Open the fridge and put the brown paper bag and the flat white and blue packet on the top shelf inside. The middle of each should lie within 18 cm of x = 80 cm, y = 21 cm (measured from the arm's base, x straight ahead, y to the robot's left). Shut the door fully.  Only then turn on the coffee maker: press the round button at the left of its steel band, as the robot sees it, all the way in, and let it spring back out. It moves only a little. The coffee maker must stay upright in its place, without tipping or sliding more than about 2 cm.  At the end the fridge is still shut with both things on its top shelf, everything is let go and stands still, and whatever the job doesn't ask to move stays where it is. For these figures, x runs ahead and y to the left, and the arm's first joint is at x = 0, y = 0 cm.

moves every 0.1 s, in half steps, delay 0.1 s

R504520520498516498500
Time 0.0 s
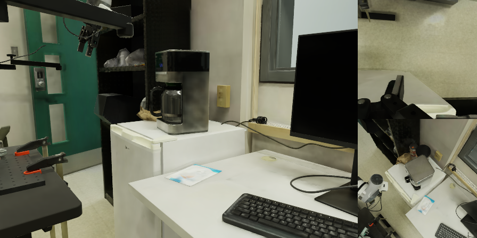C510 R405488526464593503440474576087e365393427

R510542539493530495500
R514560555491544493493
R513572565489550493493
R516576567489552491491
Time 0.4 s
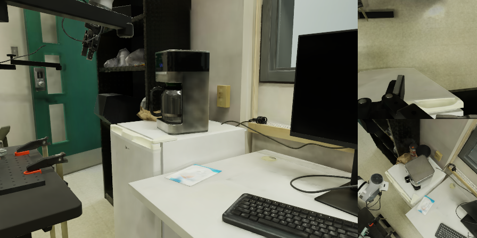C510 R406493530467594506451477584083e367393430

R518574566489552491500
R520572566487554489494
R522570566487554489500
R522568568487552489494
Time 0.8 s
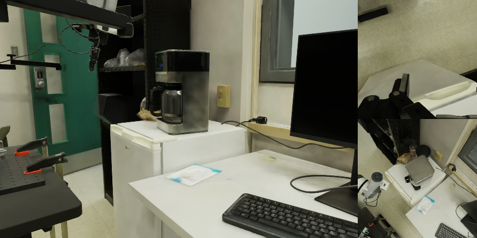C510 R408504540472596509474483595075e372395437

R522566572487552489500
R525566574489552489494
R525568576489554489500
R525568576489554489494
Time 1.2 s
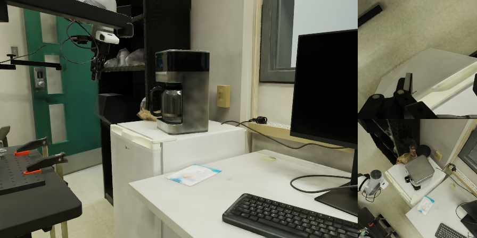C510 R410514548479597510500490599068e377398445

R527570575487554491500
R529570575489552491493
R531570577489552489500
R531572577489554489494
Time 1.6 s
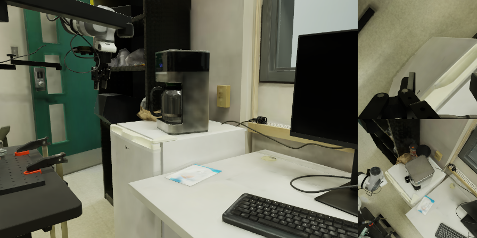C510 R412524558485598509526495597061e381403455

R531572577489554489500
R529572577489554489494
R531572577488554487500
R531572579488552487494
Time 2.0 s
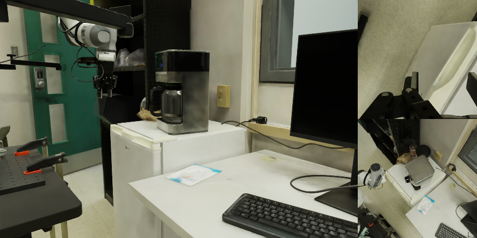C510 R414535567491599506550499586055e384411466

R531574579488552487500
R530582573489548489495
R529588563489544491500
R526586551491538491500
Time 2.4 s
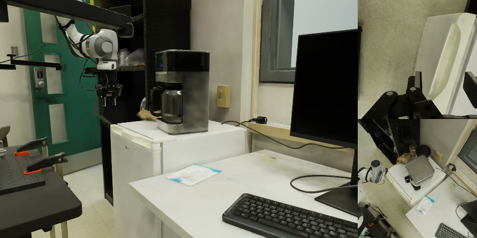C510 R417545576496600504571500571049e384421477

R522560536491524493500
R519550526493518495500
R516540520496512496500
R516538514496512496500
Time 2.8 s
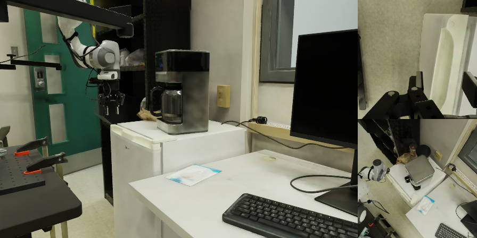C510 R418556581498600501579501561048e385430484

R514536513498510496500
R511532511498508496500
R509526511498508496500
R508522513500506496500
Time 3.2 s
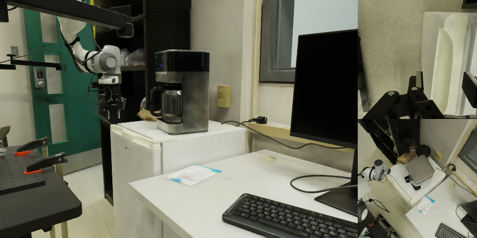C510 R419561581498600500581501558048e385434486

R508520513500506496500
R508520513500506496500
R508520513502506496500
R510516513502506498500
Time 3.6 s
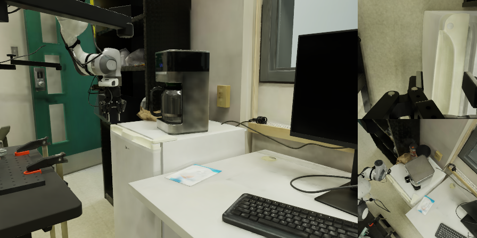C510 R419564582499600499582502557048e385436487

R507510511
R507506511
R507502511
R507500509
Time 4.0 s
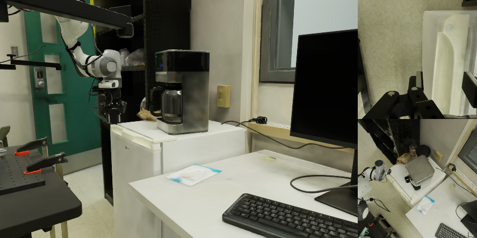C510 R419566582499600499583501556048e385437488

R507502509
R505502507
R503502506
R498502504
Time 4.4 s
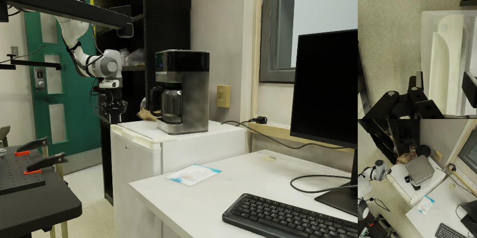C510 R420566583500600500584500555048e385438488

hold
hold
hold
hold
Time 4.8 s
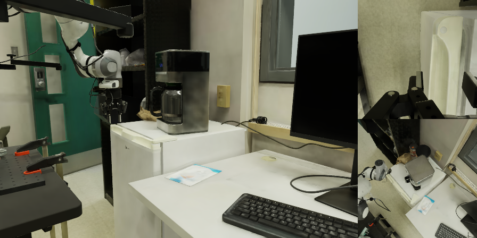C510 R420566584500600500584500555048e385439489

hold
R500504502
R501508506
R503512508
R503516512
R501516508
R498512504
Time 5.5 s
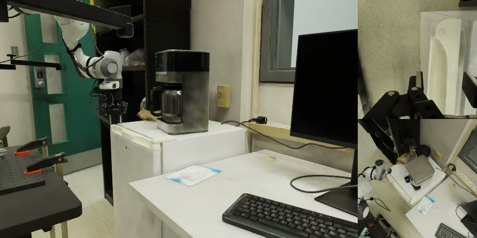C510 R420567584500600500584500554048e385440489

R498508502
R498504502
hold
hold
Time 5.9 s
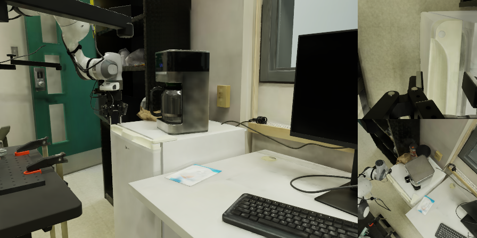C510 R420569585500600500584500554048e385441490

hold
R498504500
R498506500
R498510500
R500512500
R500514500
R500514500
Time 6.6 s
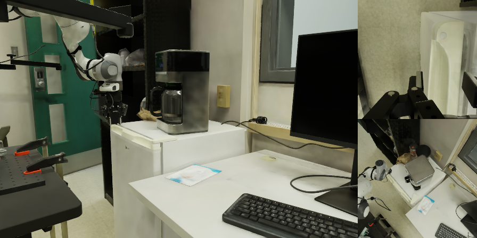C510 R420570585500600500584500554048e385442490

R500510502
R500504502
hold
hold
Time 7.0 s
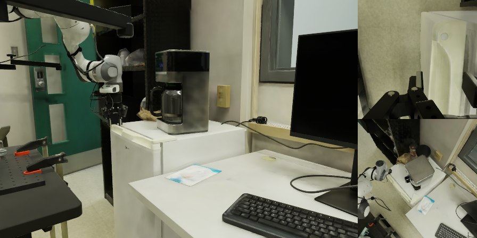C510 R420572585500600500584500554048e385443491

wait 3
R498502496
R493504495
R489506491
R484508486500498500500
R475510477500492500500
R466510468500488500500
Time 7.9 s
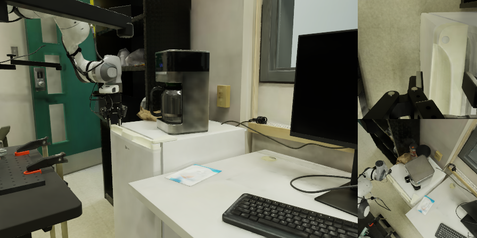C510 R419572585500600500584500555048e385443491

R452506451498480500500
R439500439498476500500
R429490422498470500500
R421482410498468500500
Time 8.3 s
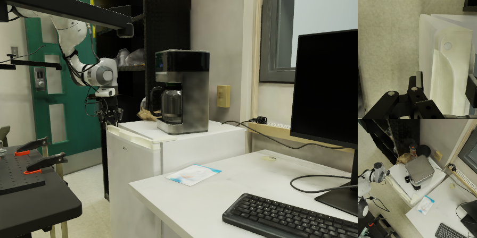C510 R414576582500600501580499560048e383441491

R427478408496470500500
R428476401496468498500
R432476397498466498500
R439476402498468498500
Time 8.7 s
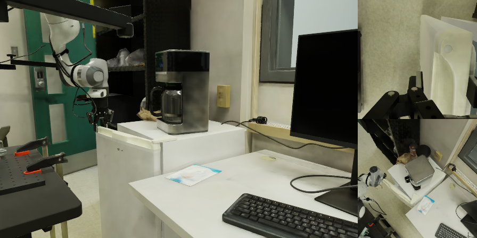C510 R404576574499600501572500570048e380434488

R440476396498468498500
R441476392498466498500
R448476397498468498500
R450476393498466498500
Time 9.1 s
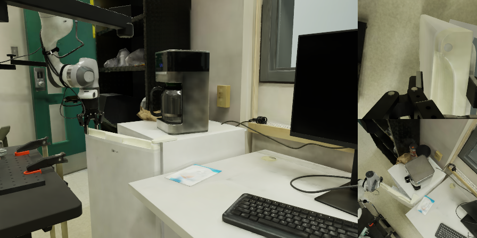C510 R396576563499600501562500578048e378428484

R451476389498466498500
R456476394498468498500
R455476390498468498500
R457476386500466498500
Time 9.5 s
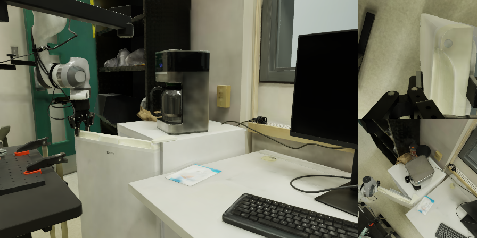C510 R389576552499600500552500586048e376422480

R460476394500466498500
R463476389500466498500
R465476385500466498500
R468476393500468498500
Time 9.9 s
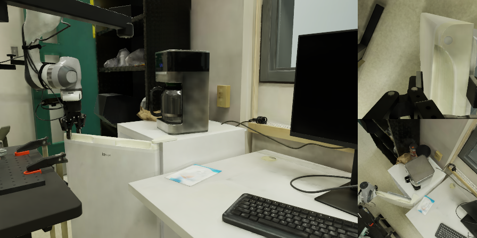C510 R384576539499600500540500592048e375418477

R469476389500466498500
R471476387500464500500
R476476394500466500500
R479476390500466500500
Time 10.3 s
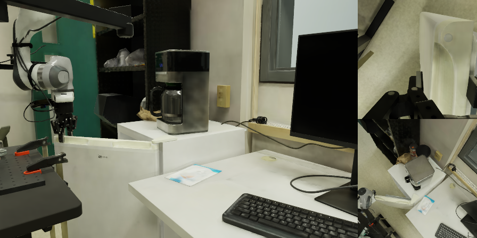C510 R381576526500600500528500596048e374414473

R481476387500466500500
R488476411500472500500
R492476414500474500500
R495476420500474500500
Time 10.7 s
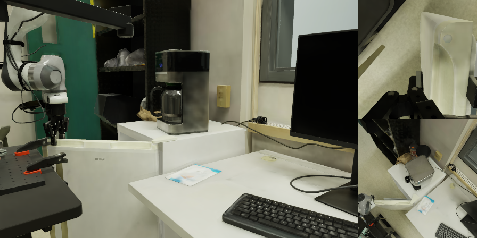C510 R378576514499600500516500599048e373411470

R498476426500476500500
R496478430502476500500
R496468448502482500500
R496458464502486500500
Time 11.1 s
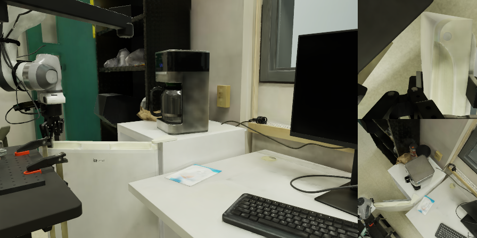C510 R378575506500600499509501600048e373409467

R499428476500488500508
R502402482500490500508
R512366479500492498529
R521338473500492498522
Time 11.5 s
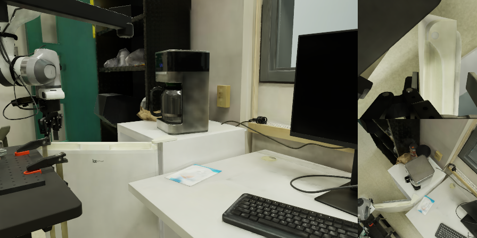C510 R377569506499600500506500600057e373404460

R520368467498492496520
R514408462497492494512
R505452459497492494500
R501482460496494496500
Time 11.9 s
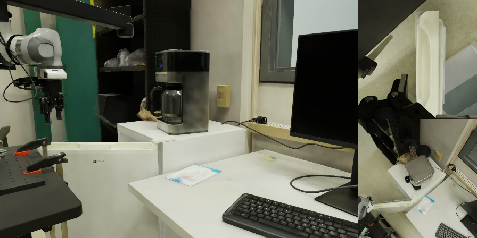C510 R380552507499600502506498600078e367396442

R502494464496494498500
R503496472496494498500
R504492479
R503492488
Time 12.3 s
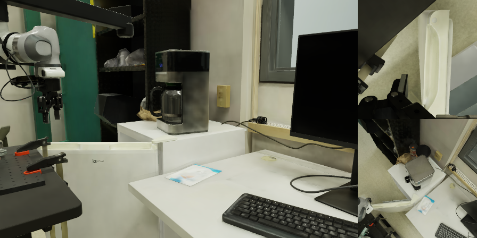C510 R380552503499600500504500600078e366395438

R501492494
R500494498
hold
hold
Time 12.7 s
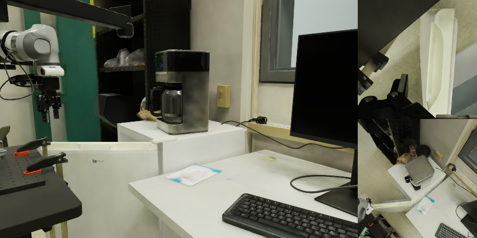C510 R380551502500600500503500600078e364394436

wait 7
R500504502e505502507
R505504506500500502500e507502509
R509504509500498504500e510504513
R516504516501496506500e514504517
R523504524501494506500e519506522
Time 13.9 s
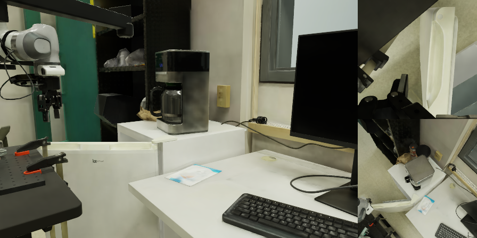C510 R381550502500600500502500600079e365394436

R528506531501494508500e524508530
R534508536501492508500e528510535
R543510537501490510500e533512539
R553512540503490510500e535514542
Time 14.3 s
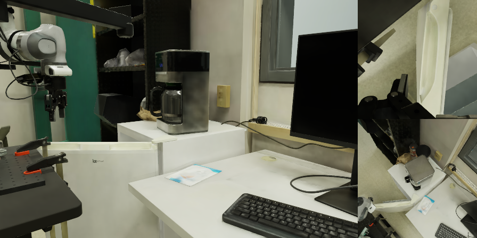C510 R385550505497600501499499600079e367395438

R565514539503490510500e539516546
R575516540503488510500e542520548
R583518539505486509500e544522551
R589522538505486509500e546524553
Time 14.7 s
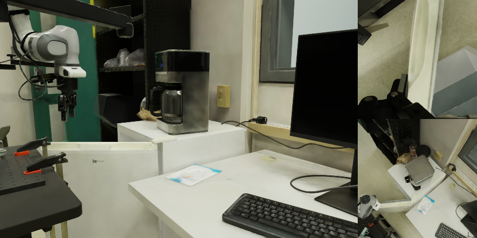C510 R395551509493600504493496600079e371396442

R595524535507484507500e549528555
R602526533507482507500e549530555
R612528527509482505500e551532555
R621530522508482503500e551536555
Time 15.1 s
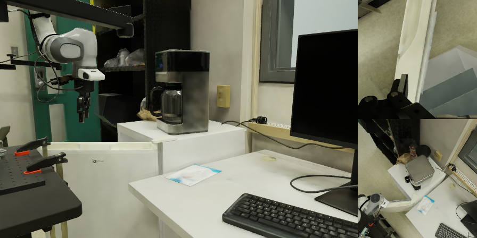C510 R407552513490599507487492599079e376398447

R629530516510482501500e551538555
R636532509510480499500e550540553
R641532504510478497500e550542553
R645532498509478493500e550544551
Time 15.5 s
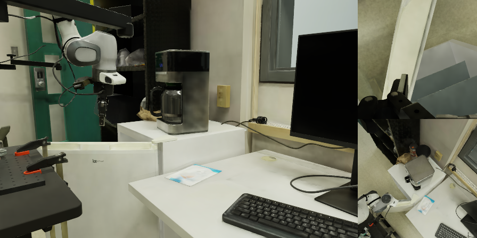C510 R427555514488599512476486596079e384403453

R648530493511478491500e550546549
R649528487511476489500e550548547
R651526481509476487500e547548545
R652524475508474483500e545550543
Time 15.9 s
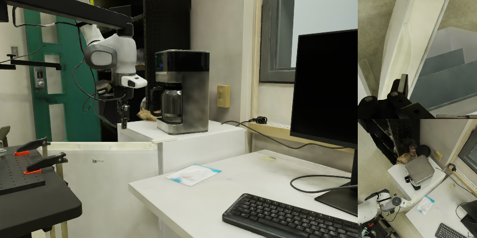C510 R448557511491598517465481592079e390408458

R652522471508474481500e545550541
R649518467506474479500e543550539
R645516465504474479500e541550538
R641512464503474477500e538550536
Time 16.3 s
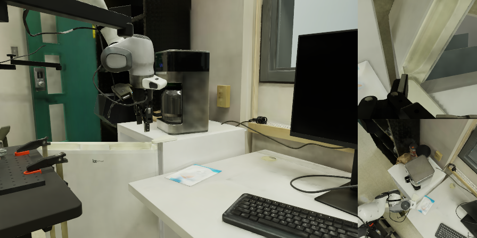C510 R469559505498598521452481586079e395413462

R637508462501474476500e536550534
R630506461499474476500e534548530
R622504462499474476500e531546529
R615502463497476476500e529544527
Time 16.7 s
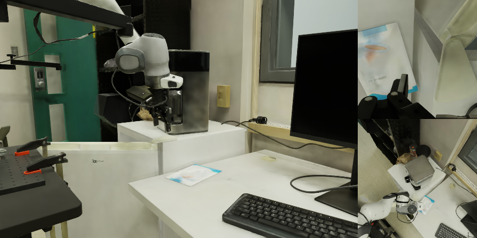C510 R485558500505597523441485579079e399418465

R605500464498476478500e527542523
R595498467496478480500e525540521
R585498472496480480500e522536520
R576498475496484482500e520534518
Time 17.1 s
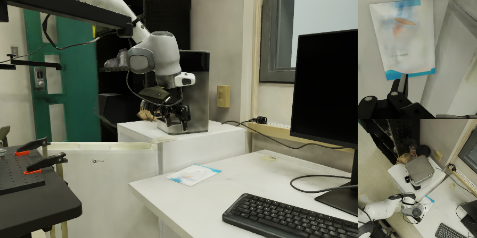C510 R501556494514596524430492571079e403422467

R564500481496486486500e516530516
R551500484497490488500e514526515
R539502488497492490500e511522511
R527504493497496494500e507518509
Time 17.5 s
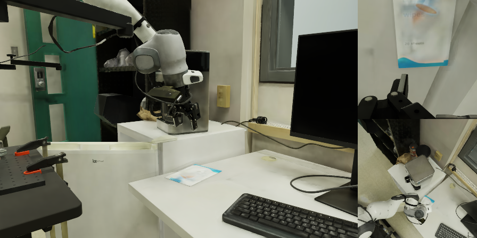C510 R508555491518595525425497566079e405425468

R520506496
R518506496
R515506494
R515506494
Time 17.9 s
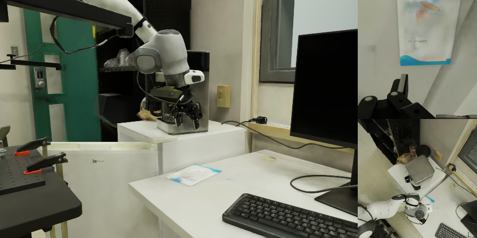C510 R510555491519595525424498565079e405426469

R511506495
R508504497
R504502500
hold
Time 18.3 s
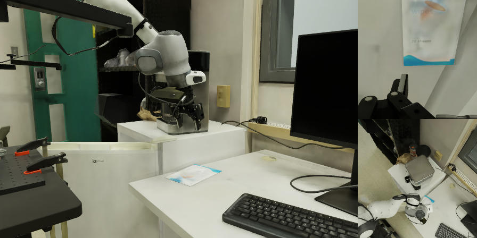C510 R511556490519595524424499565079e406427470

hold
hold
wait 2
R512522513500500500491
R527544525500500500491
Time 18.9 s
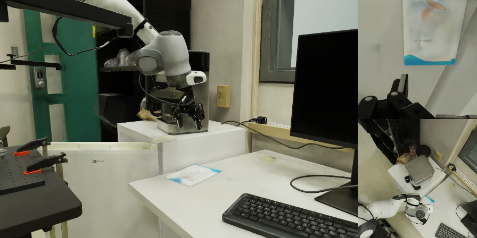C510 R512556490520595524424500565078e406428470

R541566538498500500493
R538564532
R544572533498500500491
R548576537500502500491
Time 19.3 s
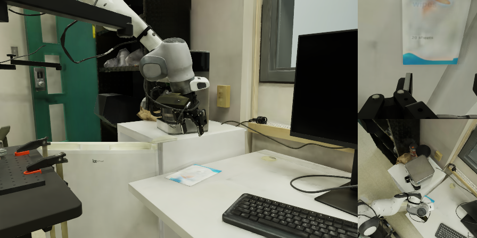C510 R515562494519595523423500563069e409434473

R555580542502504500492
R548564535
R550566537502504502494
R553568542502504502494
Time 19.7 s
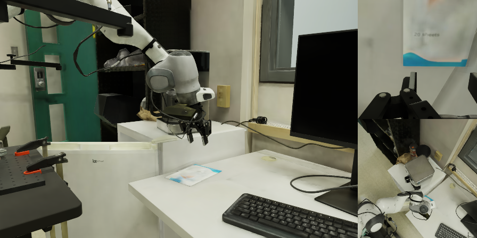C510 R521572499520595523422501563060e414445475

R558574550502504502494
R549562539
R551566540
R555566542
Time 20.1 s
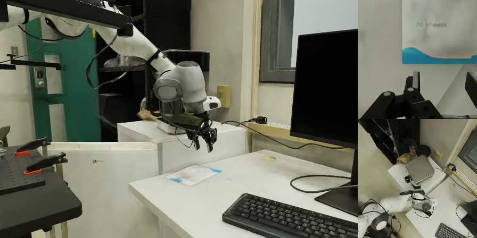C510 R527580504519595524422500563054e418456476

R560566546
R552558536
R548558529
R541554524
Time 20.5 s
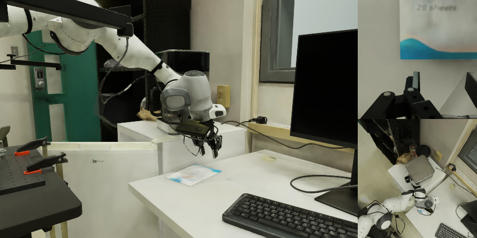C510 R533588511519595525422499563054e422469474

R537548520
R534542514
R529534511
R525530505
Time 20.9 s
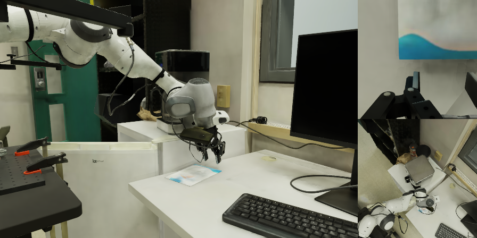C510 R536595514519595525422499563054e424479472

R518526500
R514524496
R511518495
R511518493
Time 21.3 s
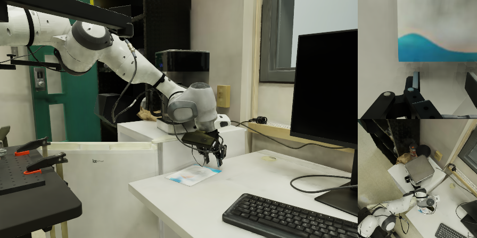C510 R537598515519595525422499562054e425484470

R511518493496506500500
R511514491496506500500
R509510491e510510483
R509506491e510506485
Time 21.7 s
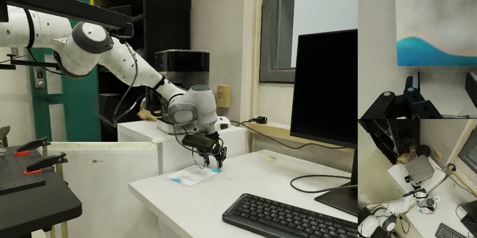C510 R538600515519595525422499563054e426486469

R509504493
R509502493
R507502493
R505504493
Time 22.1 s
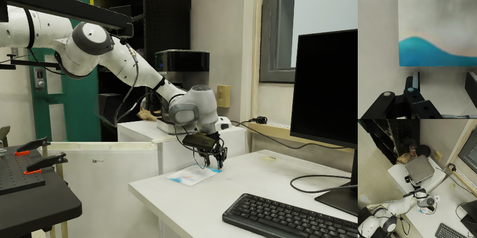C510 R538600515519595524422499563054e426487468

R504504496
R502502496
R500502496
R498502498
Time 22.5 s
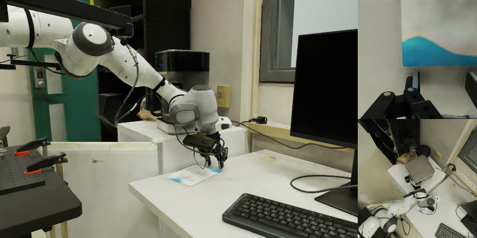C510 R539600515519595523424500564054e427487467

R498502498
R498502498
R498502498
R498502498
R498502498
R498502498
R498502498
R498504498
R498506498
R498506498
R498506498
R498506498
R498506498
R498506498
R498506498
R498506498
R498506498
R498506498
R498506498
R498506498
R498506498
R498506498
R498478498
R498452498
R498456498
R498460500
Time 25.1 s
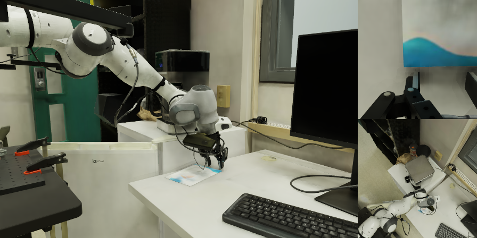C510 R539600514519595523424500565054e427487467

R498468504
R501476506
R501476508
R503480510
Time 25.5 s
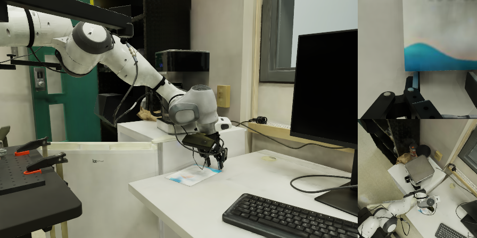C510 R538600513519596522424500565054e427486468

R503486510
R503486510
R503490510
R503494510
R503494510
R503494510e505496493
R503494510e505496493
R503494510
R503494508
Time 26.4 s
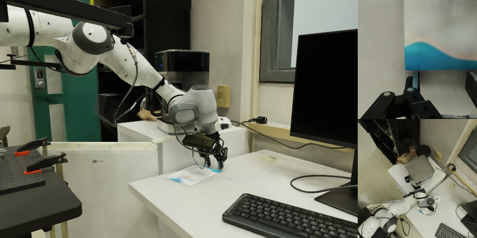C510 R538601513519596522424501565054e427486467

R503492508
R503492508
R503492508
R503492508
R503492508
R503492508
R503492508
R503492508
R501492506
R498490504
R494488501
R489486495
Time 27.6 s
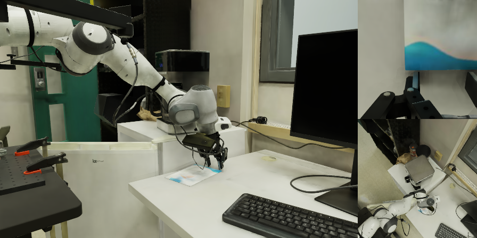C510 R539601513520596522424501565054e427485467

R485486490
R480486484
R476486481
R471488479502494502500
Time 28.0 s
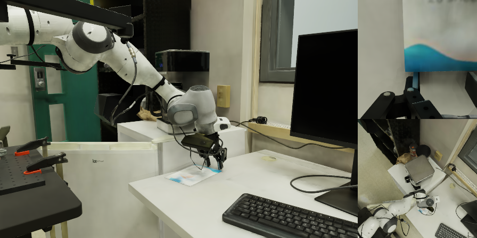C510 R538600513521595523425501566054e427484468

R469488477502494502500
R467488478502494502500
R465488476502494502500
R463488474
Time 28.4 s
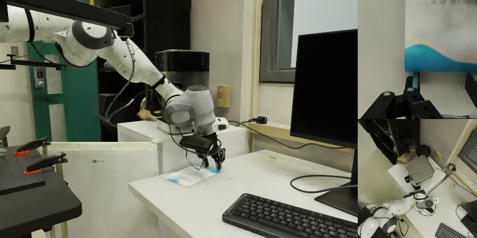C510 R536600510521595523424501564054e427480468

R461488474
R459488473
R459488473500494502500
R456488471500494502500
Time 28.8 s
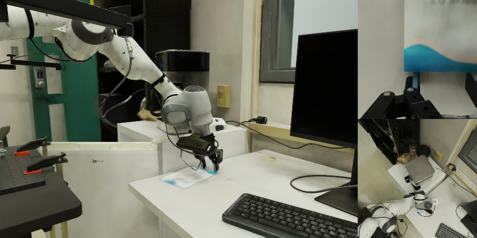C510 R533600508520595523423501564054e427476469

R456488469500494502500
R500500500500500500500
hold
R504500504
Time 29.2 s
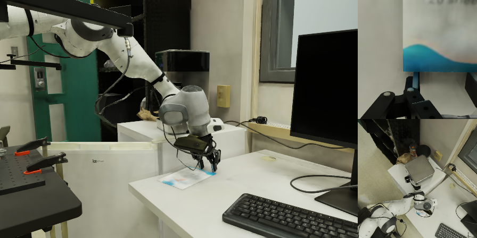C510 R531600506520595523422501563054e427473469

R504500504
R504494504
R504490504
R504490504
R504490504
R504492504
R504492504
R504494504
R504494504
R504494504
R504494504
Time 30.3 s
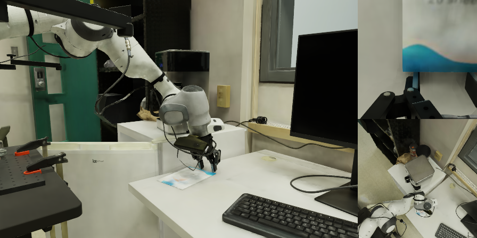C510 R531600506520595523423501563054e427473469

R504494504
R504494504
R504494504
R504494502
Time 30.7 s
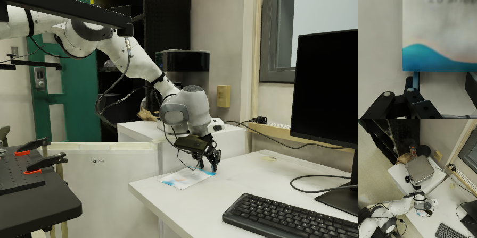C510 R531600506520595523422501563054e427473469

R504496502
hold
hold
hold
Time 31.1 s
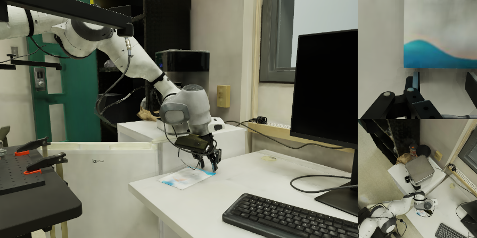C510 R531600507520595523422501563054e427473469

hold
R498498496
R495498494
R491496491
R484494486
R477494478
R471492473500498500500
R465488472
R458488469502496498500
R452488469504494498500
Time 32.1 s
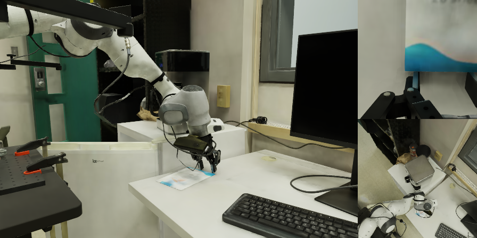C510 R530600504520596522422501563054e426472469

R448488470504494498500
R446488466502494500500
R444488464502494500500
R443488462502494500500
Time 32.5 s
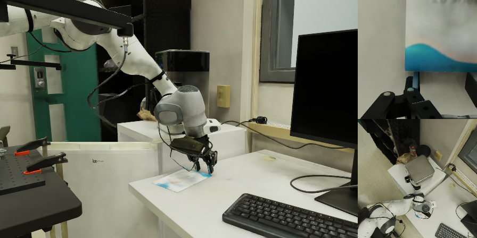C510 R526600501520595523421502562054e426467469

R441488462502494500500
R439488461502494500500
R437488459502494500500
R435488457502494500500
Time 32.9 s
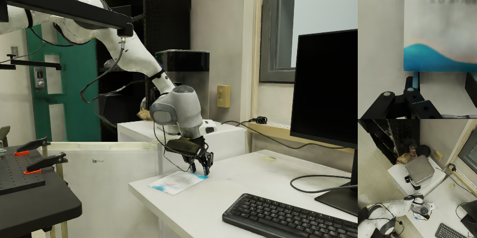C510 R522600496520595524420502560054e427463468

R433488455502492500500
R430488454500492500500
R428488450500492500500
R426488448500492500500
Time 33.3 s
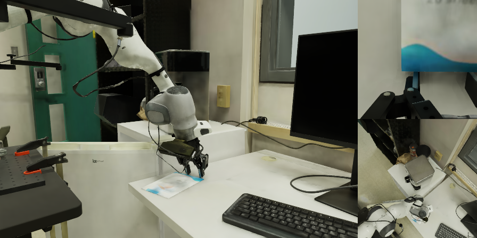C510 R516600491519595525419501558054e428458465

R423488446500492500500
R423488444498492500500
R423488444498490500500
R435488457498492500500
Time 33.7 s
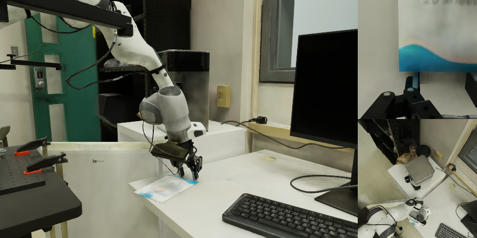C510 R510600485518595526417501556054e429453462

R437490461498492500500
R442490464498494500500
R444490468
R448492470
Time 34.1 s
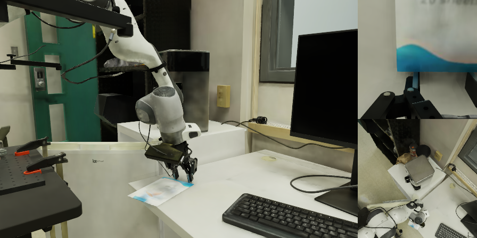C510 R505600481517595526416500554054e430450459

R450492471
R452492471498496498500
R455492473
R454492471498494500500
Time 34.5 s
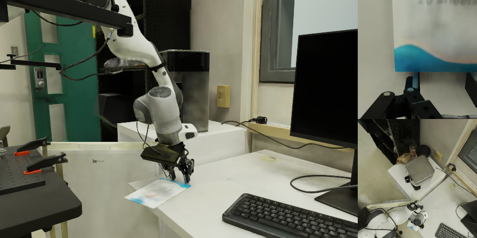C510 R503600478518595527416501554054e430448457

R457490473496494500500
R459490478
R464492484
R466490488
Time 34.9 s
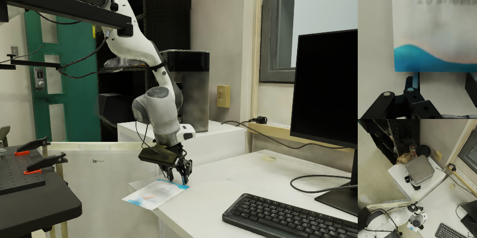C510 R501600476517595527415501553054e431447455

R469490489
R469490489
R473490491
R483492494
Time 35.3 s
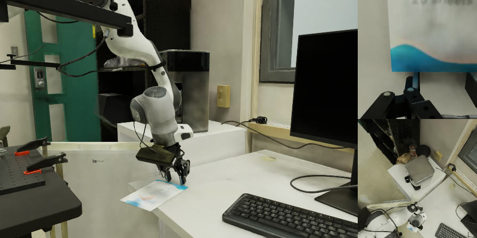C510 R498600475517595526415501552054e430446455

R494492497
R504492500
R508492503
R508494503
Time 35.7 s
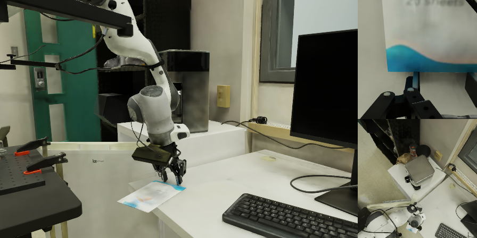C510 R496600474516595525414501551054e430445454

R506498503
R504500504
R502502502
R502502502
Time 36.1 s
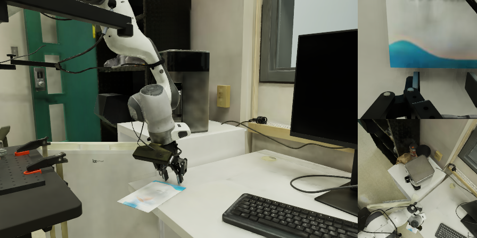C510 R497599475517595526414501551054e430444454

R502502502
R502502502
R502502502
R502502502
R502502502
R502502502
R502502502
R502476502502502502500
R504450502
R488412483509508509500
R467382461514510517500
R447362444517514524507
R432350433519514528507
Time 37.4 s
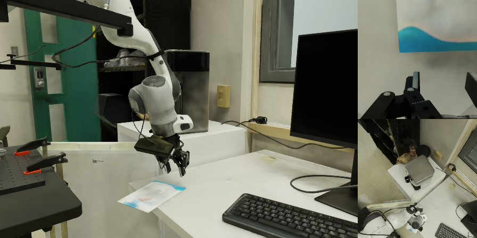C510 R499589473516594529416498555055e427437452

R436386449515510522505
R442426468510506517500
R452466487505502511500
R461492496501500510500
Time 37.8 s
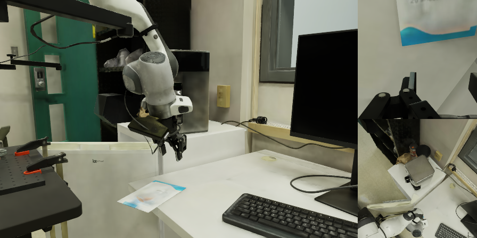C510 R495573466512593535420488559061e421423445

R470502497499498508500
R476502499499498508500
R484498500
R492494501
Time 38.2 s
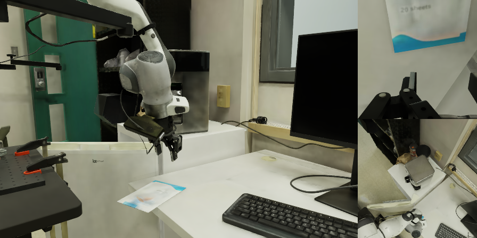C510 R491574466509593535421485559061e420421445

R498492500
R500492500
R502496498
hold
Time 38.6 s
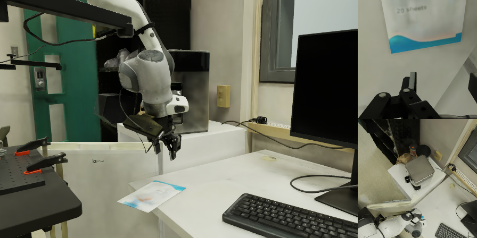C510 R490573466508593535421484559061e419421445

hold
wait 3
R500504498500502500500e504504500
R501512490505506506500e509508495
R501522478510510513500e521516490
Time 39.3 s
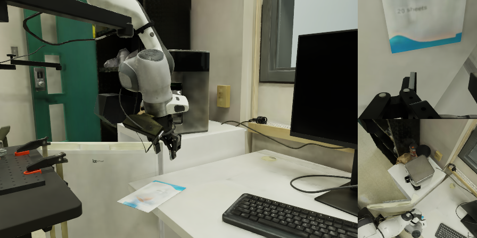C510 R490573466508593535421484559061e419420445

R502532462516518520500e532526480
R506544445521524526500e547540470
R508552433528528531500e558552461
R511556424532532535500e567564452
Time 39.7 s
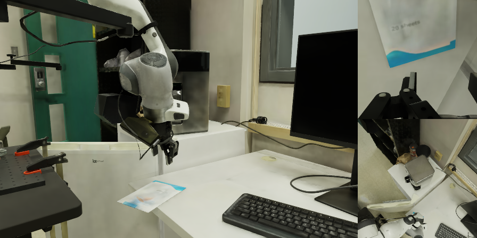C510 R487575461501590543428471563061e421422442

R513554418535536538500e570574446
R510550414537536540500e572580439
R506542413539536542500e567584436
R502534411539536542500e563586432
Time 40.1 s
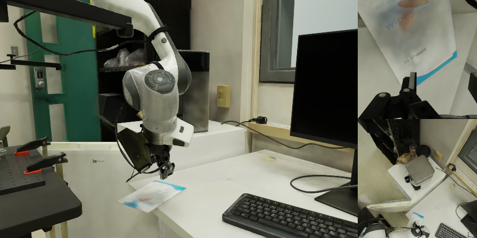C510 R485579448492580559449446567061e429429434

R498528412537534540500e557586431
R496520416537530538500e550584430
R493514422534526534500e543580433
R494510430532522531500e535576440
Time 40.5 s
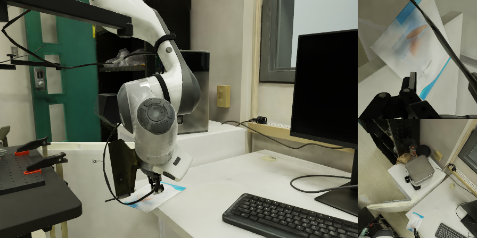C510 R482580434489565575475425561061e435437425

R495508440527518525500e528568446
R499508454520512520500e523558457
R505512469514508513500e517546470
R510514485507502507500e512536481
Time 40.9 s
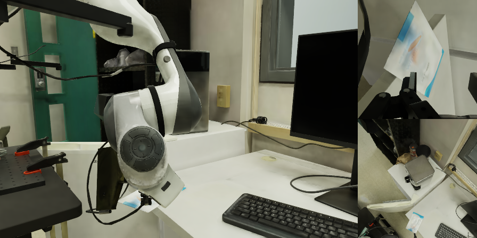C510 R478578425489552585492415552061e439444417

R514516496
R516516500
R514516500
R514518500
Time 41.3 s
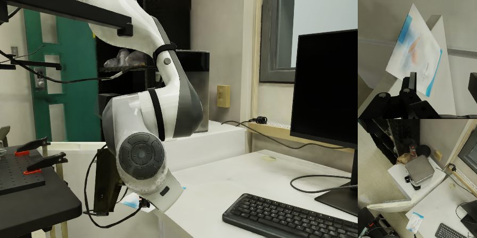C510 R478578424488551586495414550061e439445416

R510518501
R508514501
R506508499
R504500498
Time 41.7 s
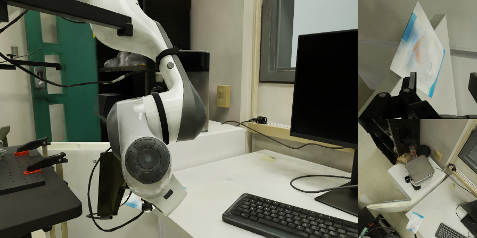C510 R479580424487551585494414550061e440448416

R504496498
R502494498
R502494500
R500496504
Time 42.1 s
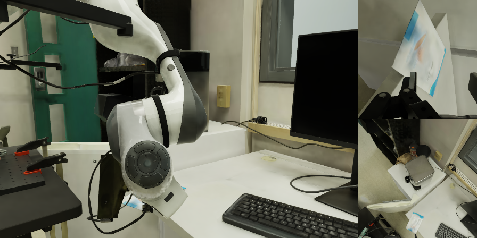C510 R480580423488550586494413550061e440449415

R500496504
R500496504
R500496502
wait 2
R500524504
R499550506
R499572506
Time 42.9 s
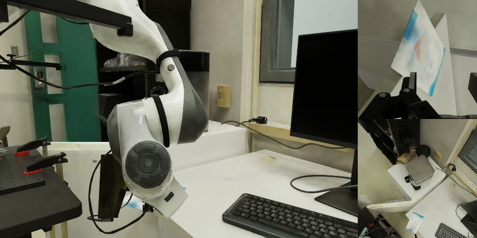C510 R480580424488550586494413549061e440449415

R500586504
R504588500
R506572497
R507562495499502494500
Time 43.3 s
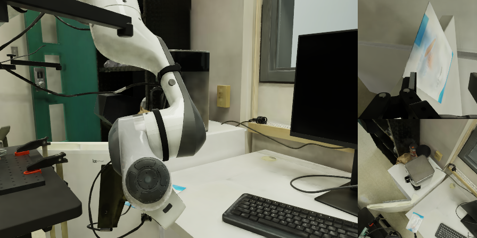C510 R478588426487549586496413549061e442454414

R509554495499502494500
R509552495497502494500
R509550495497502494500
R507548495497500494500
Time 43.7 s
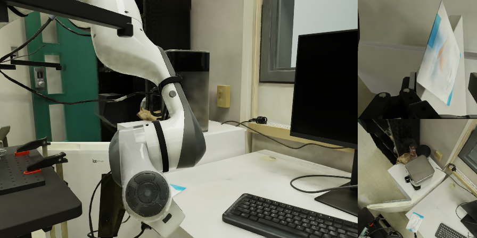C510 R478593426487549586496413549061e443459414

R508546497497500494500
R507546495497500494500
R507544495497502494500
R506540495497502494500
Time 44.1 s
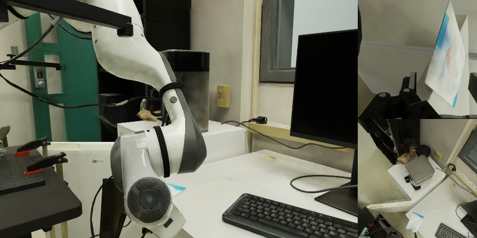C510 R479595426487549586496413549061e443461414

R506534495499502494500
R505530493499502494500
R505526493497502494500
R505526493497502494500
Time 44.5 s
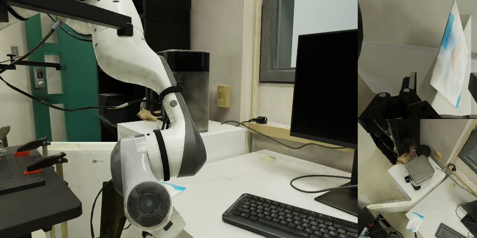C510 R479597426487549586496413549061e443463413

R506524495497500494500
R502522496
R502518498
R500510500
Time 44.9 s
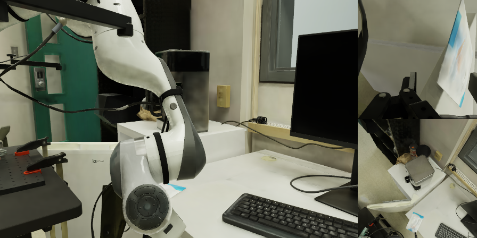C510 R479599426488550586494413549061e444464413

hold
hold
R502496500
R502496500
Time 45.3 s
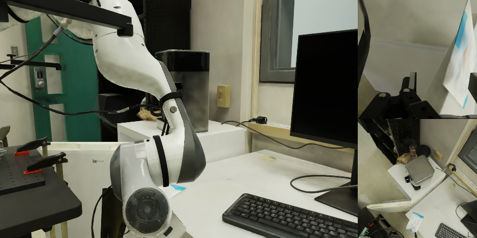C510 R479601426488550586493413550061e444465413

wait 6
R496496515
R493498529
R492498539500502500494
R491498543500502500494
R488496540
R489494527
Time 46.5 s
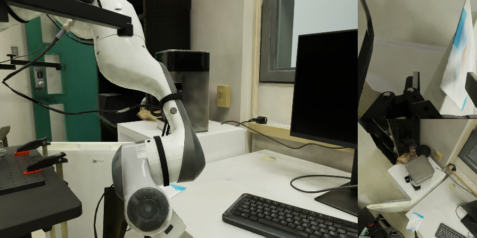C510 R480601430489549586494413549054e444465414

R491492523
R490490521
R491490523
R489490525
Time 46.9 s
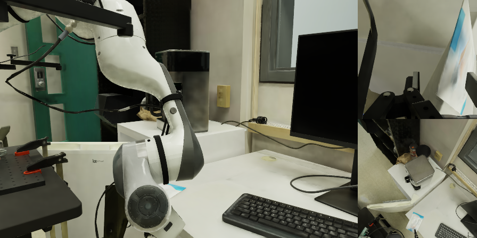C510 R479601433489549586494413549054e444465416

R489492525
R490492519498500500460
R491492513498500500460
R491492509498500500460
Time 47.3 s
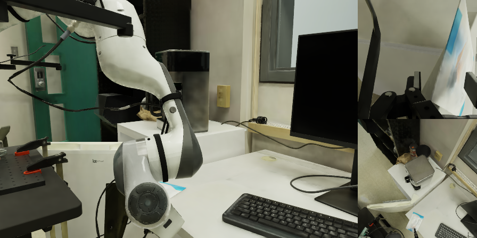C510 R479601435489549586494413548047e444464417

R493492507498500500460
R493492507498500500466
R493494505498500500470
R492500503496500500471
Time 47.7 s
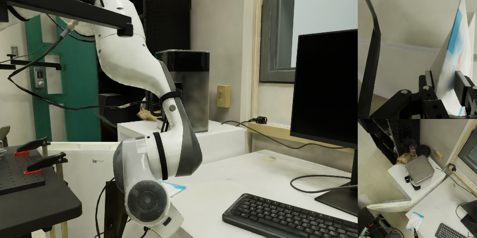C510 R479600436489549587494413548028e444463417

R494506501496500500472
R496510498496498498473
R498510496
R497510494
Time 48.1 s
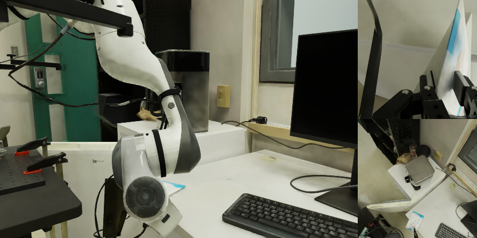C510 R478599437489549587494413548026e443461418

R497510492
R497510492
R497510492
R497510494
R497510494
R497510494
R497510494
R497510494
R497510494
R497510494
R497510494
R497510494
R497510494
R497510494
R497510494
R495480493
R493450491
R492414503493498495490
R494382517491498489490
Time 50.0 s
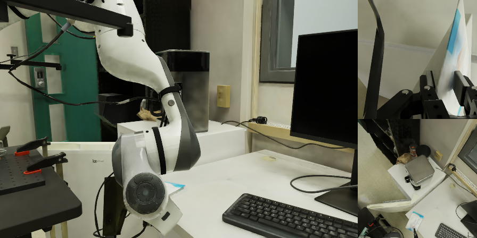C510 R478598436489551586493414550026e443458420

R495352545487496477490
R496334567482496468476
R493366561489498475479
R490360570489498473482
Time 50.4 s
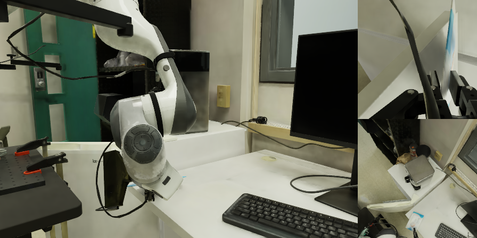C510 R479583440492560580482421558016e437441427

R490358572486498467486
R492348573484498462490
R495332581481498458492
R492360569493498471494
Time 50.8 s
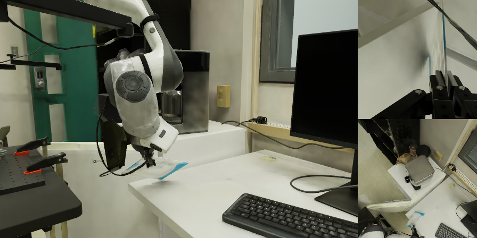C510 R479567448500571570468433567006e423422434

R492352573496498468494
R494348571494498466494
R499334577491496461494
R498362567499496470494
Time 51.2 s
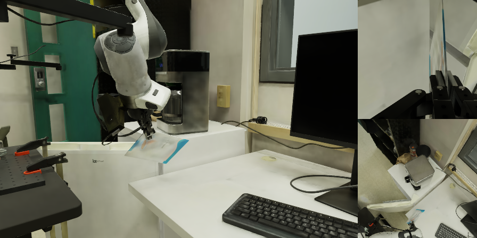C510 R478551457510578561456448574005e405406435

R496352575498494468494
R496348575494496468494
R499334583490494463494
R496364573497494474494
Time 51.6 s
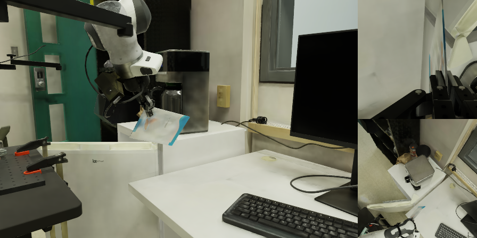C510 R479535465523581554446465576005e388397430

R494358575497492472494
R498356569493492471494
R500384552495494476494
R497416543502496486494
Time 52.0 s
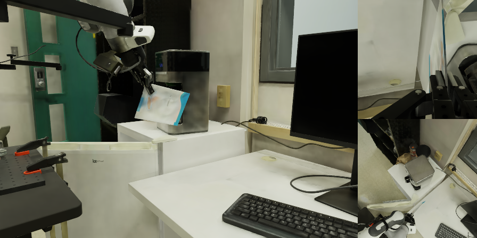C510 R479518474534581547439481577005e376393423

R495450525507496495494
R499470512508498501494
R503476512506498503494
R506474513508498503494
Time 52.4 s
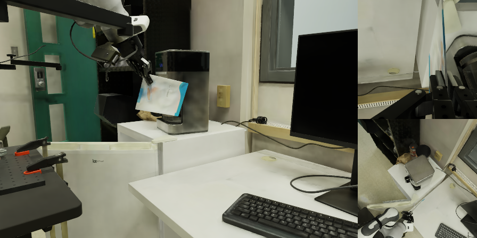C510 R478512477538580546438485577005e371393420

R506476513508498503494
R503480512508498503494
R503486510506498501494
R503494508
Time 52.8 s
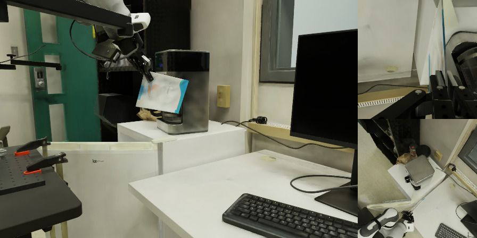C510 R478510477537579548438483576005e370392419

R503500506
R502502504
R502504502
R504504502
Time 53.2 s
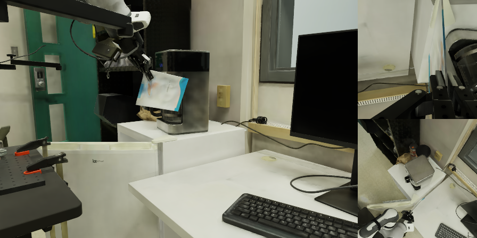C510 R478509478537579550437482576005e370392418

R504504500
R504504500
R504506500
R504506500
R502504500
R502504500
hold
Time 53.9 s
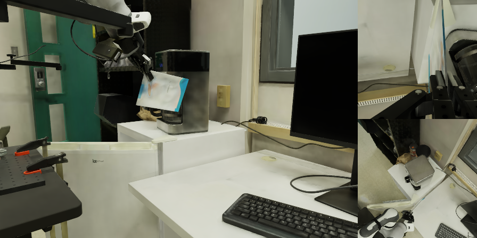C510 R478509478537579549437482576005e370392419

hold
hold
hold
hold
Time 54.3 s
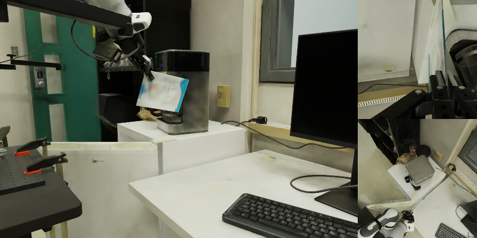C510 R478509478537579549438481576005e370392419

R498498502e498500500
R495498511498496500494e498500500
R490498521498492500494e498500502
R484498534496488502494e498500502
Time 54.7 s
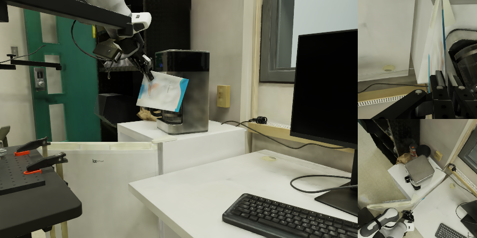C510 R478509479536579550437482575005e370392419

R475498549494482505494e498500504
R465500562491478505494e499500506
R454502574489476507494e499500508
R443504583487474510494e499500510
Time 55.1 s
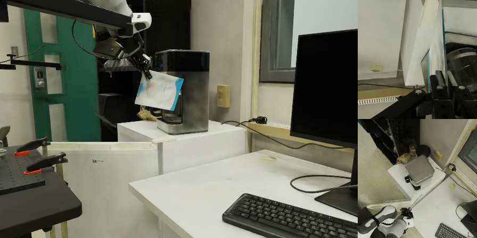C510 R475509486531580551430483569005e370392420

R436508588485472510494e499500512
R428510589481470510494e500500514
R417514588479468508494e500500514
R409516585475468507494e498500514
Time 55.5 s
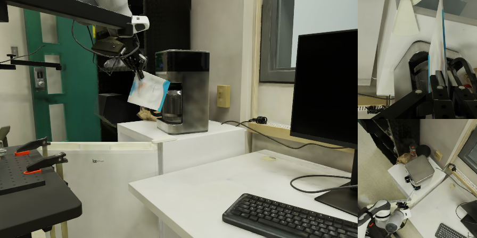C510 R465509499520585549420486558005e370392422

R402518580472468505494e496500515
R398520574468468504494e496500515
R395522566466468502495e496500515
R394524556464468498494e496500517
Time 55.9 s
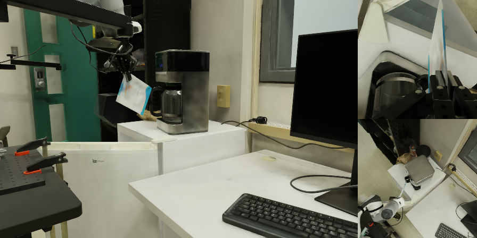C510 R451512512510591540410491544005e369392424

R397524548463470494495e494500517
R402524537462472488495e494500515
R407522531462474482495e494500515
R414520524463474478494e492502515
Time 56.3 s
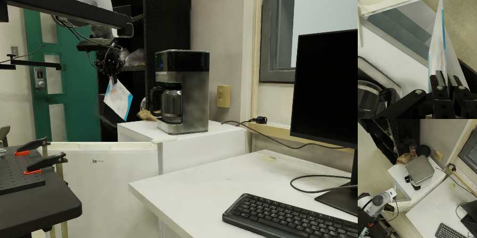C510 R435515520508597524404501527005e368393426

R424516519465476474495e492502515
R433512516468478469495e491502513
R443508515472480465495e491502513
R451502516475480461495e491502513
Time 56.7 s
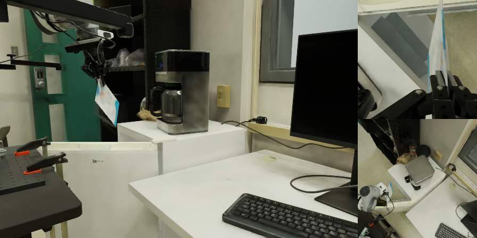C510 R422518523518598509402517511005e366393428

R458498519481480458495e489502511
R466492522487482457495e489502511
R471486525491482457495e489502509
R477482529495482458495e491502509
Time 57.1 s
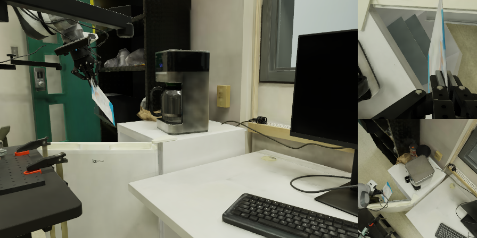C510 R415518526536593503407536496005e364393430

R479478531499484460495e491502507
R482476532504484461495e491502507
R482476534506486463495e493502507
R484476534506486467495e493502507
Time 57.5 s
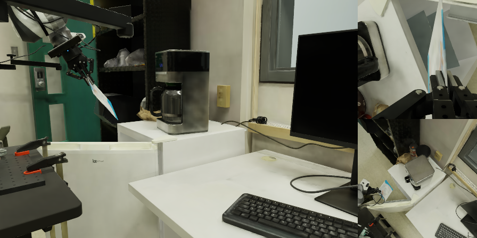C510 R411516530552585506416552486005e363393431

R484478532509488471495e495500507
R487480530509490475495e494500505
R491482523508494479495e496500504
R494486517506496485495e496500502
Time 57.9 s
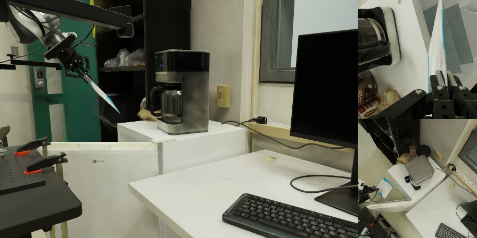C510 R409513534561578512424562482005e362393431

R497490512507498489495e498500502
R499492510505498491495
R501494506505500491495
R501494506505500493495
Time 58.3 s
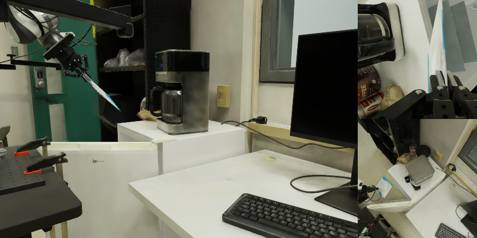C510 R408512535563577514426564481005e362393432

R501494506505500493495
R498496504504500496495
hold
hold
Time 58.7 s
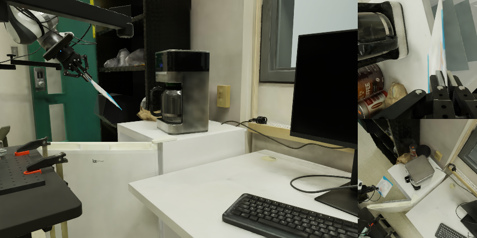C510 R408512536564575515427566482005e362393432

hold
hold
hold
hold
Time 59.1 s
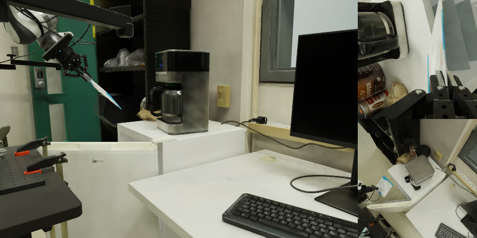C510 R408512536565575515428567483005e362393432

R498530502500504496495
R497560506501510492495
R491586511501512490495
R487580514499510494495
R488586519499512494495
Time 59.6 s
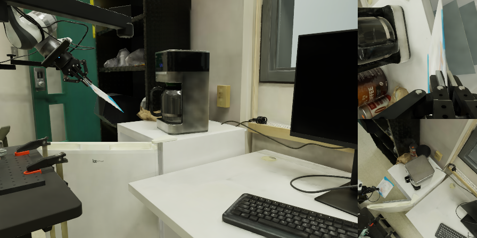C510 R408518536569571513430570486005e364395438

R490586521499512492495
R488592521501514490495
R488578517499512494495
R486584518499512494495
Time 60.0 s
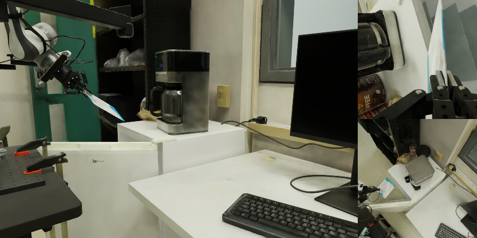C510 R407530537573568509433574490005e368399451

R488586517499512492495
R488594519501514490495
R490580515499512492495
R490586515499512492495
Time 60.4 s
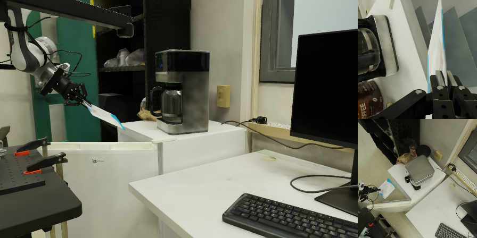C510 R405542539577564504436577495005e371406464

R492588515499512492495
R492596515499514490495
R493580513499512492495
R493584513499512492495
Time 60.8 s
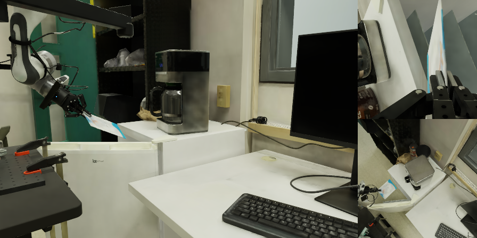C510 R404553541580560500440580499005e371416475

R494588515499512492495
R494596515499514490495
R493580513499512492495
R500584514499512490495
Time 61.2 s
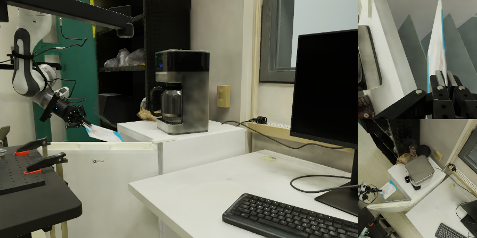C510 R403563542582557496443582502005e371425484

R508588515498510486495
R514594519498512484495
R510578515496508486495
R524576519496506482495
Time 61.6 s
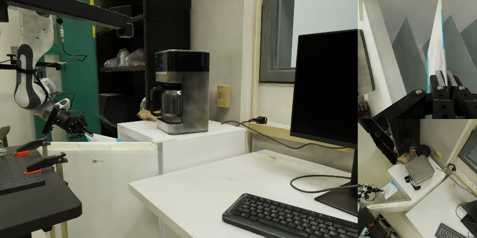C510 R404576544586550491450587505005e369440492

R539574522496504478495
R545566523498502478495
R557566526495500476495
R561560525495498476495
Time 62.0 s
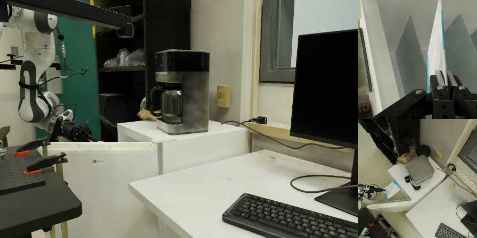C510 R410586547591540490460592505005e366454498

R561554525495496476495
R542540517496498482495
R534534514494498487495
R530528513495498489495
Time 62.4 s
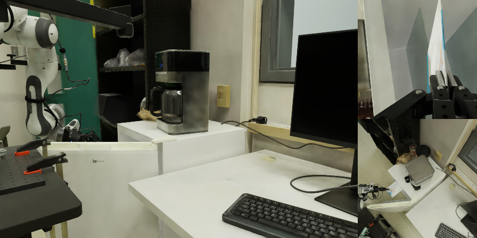C510 R418592551595529492472596504005e364467500

R528524513495498489495
R527522509495500491495
R523522505493500493495
R519520504493500495495
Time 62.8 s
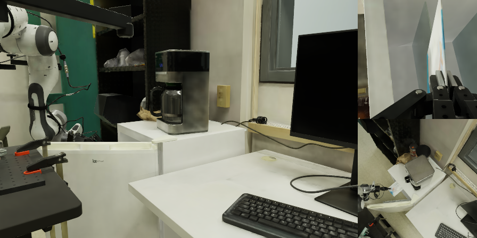C510 R423595553597522494478597504005e364474500

R518518502491500495495
R516518500491500495495
R516518500491500495495
R514516498492500497495
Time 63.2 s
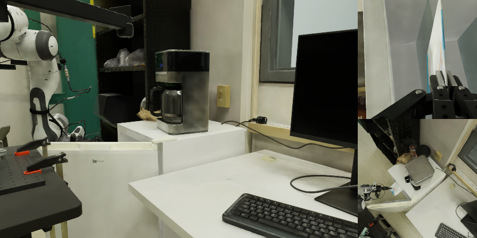C510 R425596554598519495482598505005e363478500

R508514497490502499495
R506510495490502501495
R502508496490502501495
R501506494490502501495
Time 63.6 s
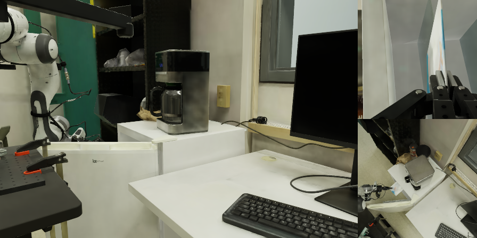C510 R426597555598517495484599505005e363481500

R501506492490502503495
R501506492492502503495
R501506492
R501504494
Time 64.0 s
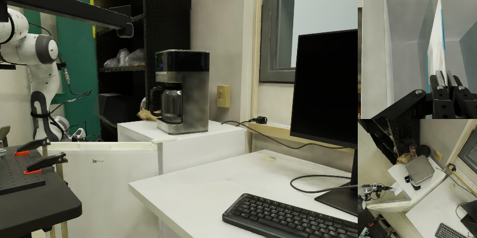C510 R427598555598516495484599501005e363482500

R501504494
R501504494
R501504494
R502502496
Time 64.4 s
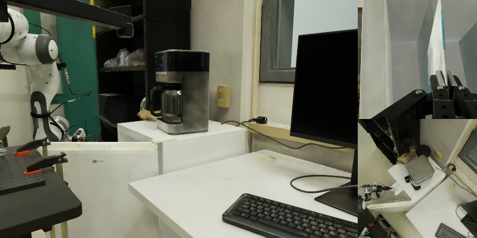C510 R427598554598517494483599500005e363482500

hold
hold
hold
hold
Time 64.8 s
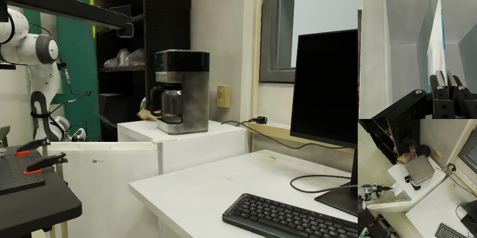C510 R427598554598517493483599500005e364482500

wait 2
R528504503
R559506505500500500495
R571506506500498498495
R585508508
R590510512500494496495
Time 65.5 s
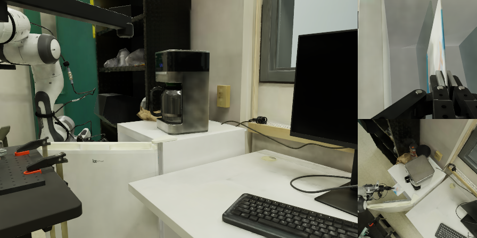C510 R434598553598518492482598501005e366482500

R580510517499492494495
R583512519499492494495
R585512521499492494495
R577512521499492494495
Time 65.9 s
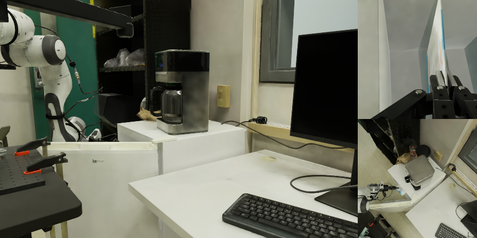C510 R447599553598517491483599501005e372484499

R583514519500492496495
R587514518500492496495
R572514518500492496495
R572514516500492496495
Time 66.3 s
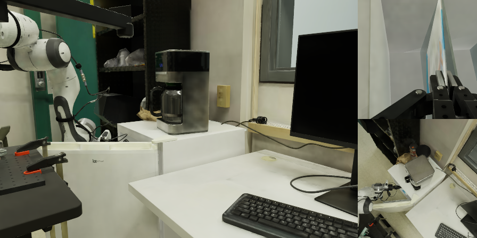C510 R459600554598516492484599501005e377488498

R566514515500492496495
R552512514500492496495
R546516513500492496495
R540518514500492496495
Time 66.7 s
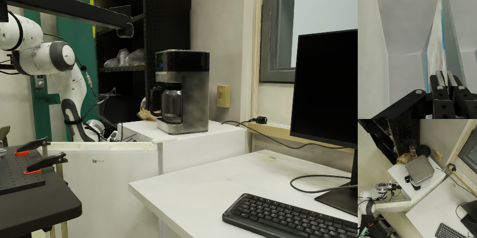C510 R469601554598516492484599502005e381491496

R536520512498492496495
R526516513498492496495
R516520514500492496514
R508520515500492496505
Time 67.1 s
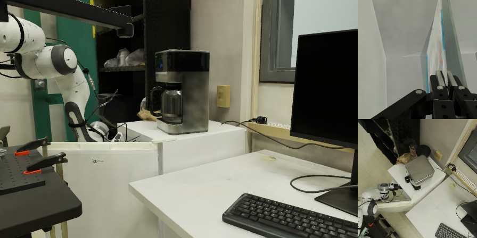C510 R473603553598516492484599501005e383495495

R504520516500492496500
R504520514500492496513
R505520511498492496517
R505520511498492496531
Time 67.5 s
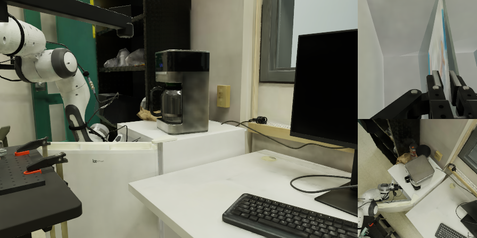C510 R473605554598515492485599501017e383498494

R505520511498494496522
R505516511500494496514e513528486
R505510511500494496506e513522488
R505506507500494496500
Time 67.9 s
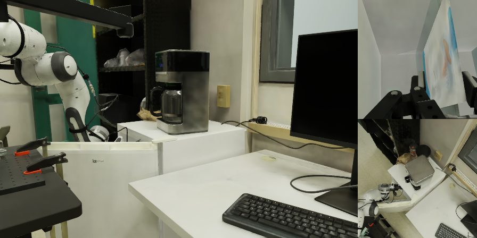C510 R474607554599516493484599501043e384500493

R505502506
R502500504
R500500504
hold
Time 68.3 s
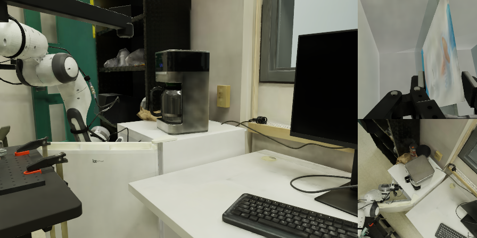C510 R474608555599515495485599501044e385501492

hold
hold
hold
hold
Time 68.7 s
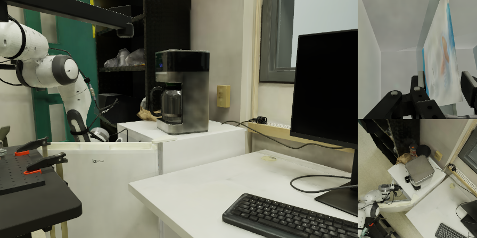C510 R474608555599514495486599500044e385502492

hold
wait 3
R470498501
R442498503
R416494504
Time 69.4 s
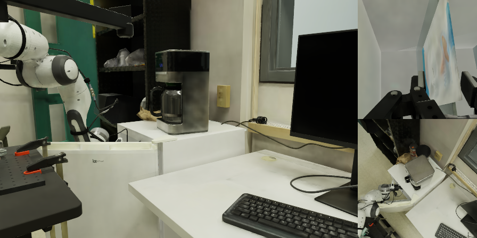C510 R473608555599514495486599500044e384502492

R398488502
R393476496500500502500
R394466490
R399458483500504504500
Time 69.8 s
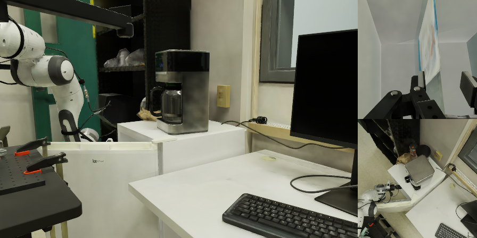C510 R460609558599513497486599500044e379501494

R427460478500506504500
R429458476500506504493
R424458472500504504493
R414456472501504506495
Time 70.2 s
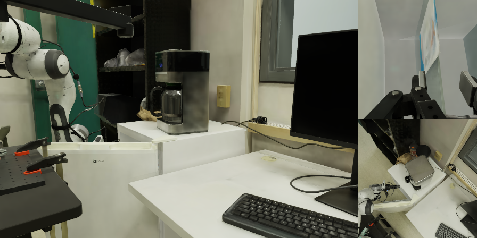C510 R448605559599515497485599499039e374495497

R428460472
R423442477489496505500
R419424481479490506500
R430412484466482506500
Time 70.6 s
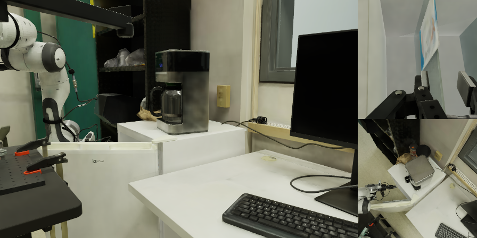C510 R436602559599517499483599497037e370487499

R442402486458476507500
R460402488454474505500
R473406491453470507500
R481414494451470508500
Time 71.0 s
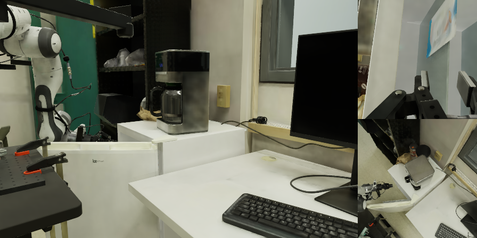C510 R428591561598518506484596478037e367474500

R485418496451468508500
R488422499450468506500
R490424503450468504500
R495426507450470502500
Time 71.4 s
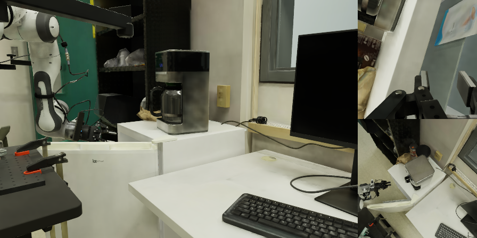C510 R425582565597521515487589457037e366462499

R495428511450470500500
R498430516451470497500
R500432520451470496500
R501434522451470494500
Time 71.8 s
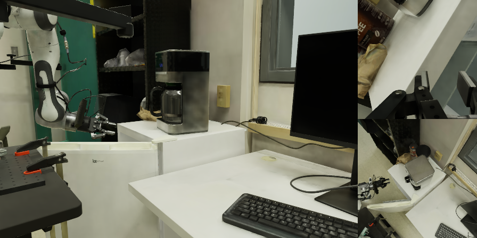C510 R424571571594524525499574433037e366451497

R501436524453470493500
R501438526453470491500
R501440528453470491500
R504444532453470491500
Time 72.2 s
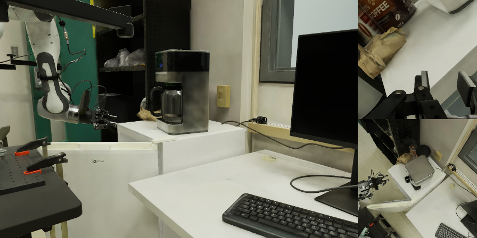C510 R424562579591524533514557419037e367444495

R506446536455470491500
R513452543456468489500
R518458552456468487500
R527470563460468486500
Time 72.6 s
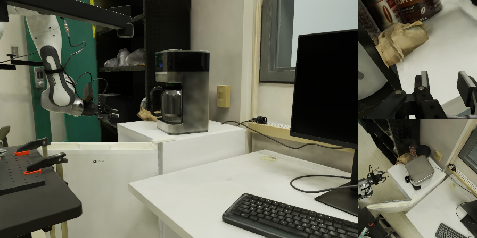C510 R425556586588526540529539412037e367440493

R534482573466470488500
R534492565473474491500
R538508568479476490500
R539522574481476490500
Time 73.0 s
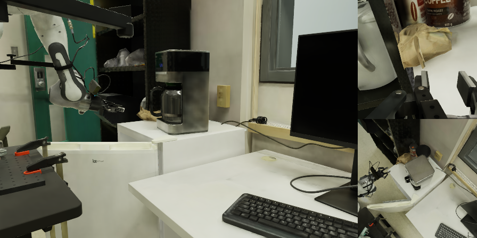C510 R429550598583526550547519414037e370441493

R539530578483478490500
R532530565487482493500
R529528559489484493500
R522524554489486495500
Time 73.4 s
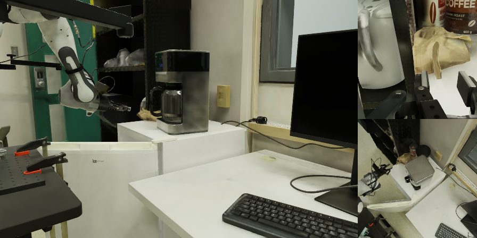C510 R435551607579524556556509418037e373447495

R520522550492486497500
R517518544492488499500
R516516538492488499500
R514516531494490499500
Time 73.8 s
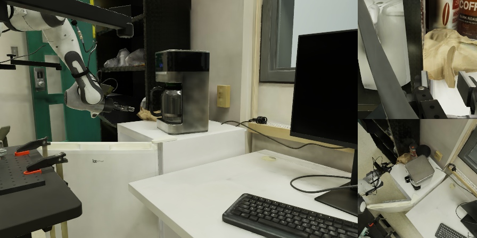C510 R438553614577523560561504421037e375453496

R511514527494492501500
R509516523494492501500
R507514523494492501500
R506514521494492501500
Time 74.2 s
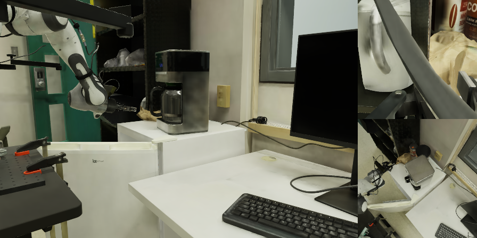C510 R440553617575522562563501423037e376456497

R504512516496494502500
R503512512496496504500
R501510506496496504500
R498510504496496504500
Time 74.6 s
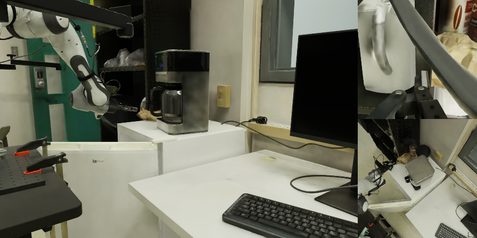C510 R440554619575522563564500424037e377458497

R498510502496496504500
R498510502496496504500
R498506500
hold
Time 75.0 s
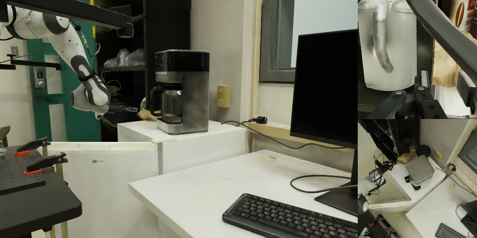C510 R441555620574524563565499424037e377459497

hold
hold
hold
hold
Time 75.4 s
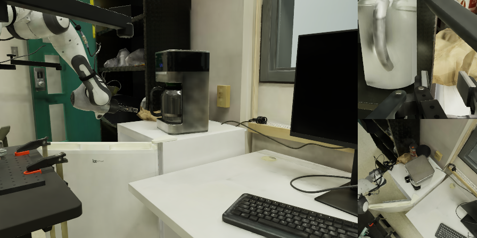C510 R441555620573525564566499425037e377459497

hold
hold
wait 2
R522506514
R541512527
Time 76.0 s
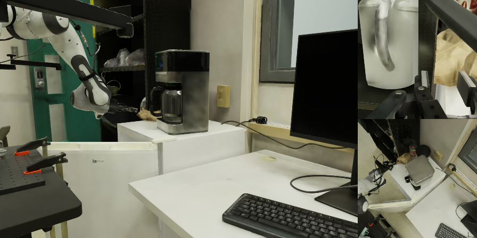C510 R440555620573524564566499425037e377459498

R539512528
R548518533
R546518535
R544516535
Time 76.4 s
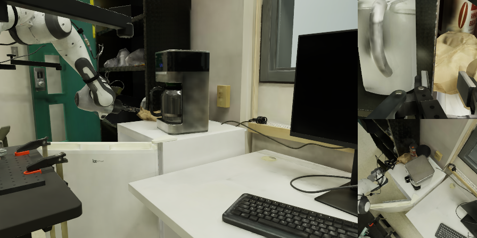C510 R445556623573524565566500425037e380464498

R542514533
R537512528
R533510524
R524510517
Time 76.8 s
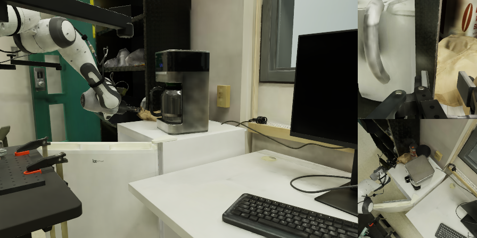C510 R450557627572523565567500426037e383471498

R522508516
R522508514498506502500
R524506513498506502500
R528506513498506502500
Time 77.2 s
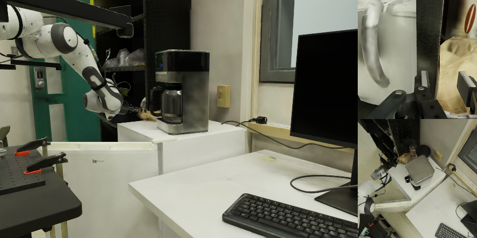C510 R452557630572523565567500426037e384476497

R527508511496504504500
R523508505496504504463
R518506502498504502463
R516504500498504502465
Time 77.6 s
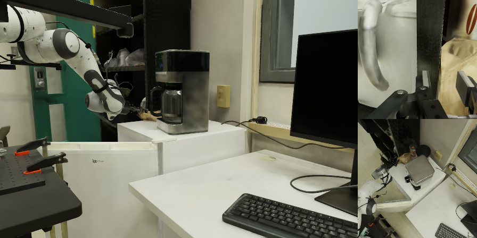C510 R454558631572523565567500426030e386480496

R512504501498504502474
R512502499496504502483
R512502497496504502492
R508502497
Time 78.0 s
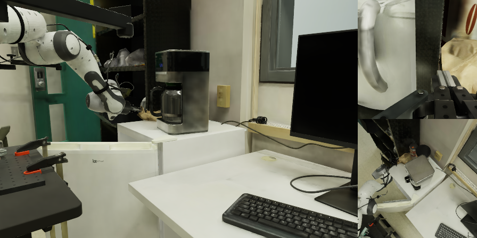C510 R454558631573523565567500425001e387482496

R506504497
R500504498
R498504498
R498504498
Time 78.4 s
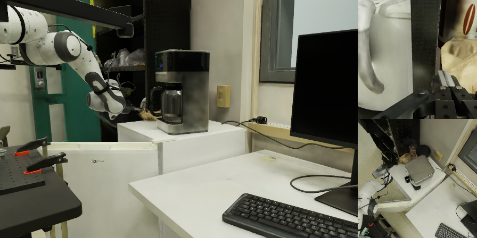C510 R456558631573524564566499425001e387482496

R498504498
R498504498
R498504498
R498504498
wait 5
R496484496
R491466495
R471456473500502500499
R455450457500504500499
R447444446502506500499
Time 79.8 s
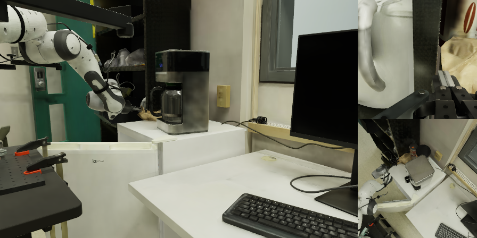C510 R454558631573526564566500425001e386479496

R451442439502508498499
R463442438504508496499
R475446440503506494499
R484448447503506494499
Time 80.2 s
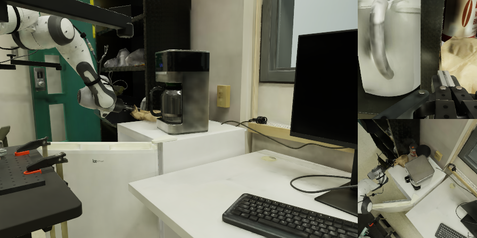C510 R446556627574527562564500424000e381468498

R491450455503504494499
R492450463505504493499
R494450466505504493499
R493450471507502493499
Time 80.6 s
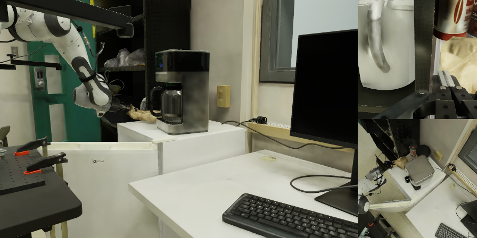C510 R442555621575528560563499422000e378460497

R493450473507502493499
R493452477507502493499
R498452482507502493499
R503454488507502493499
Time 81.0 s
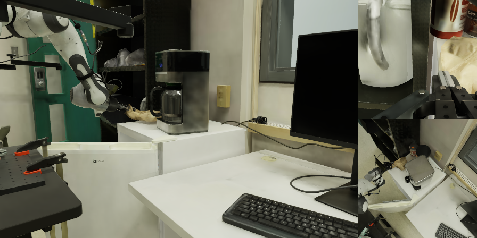C510 R440555618575528559562499421000e377457497

R505454489507500493499
R507456491507500493499
R507456491507500493499
R503462494506500495499
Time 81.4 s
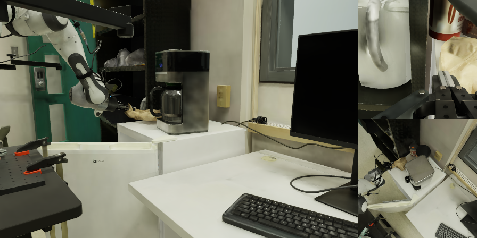C510 R441554618576527559561499421000e377456497

R499474494
R498488496
hold
R500504500
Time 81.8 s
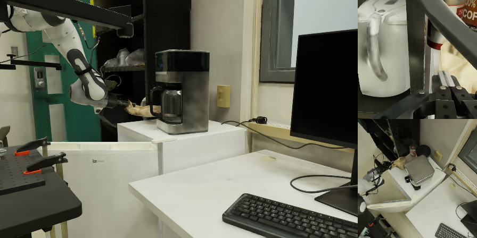C510 R441548617577525559561500421000e375452496

R500506502
R500504504
R501502506
R501502506
R501502506
R501502506
R501502506
R501502506
R482500482498504502499
R465500458496510502499
R448498433496516504499
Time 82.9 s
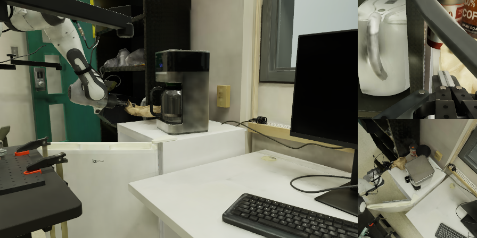C510 R440548616577524559561500421000e375451496

R452496431495516507499
R447490420495518509499
R447486409493520511499
R444486398493522511499
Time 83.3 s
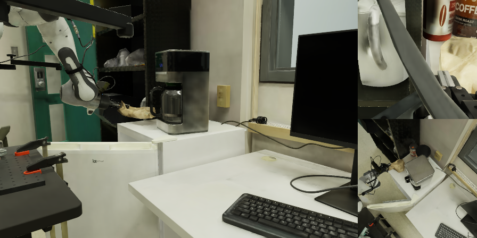C510 R433549610579526555557500418000e370447495

R456486410493518509499
R451488409493518509499
R449488405493520511499
R442490398493522511499
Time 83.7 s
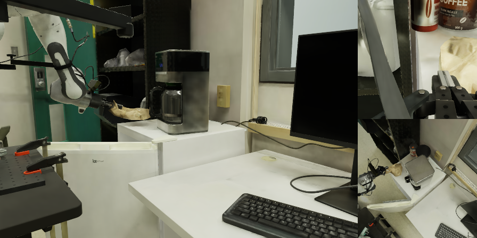C510 R425549601582529549551501414000e367440493

R452490413493518509499
R448488411493516509499
R447488407493518511499
R440490400493520513499
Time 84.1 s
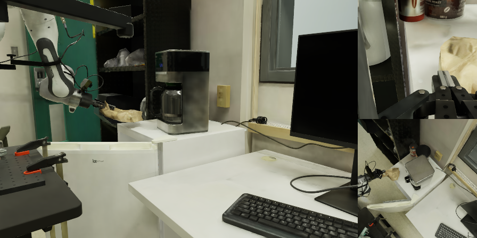C510 R418549593584533543545501411000e364435491

R452488415493518511499
R448488415493516509499
R448488411493518511500
R441492404493520511500
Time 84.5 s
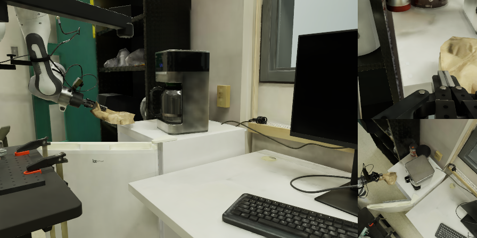C510 R411549583585537537539501408000e361430488

R452490417495516509500
R452502419495516509500
R454516415495516509500
R451528409495518509500
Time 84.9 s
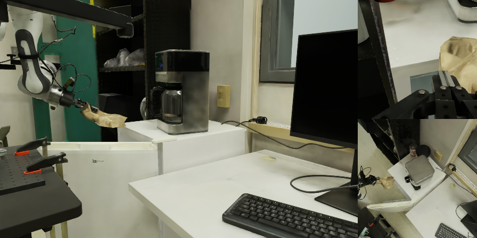C510 R403549574586541530533501406000e359426485

R461522426495514507500
R473538441496512502500
R484556451498510500500
R491578455498508500500
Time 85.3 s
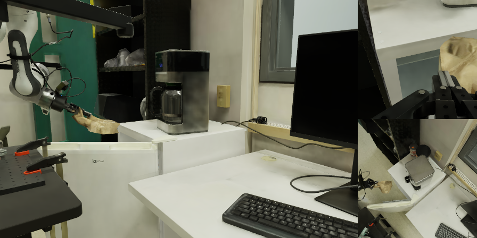C510 R397555565586544525528501404000e356427485

R494570462498508500500
R499578474498506498500
R503582488500502496500
R506592497
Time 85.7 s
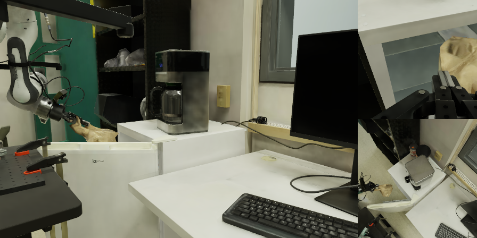C510 R396565559587544523525500403000e355432488

R506576501
R513580507501498494500
R517584510501496492500
R519592512503496490500
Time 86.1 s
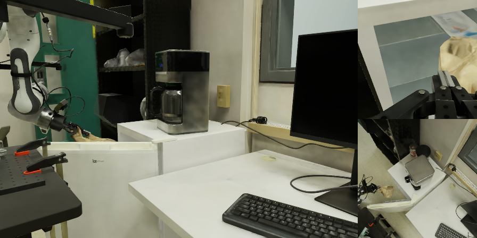C510 R397577557587543523526500403000e355441493

R515576510501496492500
R531568521503492490500
R546560533505488487500
R555552538507486487500
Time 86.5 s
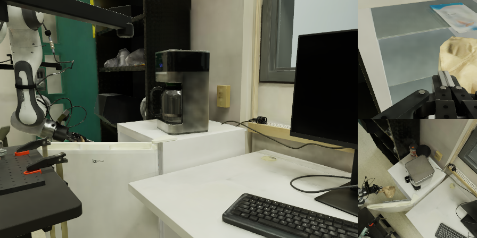C510 R401587559588539527529500404000e354452497

R567542545506484485500
R568534547504484485500
R564526545505484487500
R542520533503488492500
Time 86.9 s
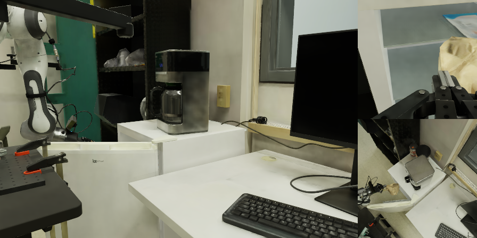C510 R411592564588531535537500407000e355460499

R535518528501490494500
R529518525502490496500
R529516525502490496500
R529518521502492498500
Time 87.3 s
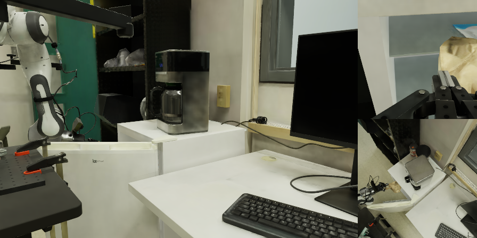C510 R417592569588525541542500409000e356465499

R524518515500494498500
R521518512
R519518512498496500500
R517518512498496500500
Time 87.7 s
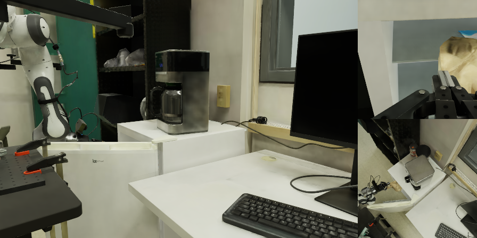C510 R420593571587523544545500411000e357467500

R519520510500496502500
R517520506
R512520503
R508520501
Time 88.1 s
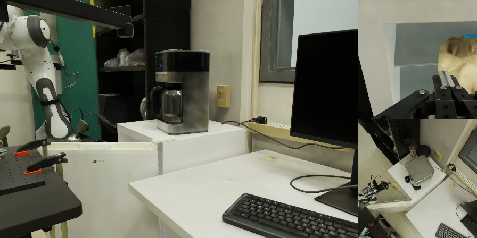C510 R423593573586520546547500412000e357469500

R504518500
R504518500
R506514499
R506510499
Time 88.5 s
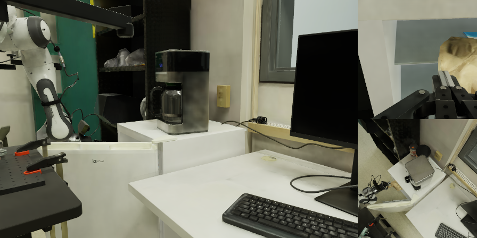C510 R423594573586522546547500412000e357469500

R504506500
hold
hold
hold
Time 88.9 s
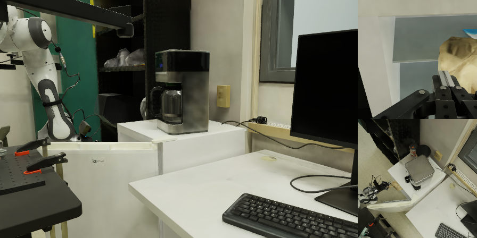C510 R424595573586523546547501412000e358470500

hold
R522500518498492498500
R546500535500484498500
R570502546500480498500
R584504551502480498500
R587508555502480500500
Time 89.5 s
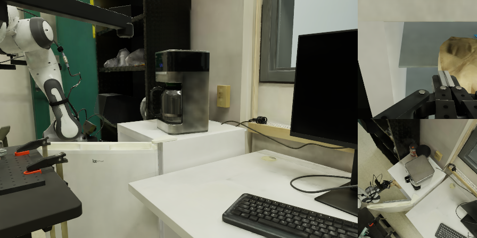C510 R429595578582522552554499416000e361471500

R579510555502480500500
R551510542502486500500
R543508541502488500500
R533508541504488500500
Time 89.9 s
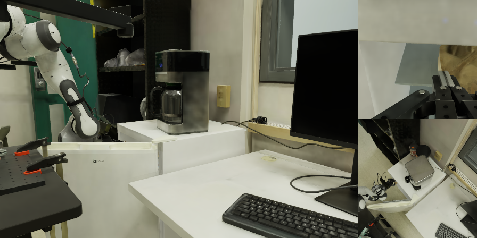C510 R442595584577522559561498421000e367475500

R533506541504486502500
R530506533504488502500
R529506527502492502500
R523508524502494502500
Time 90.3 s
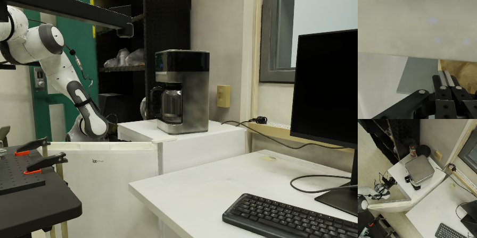C510 R446596589574521564566499425000e370478500

R519508524502494502500
R515508522504496502500
R512506519
R512508517e522518496
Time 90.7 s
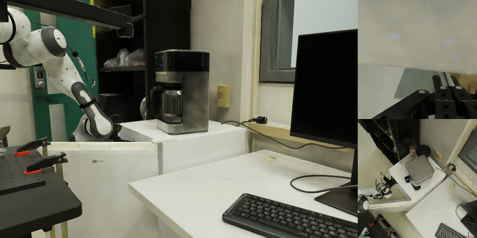C510 R450597591572521566568498426000e373481499

R510510517e524518495
R512510515
R509508511502500502521
R503506510500500500521
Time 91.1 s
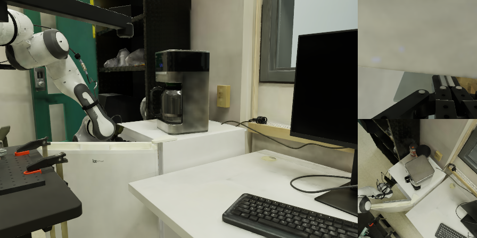C510 R451598592572521567568500427001e375483499

R499504508500498500520
R495504507500500500511
R496502504
R496502504
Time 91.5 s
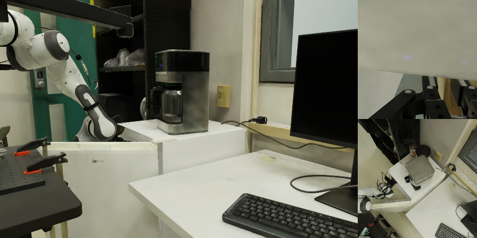C510 R452598593571520567569500427022e376484498

R498502502
hold
hold
hold
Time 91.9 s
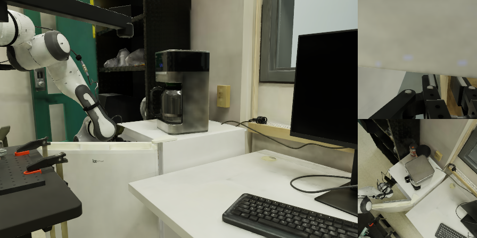C510 R451598594571521567568500427022e376484498

hold
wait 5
R482496486
R467494472
R451490457
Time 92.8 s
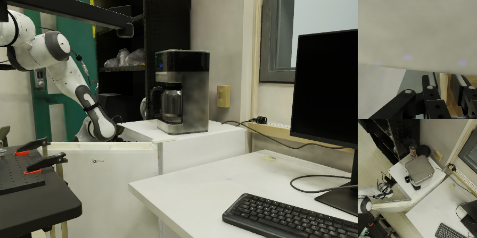C510 R451599593571521567568500427022e376484498

R440482447500502500500
R428474436500512502500
R423464428500522504500
R421460426500526504500
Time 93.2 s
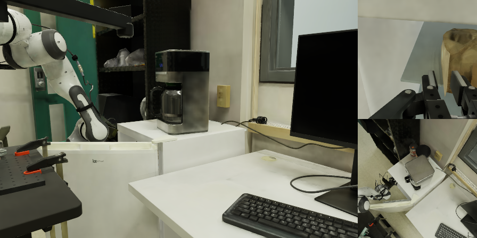C510 R443601588572522566567499426022e371482499

R439460439500520502500
R449460441498520500500
R463462444498518498500
R470464447498518498500
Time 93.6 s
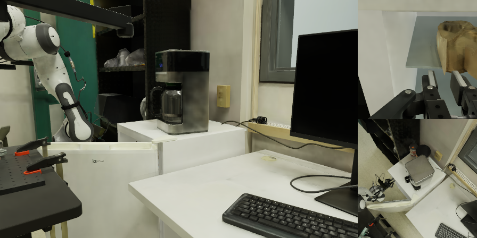C510 R433599582578523558560501420022e365476500

R472466451498516498500
R475468457498514498500
R480470462498512498500
R482470466500512498500
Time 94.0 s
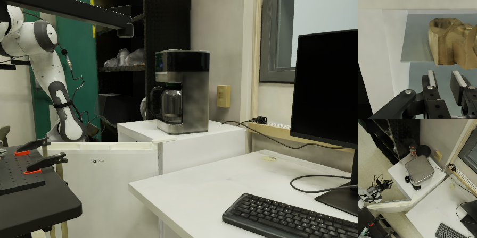C510 R428598578581525553555500416022e363473500

R484470466500510498500
R484470468500510498500
R484470468500510498500
R489470471500508496500
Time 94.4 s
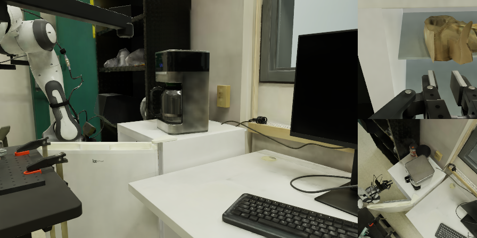C510 R426598576583525550551501414022e362472500

R493472475500506496500
R498472478
R499474478
R500474480
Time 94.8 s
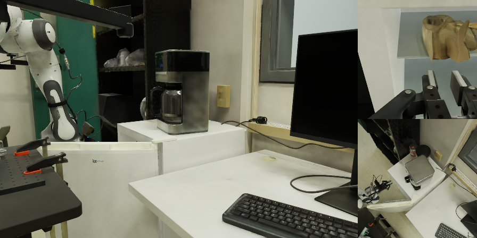C510 R425598575584525549550501413022e362471500

R500474480
R498476482
R497482488
R499490492
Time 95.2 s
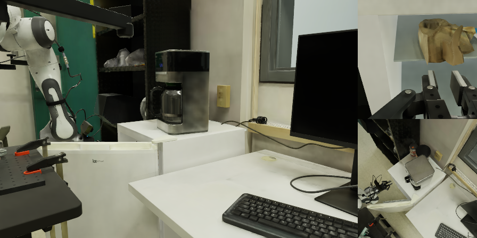C510 R425595573585524547549500413022e361469500

R502496496
R504502500
R504504502
R502504504
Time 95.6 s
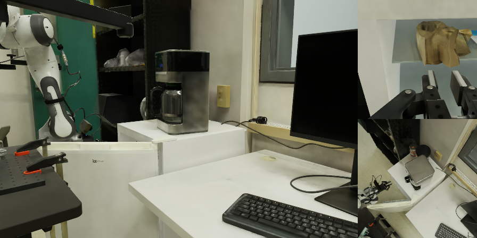C510 R425594572585524547549499413022e360467500

R500504504
R498506504
R498506504
R500506504
R500506504
R500506504
R480484484506508513492
R459464462509518527492
R439442443511526541487
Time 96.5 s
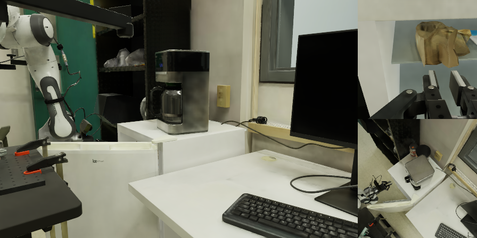C510 R424594572585525546547502412017e360465500

R426422430512528549493
R430410415514530551489
R441406402514532553495
R463408383518532550494
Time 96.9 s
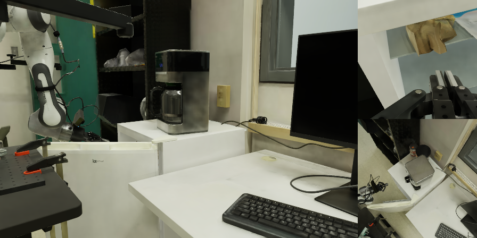C510 R416588566585537538535514407006e360454498

R477412372520532550500
R491420370519530544500
R498426375518528538500
R499434387518526532500
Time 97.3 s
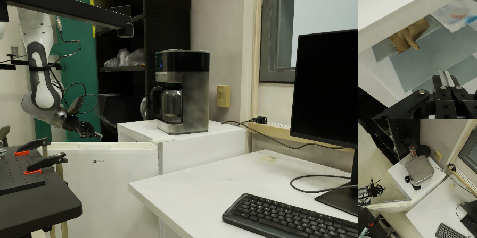C510 R412576551580553528513531406000e364433489

R498436394520524532500
R496438398520522530500
R499438405520520530500
R501436407521520528500
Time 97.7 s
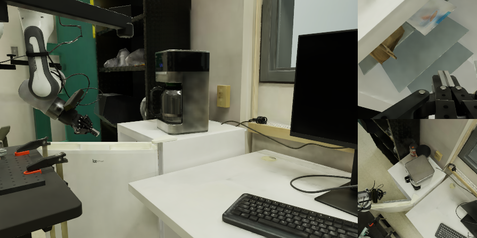C510 R413570536575562523495540409000e368421480

R503434407521520528500
R504436409521518528500
R507442407521518528500
R511448402523520528500
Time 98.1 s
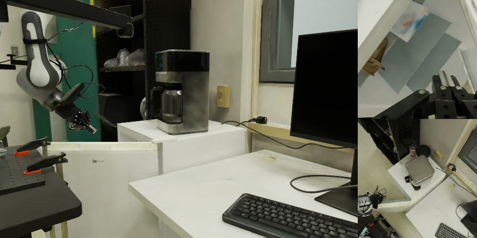C510 R414564524569569520478547414000e371411470

R512456408521518524500
R513470406521520524500
R515480406521522524500
R518488409519522524500
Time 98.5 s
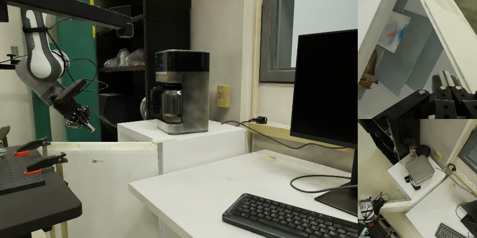C510 R416561510563575518461551423000e374405461

R520500411519522522500
R522510413519522522500
R521516417517520522500
R511534440512514517500
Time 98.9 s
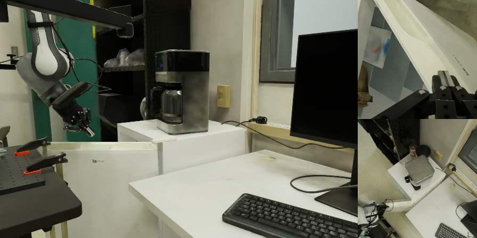C510 R420563497557580517446552434000e378403456

R506546465507508511500
R498554486505502507500
R496556500503498506500
R501552508
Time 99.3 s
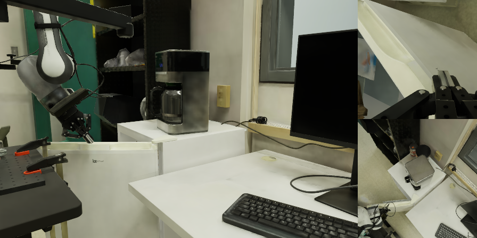C510 R421567490554583516440552439000e382404457

R504540518
R505528524504496500500
R505518528
R505514528
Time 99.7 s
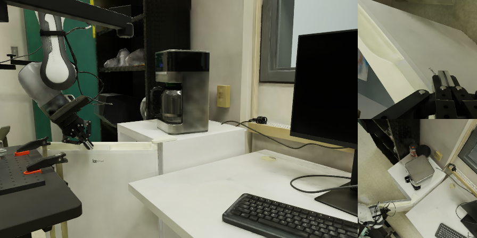C510 R421573491553583516439551440000e384409464

R503512528
R503510528504498500500
R502508522
R502506516
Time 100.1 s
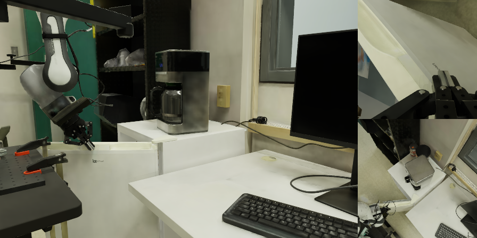C510 R421575494553583517439552440000e384411465

R503504510
R503504508
R503502506
R502502504
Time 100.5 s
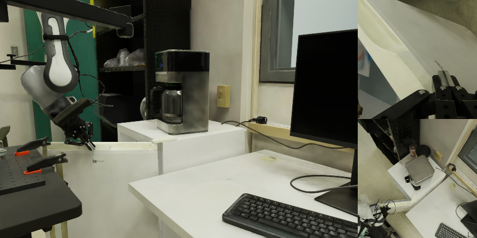C510 R421575495553583518439552440000e385411466

hold
hold
hold
hold
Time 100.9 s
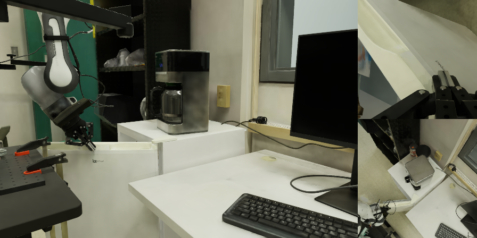C510 R421576495553583518439552441000e385412466

R499498522502500498500
R499498544504502498500
R500498572506506495500
R501498595509510493500
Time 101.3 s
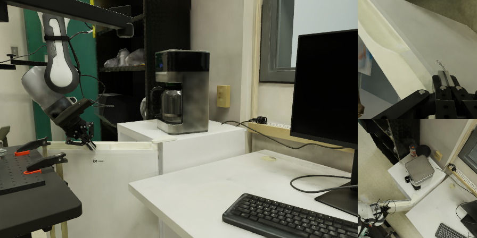C510 R421576496553582519439553441000e385412466

R502498586507508493500
R507500594507506491500
R511500593507508491500
R512502583505508493500
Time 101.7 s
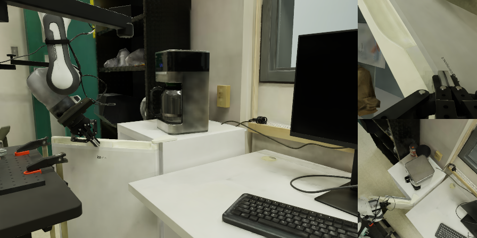C510 R422575508556580521438557447000e384414469

R518504587507510493500
R522504590507510493500
R523504582505510491500
R530504585507510491500
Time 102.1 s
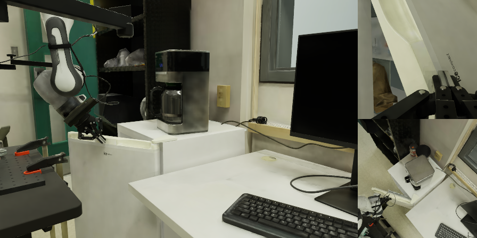C510 R425575521560577522436562454000e384417473

R534504587507510491500
R530504571505508493500
R532504567505506493500
R533504561503506494500
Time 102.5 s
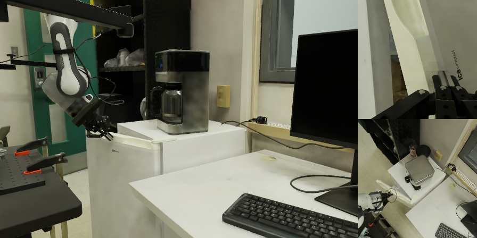C510 R430575533563574523437567461000e385421477

R525504545502506496500
R525506539502506496500
R524504533502506496500
R521504526500506496500
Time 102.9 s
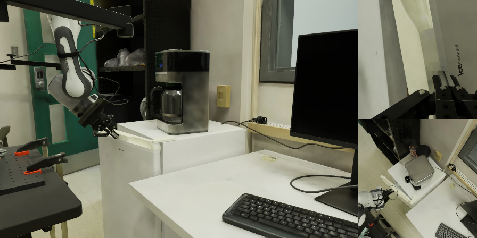C510 R434575540566571525437570465000e386424479

R521504522
R520504518498504498500
R520504514
R517504512498504498500
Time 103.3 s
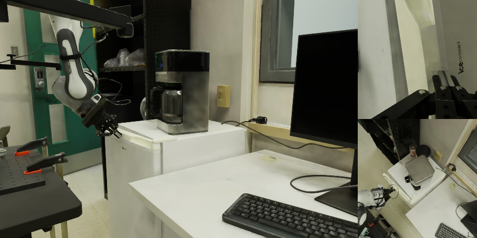C510 R437575544567570525438571468000e387426480

R517502512
R517502510
R517502510
R513502507
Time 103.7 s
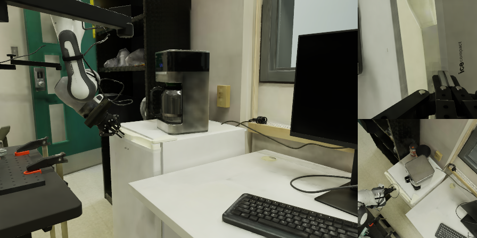C510 R439575545567569525438572469000e387427481

R508502503
R506502503
R506502503
R506502503
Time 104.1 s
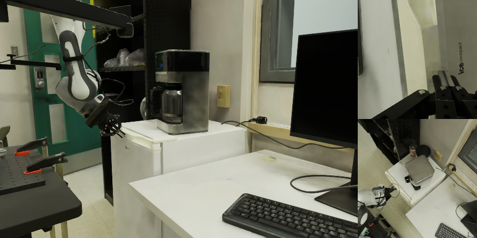C510 R440575546568570524438572469000e388428481

R504502504
R505500506
R505500506
R505500506
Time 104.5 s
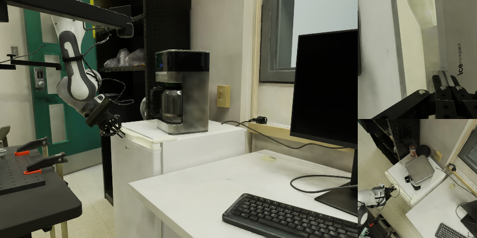C510 R440576546567570523437571468000e388428481

R505500506
R505500506
R505500506
R505498506
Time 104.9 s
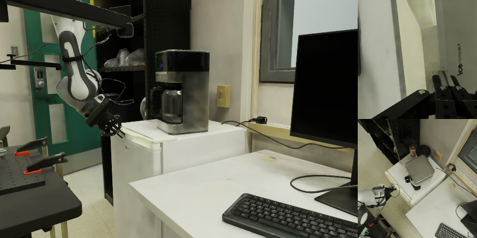C510 R440576546567570523437571468000e387428481

R505498506
R487490491
R467480480
R467436480502502498500
R469390477
R478348484507508487500
R486324487508512479500
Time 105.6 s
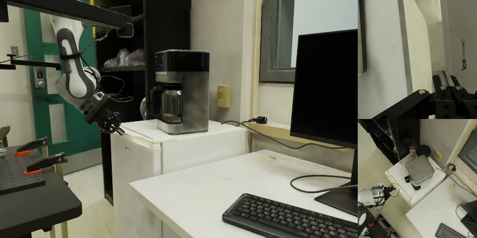C510 R439570547568569523437572469000e385425479

R490324487511518469500
R490338487512522462500
R490352487513526458500
R493364491513528456500
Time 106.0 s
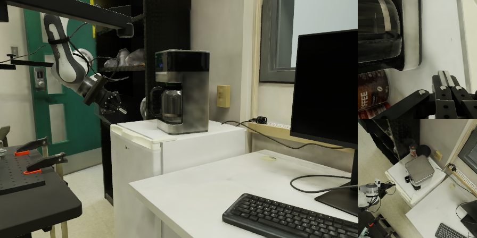C510 R442546551580556520447582480000e378414472

R500366496513528456500
R508366503513526458500
R540374512512522464500
R568382514511518473500
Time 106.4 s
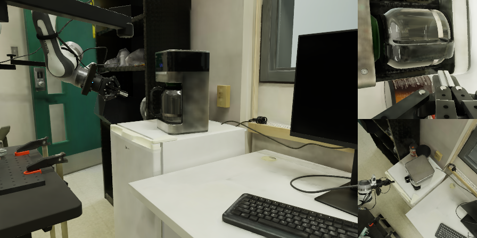C510 R444527554593536511465593492000e372412471

R573414508506512483500
R564442501503508492500
R546466495
R528482497
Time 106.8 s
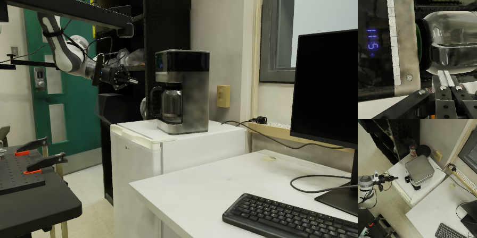C510 R456513557596527505473596498000e373412471

R516490500
R510494501
R508498503
R508498503
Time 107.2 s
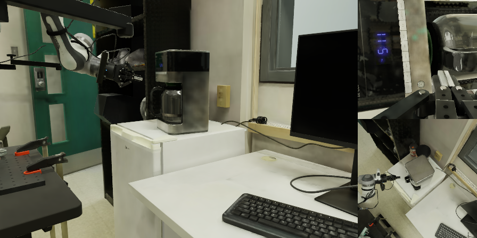C510 R460511557597526504474597499000e374412470

R510498503
R510498503500494500500
R506500503500494500500
R500502504498494500500
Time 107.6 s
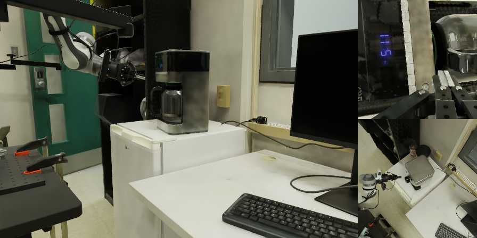C510 R463510557597526503474597499000e375412470

R494504503498492500500
R492504503498492500500
R492504503500492500500
R492504501500494500500
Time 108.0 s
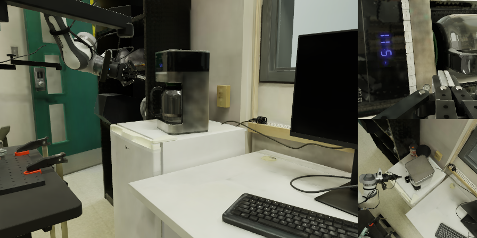C510 R464510557596526503474597499000e375412470

R494504499
R493504495
R493504495
R493502495
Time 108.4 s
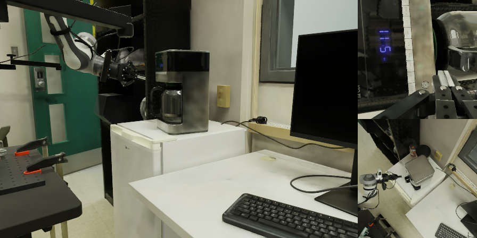C510 R464510558596526505474597497000e376412470

R495498494
R498496496
R498494496
R500492496
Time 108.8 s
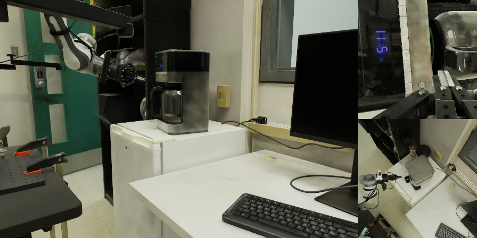C510 R463511558596526506474596498000e376412470

R500494496
R500494496
R500496498
hold
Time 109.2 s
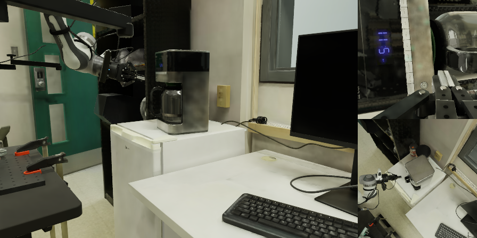C510 R463510557596526506474596498000e376412470

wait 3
R517502512
R535502524500502498500
R535504526
R542506535498504500500
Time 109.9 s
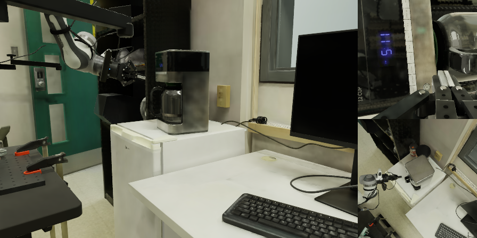C510 R464509557596526505474597499000e376412470

R541512540
R541516542
R537518538496504500500
R534518534
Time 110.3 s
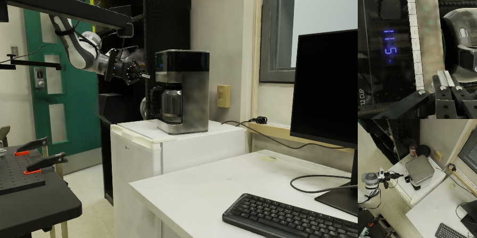C510 R469508560597525505475597500000e378413471

R530518531
R525516527
R523516526494502503500
R523514524494502503500
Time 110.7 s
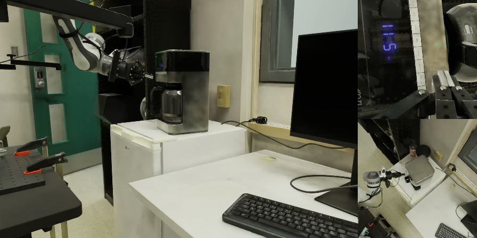C510 R472509562597525504475597501000e379416473

R523514522
R524516519
R520516518
R516516516
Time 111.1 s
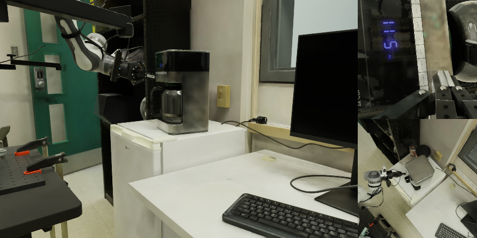C510 R474509563597525504475597501000e380416474

R512516517
R508516515
R508514515
R507514511
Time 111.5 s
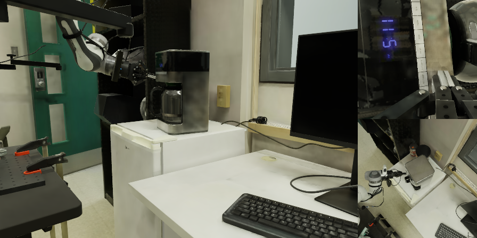C510 R475509564597525504475597500000e381417475

R505510509
R503506506
R505502506
R504498502
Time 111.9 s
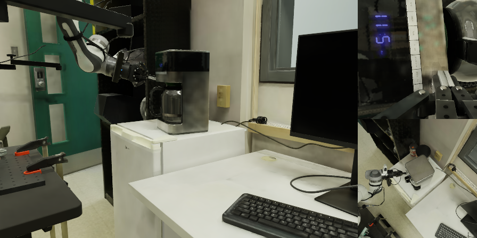C510 R475511565596526502474596499000e381419476

R504496502
R506496499
R504496500
R504496500
R504496500
R504496500
R504496500
R504496500
R506496499
R508496501
R508496501
R508496501
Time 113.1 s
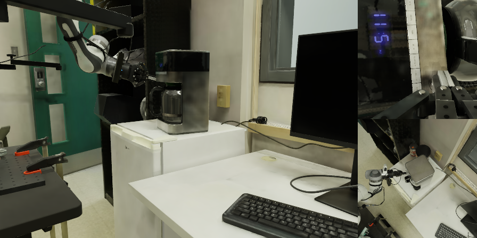C510 R475511565596526503474596499000e381419476

R508496499
R508496497
R508496497
R506496497
R506496497
R506496497
R506496497
R506496497
R506496497
R508496497
R508496497
R485496490500500498514
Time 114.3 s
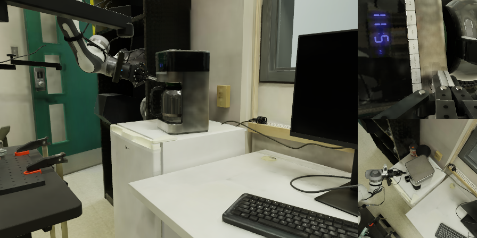C510 R475511566596526503474596499000e381419477

R462494480
R435492473500500498521
R411486462502502498513
R396480452502502498509
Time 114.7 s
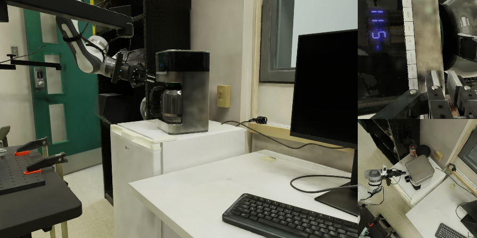C510 R473512566596527504473596498017e380419477

R408478450
R413476447504504500519
R425478446504504500520
R432478447504504500518
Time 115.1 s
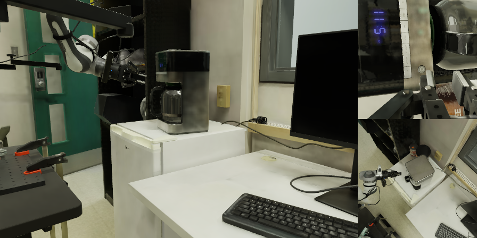C510 R462511565596527504474596497030e375416475

R438480451504504498509
R442480452
R449482456
R453482457
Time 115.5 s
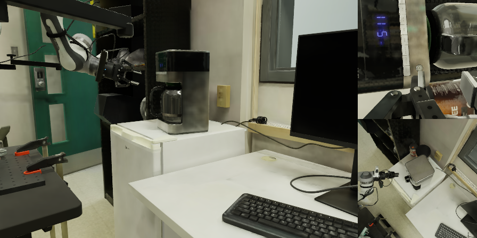C510 R457511563596527503473596497044e373414473

R455482459
R455482459
R455482459
R459482460
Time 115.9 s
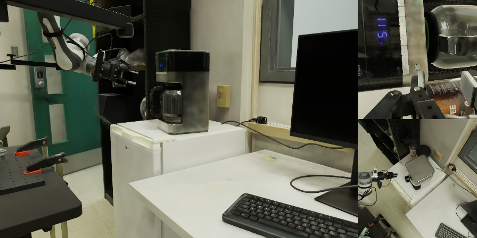C510 R454510562596527503473596497044e372413473

R465484462
R472484463
R474484465
R476484465
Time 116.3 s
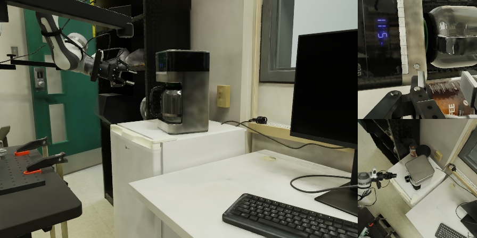C510 R452510562596527503473596497044e371413472

R476484465
R476486468
R483494474
R490500481
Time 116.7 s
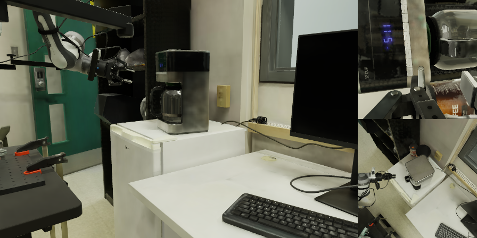C510 R450508559597526503474597499044e371411470

R499504490
R502506498
R504504504
R505502506
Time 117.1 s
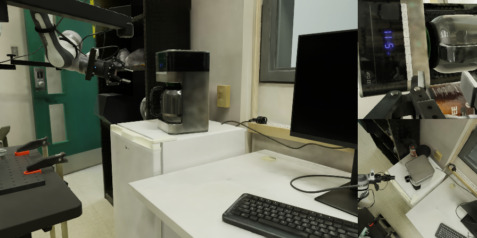C510 R449508556597526502474597499044e370409468

R505502506
R505502506
R505502506
R505502506
R505502506
R505502506
R503502506
R503504506
R503504506
R500504504
R500502504
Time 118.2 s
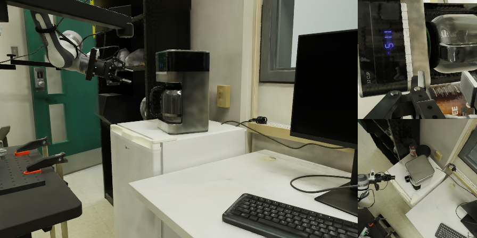C510 R449508557597526502474597500044e371410469

hold
hold
hold
hold
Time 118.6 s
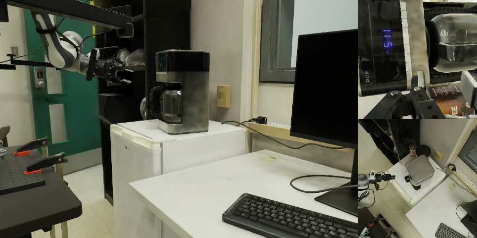C510 R449508557597526502474597500044e371410469

hold
hold
hold
hold
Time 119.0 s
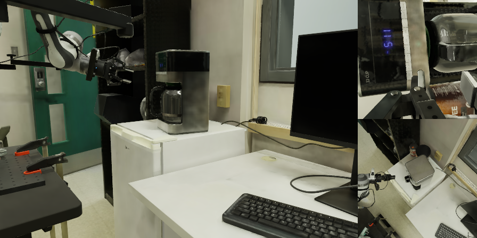C510 R449508557597526502474597500044e371410469

hold
hold
hold
hold
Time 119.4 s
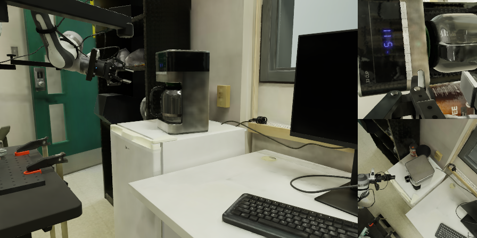C510 R449508557597526502474597500044e371410469

hold
hold
hold
hold
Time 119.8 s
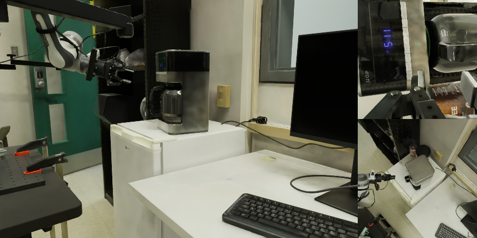C510 R449508557597526502474597499044e371410469

done
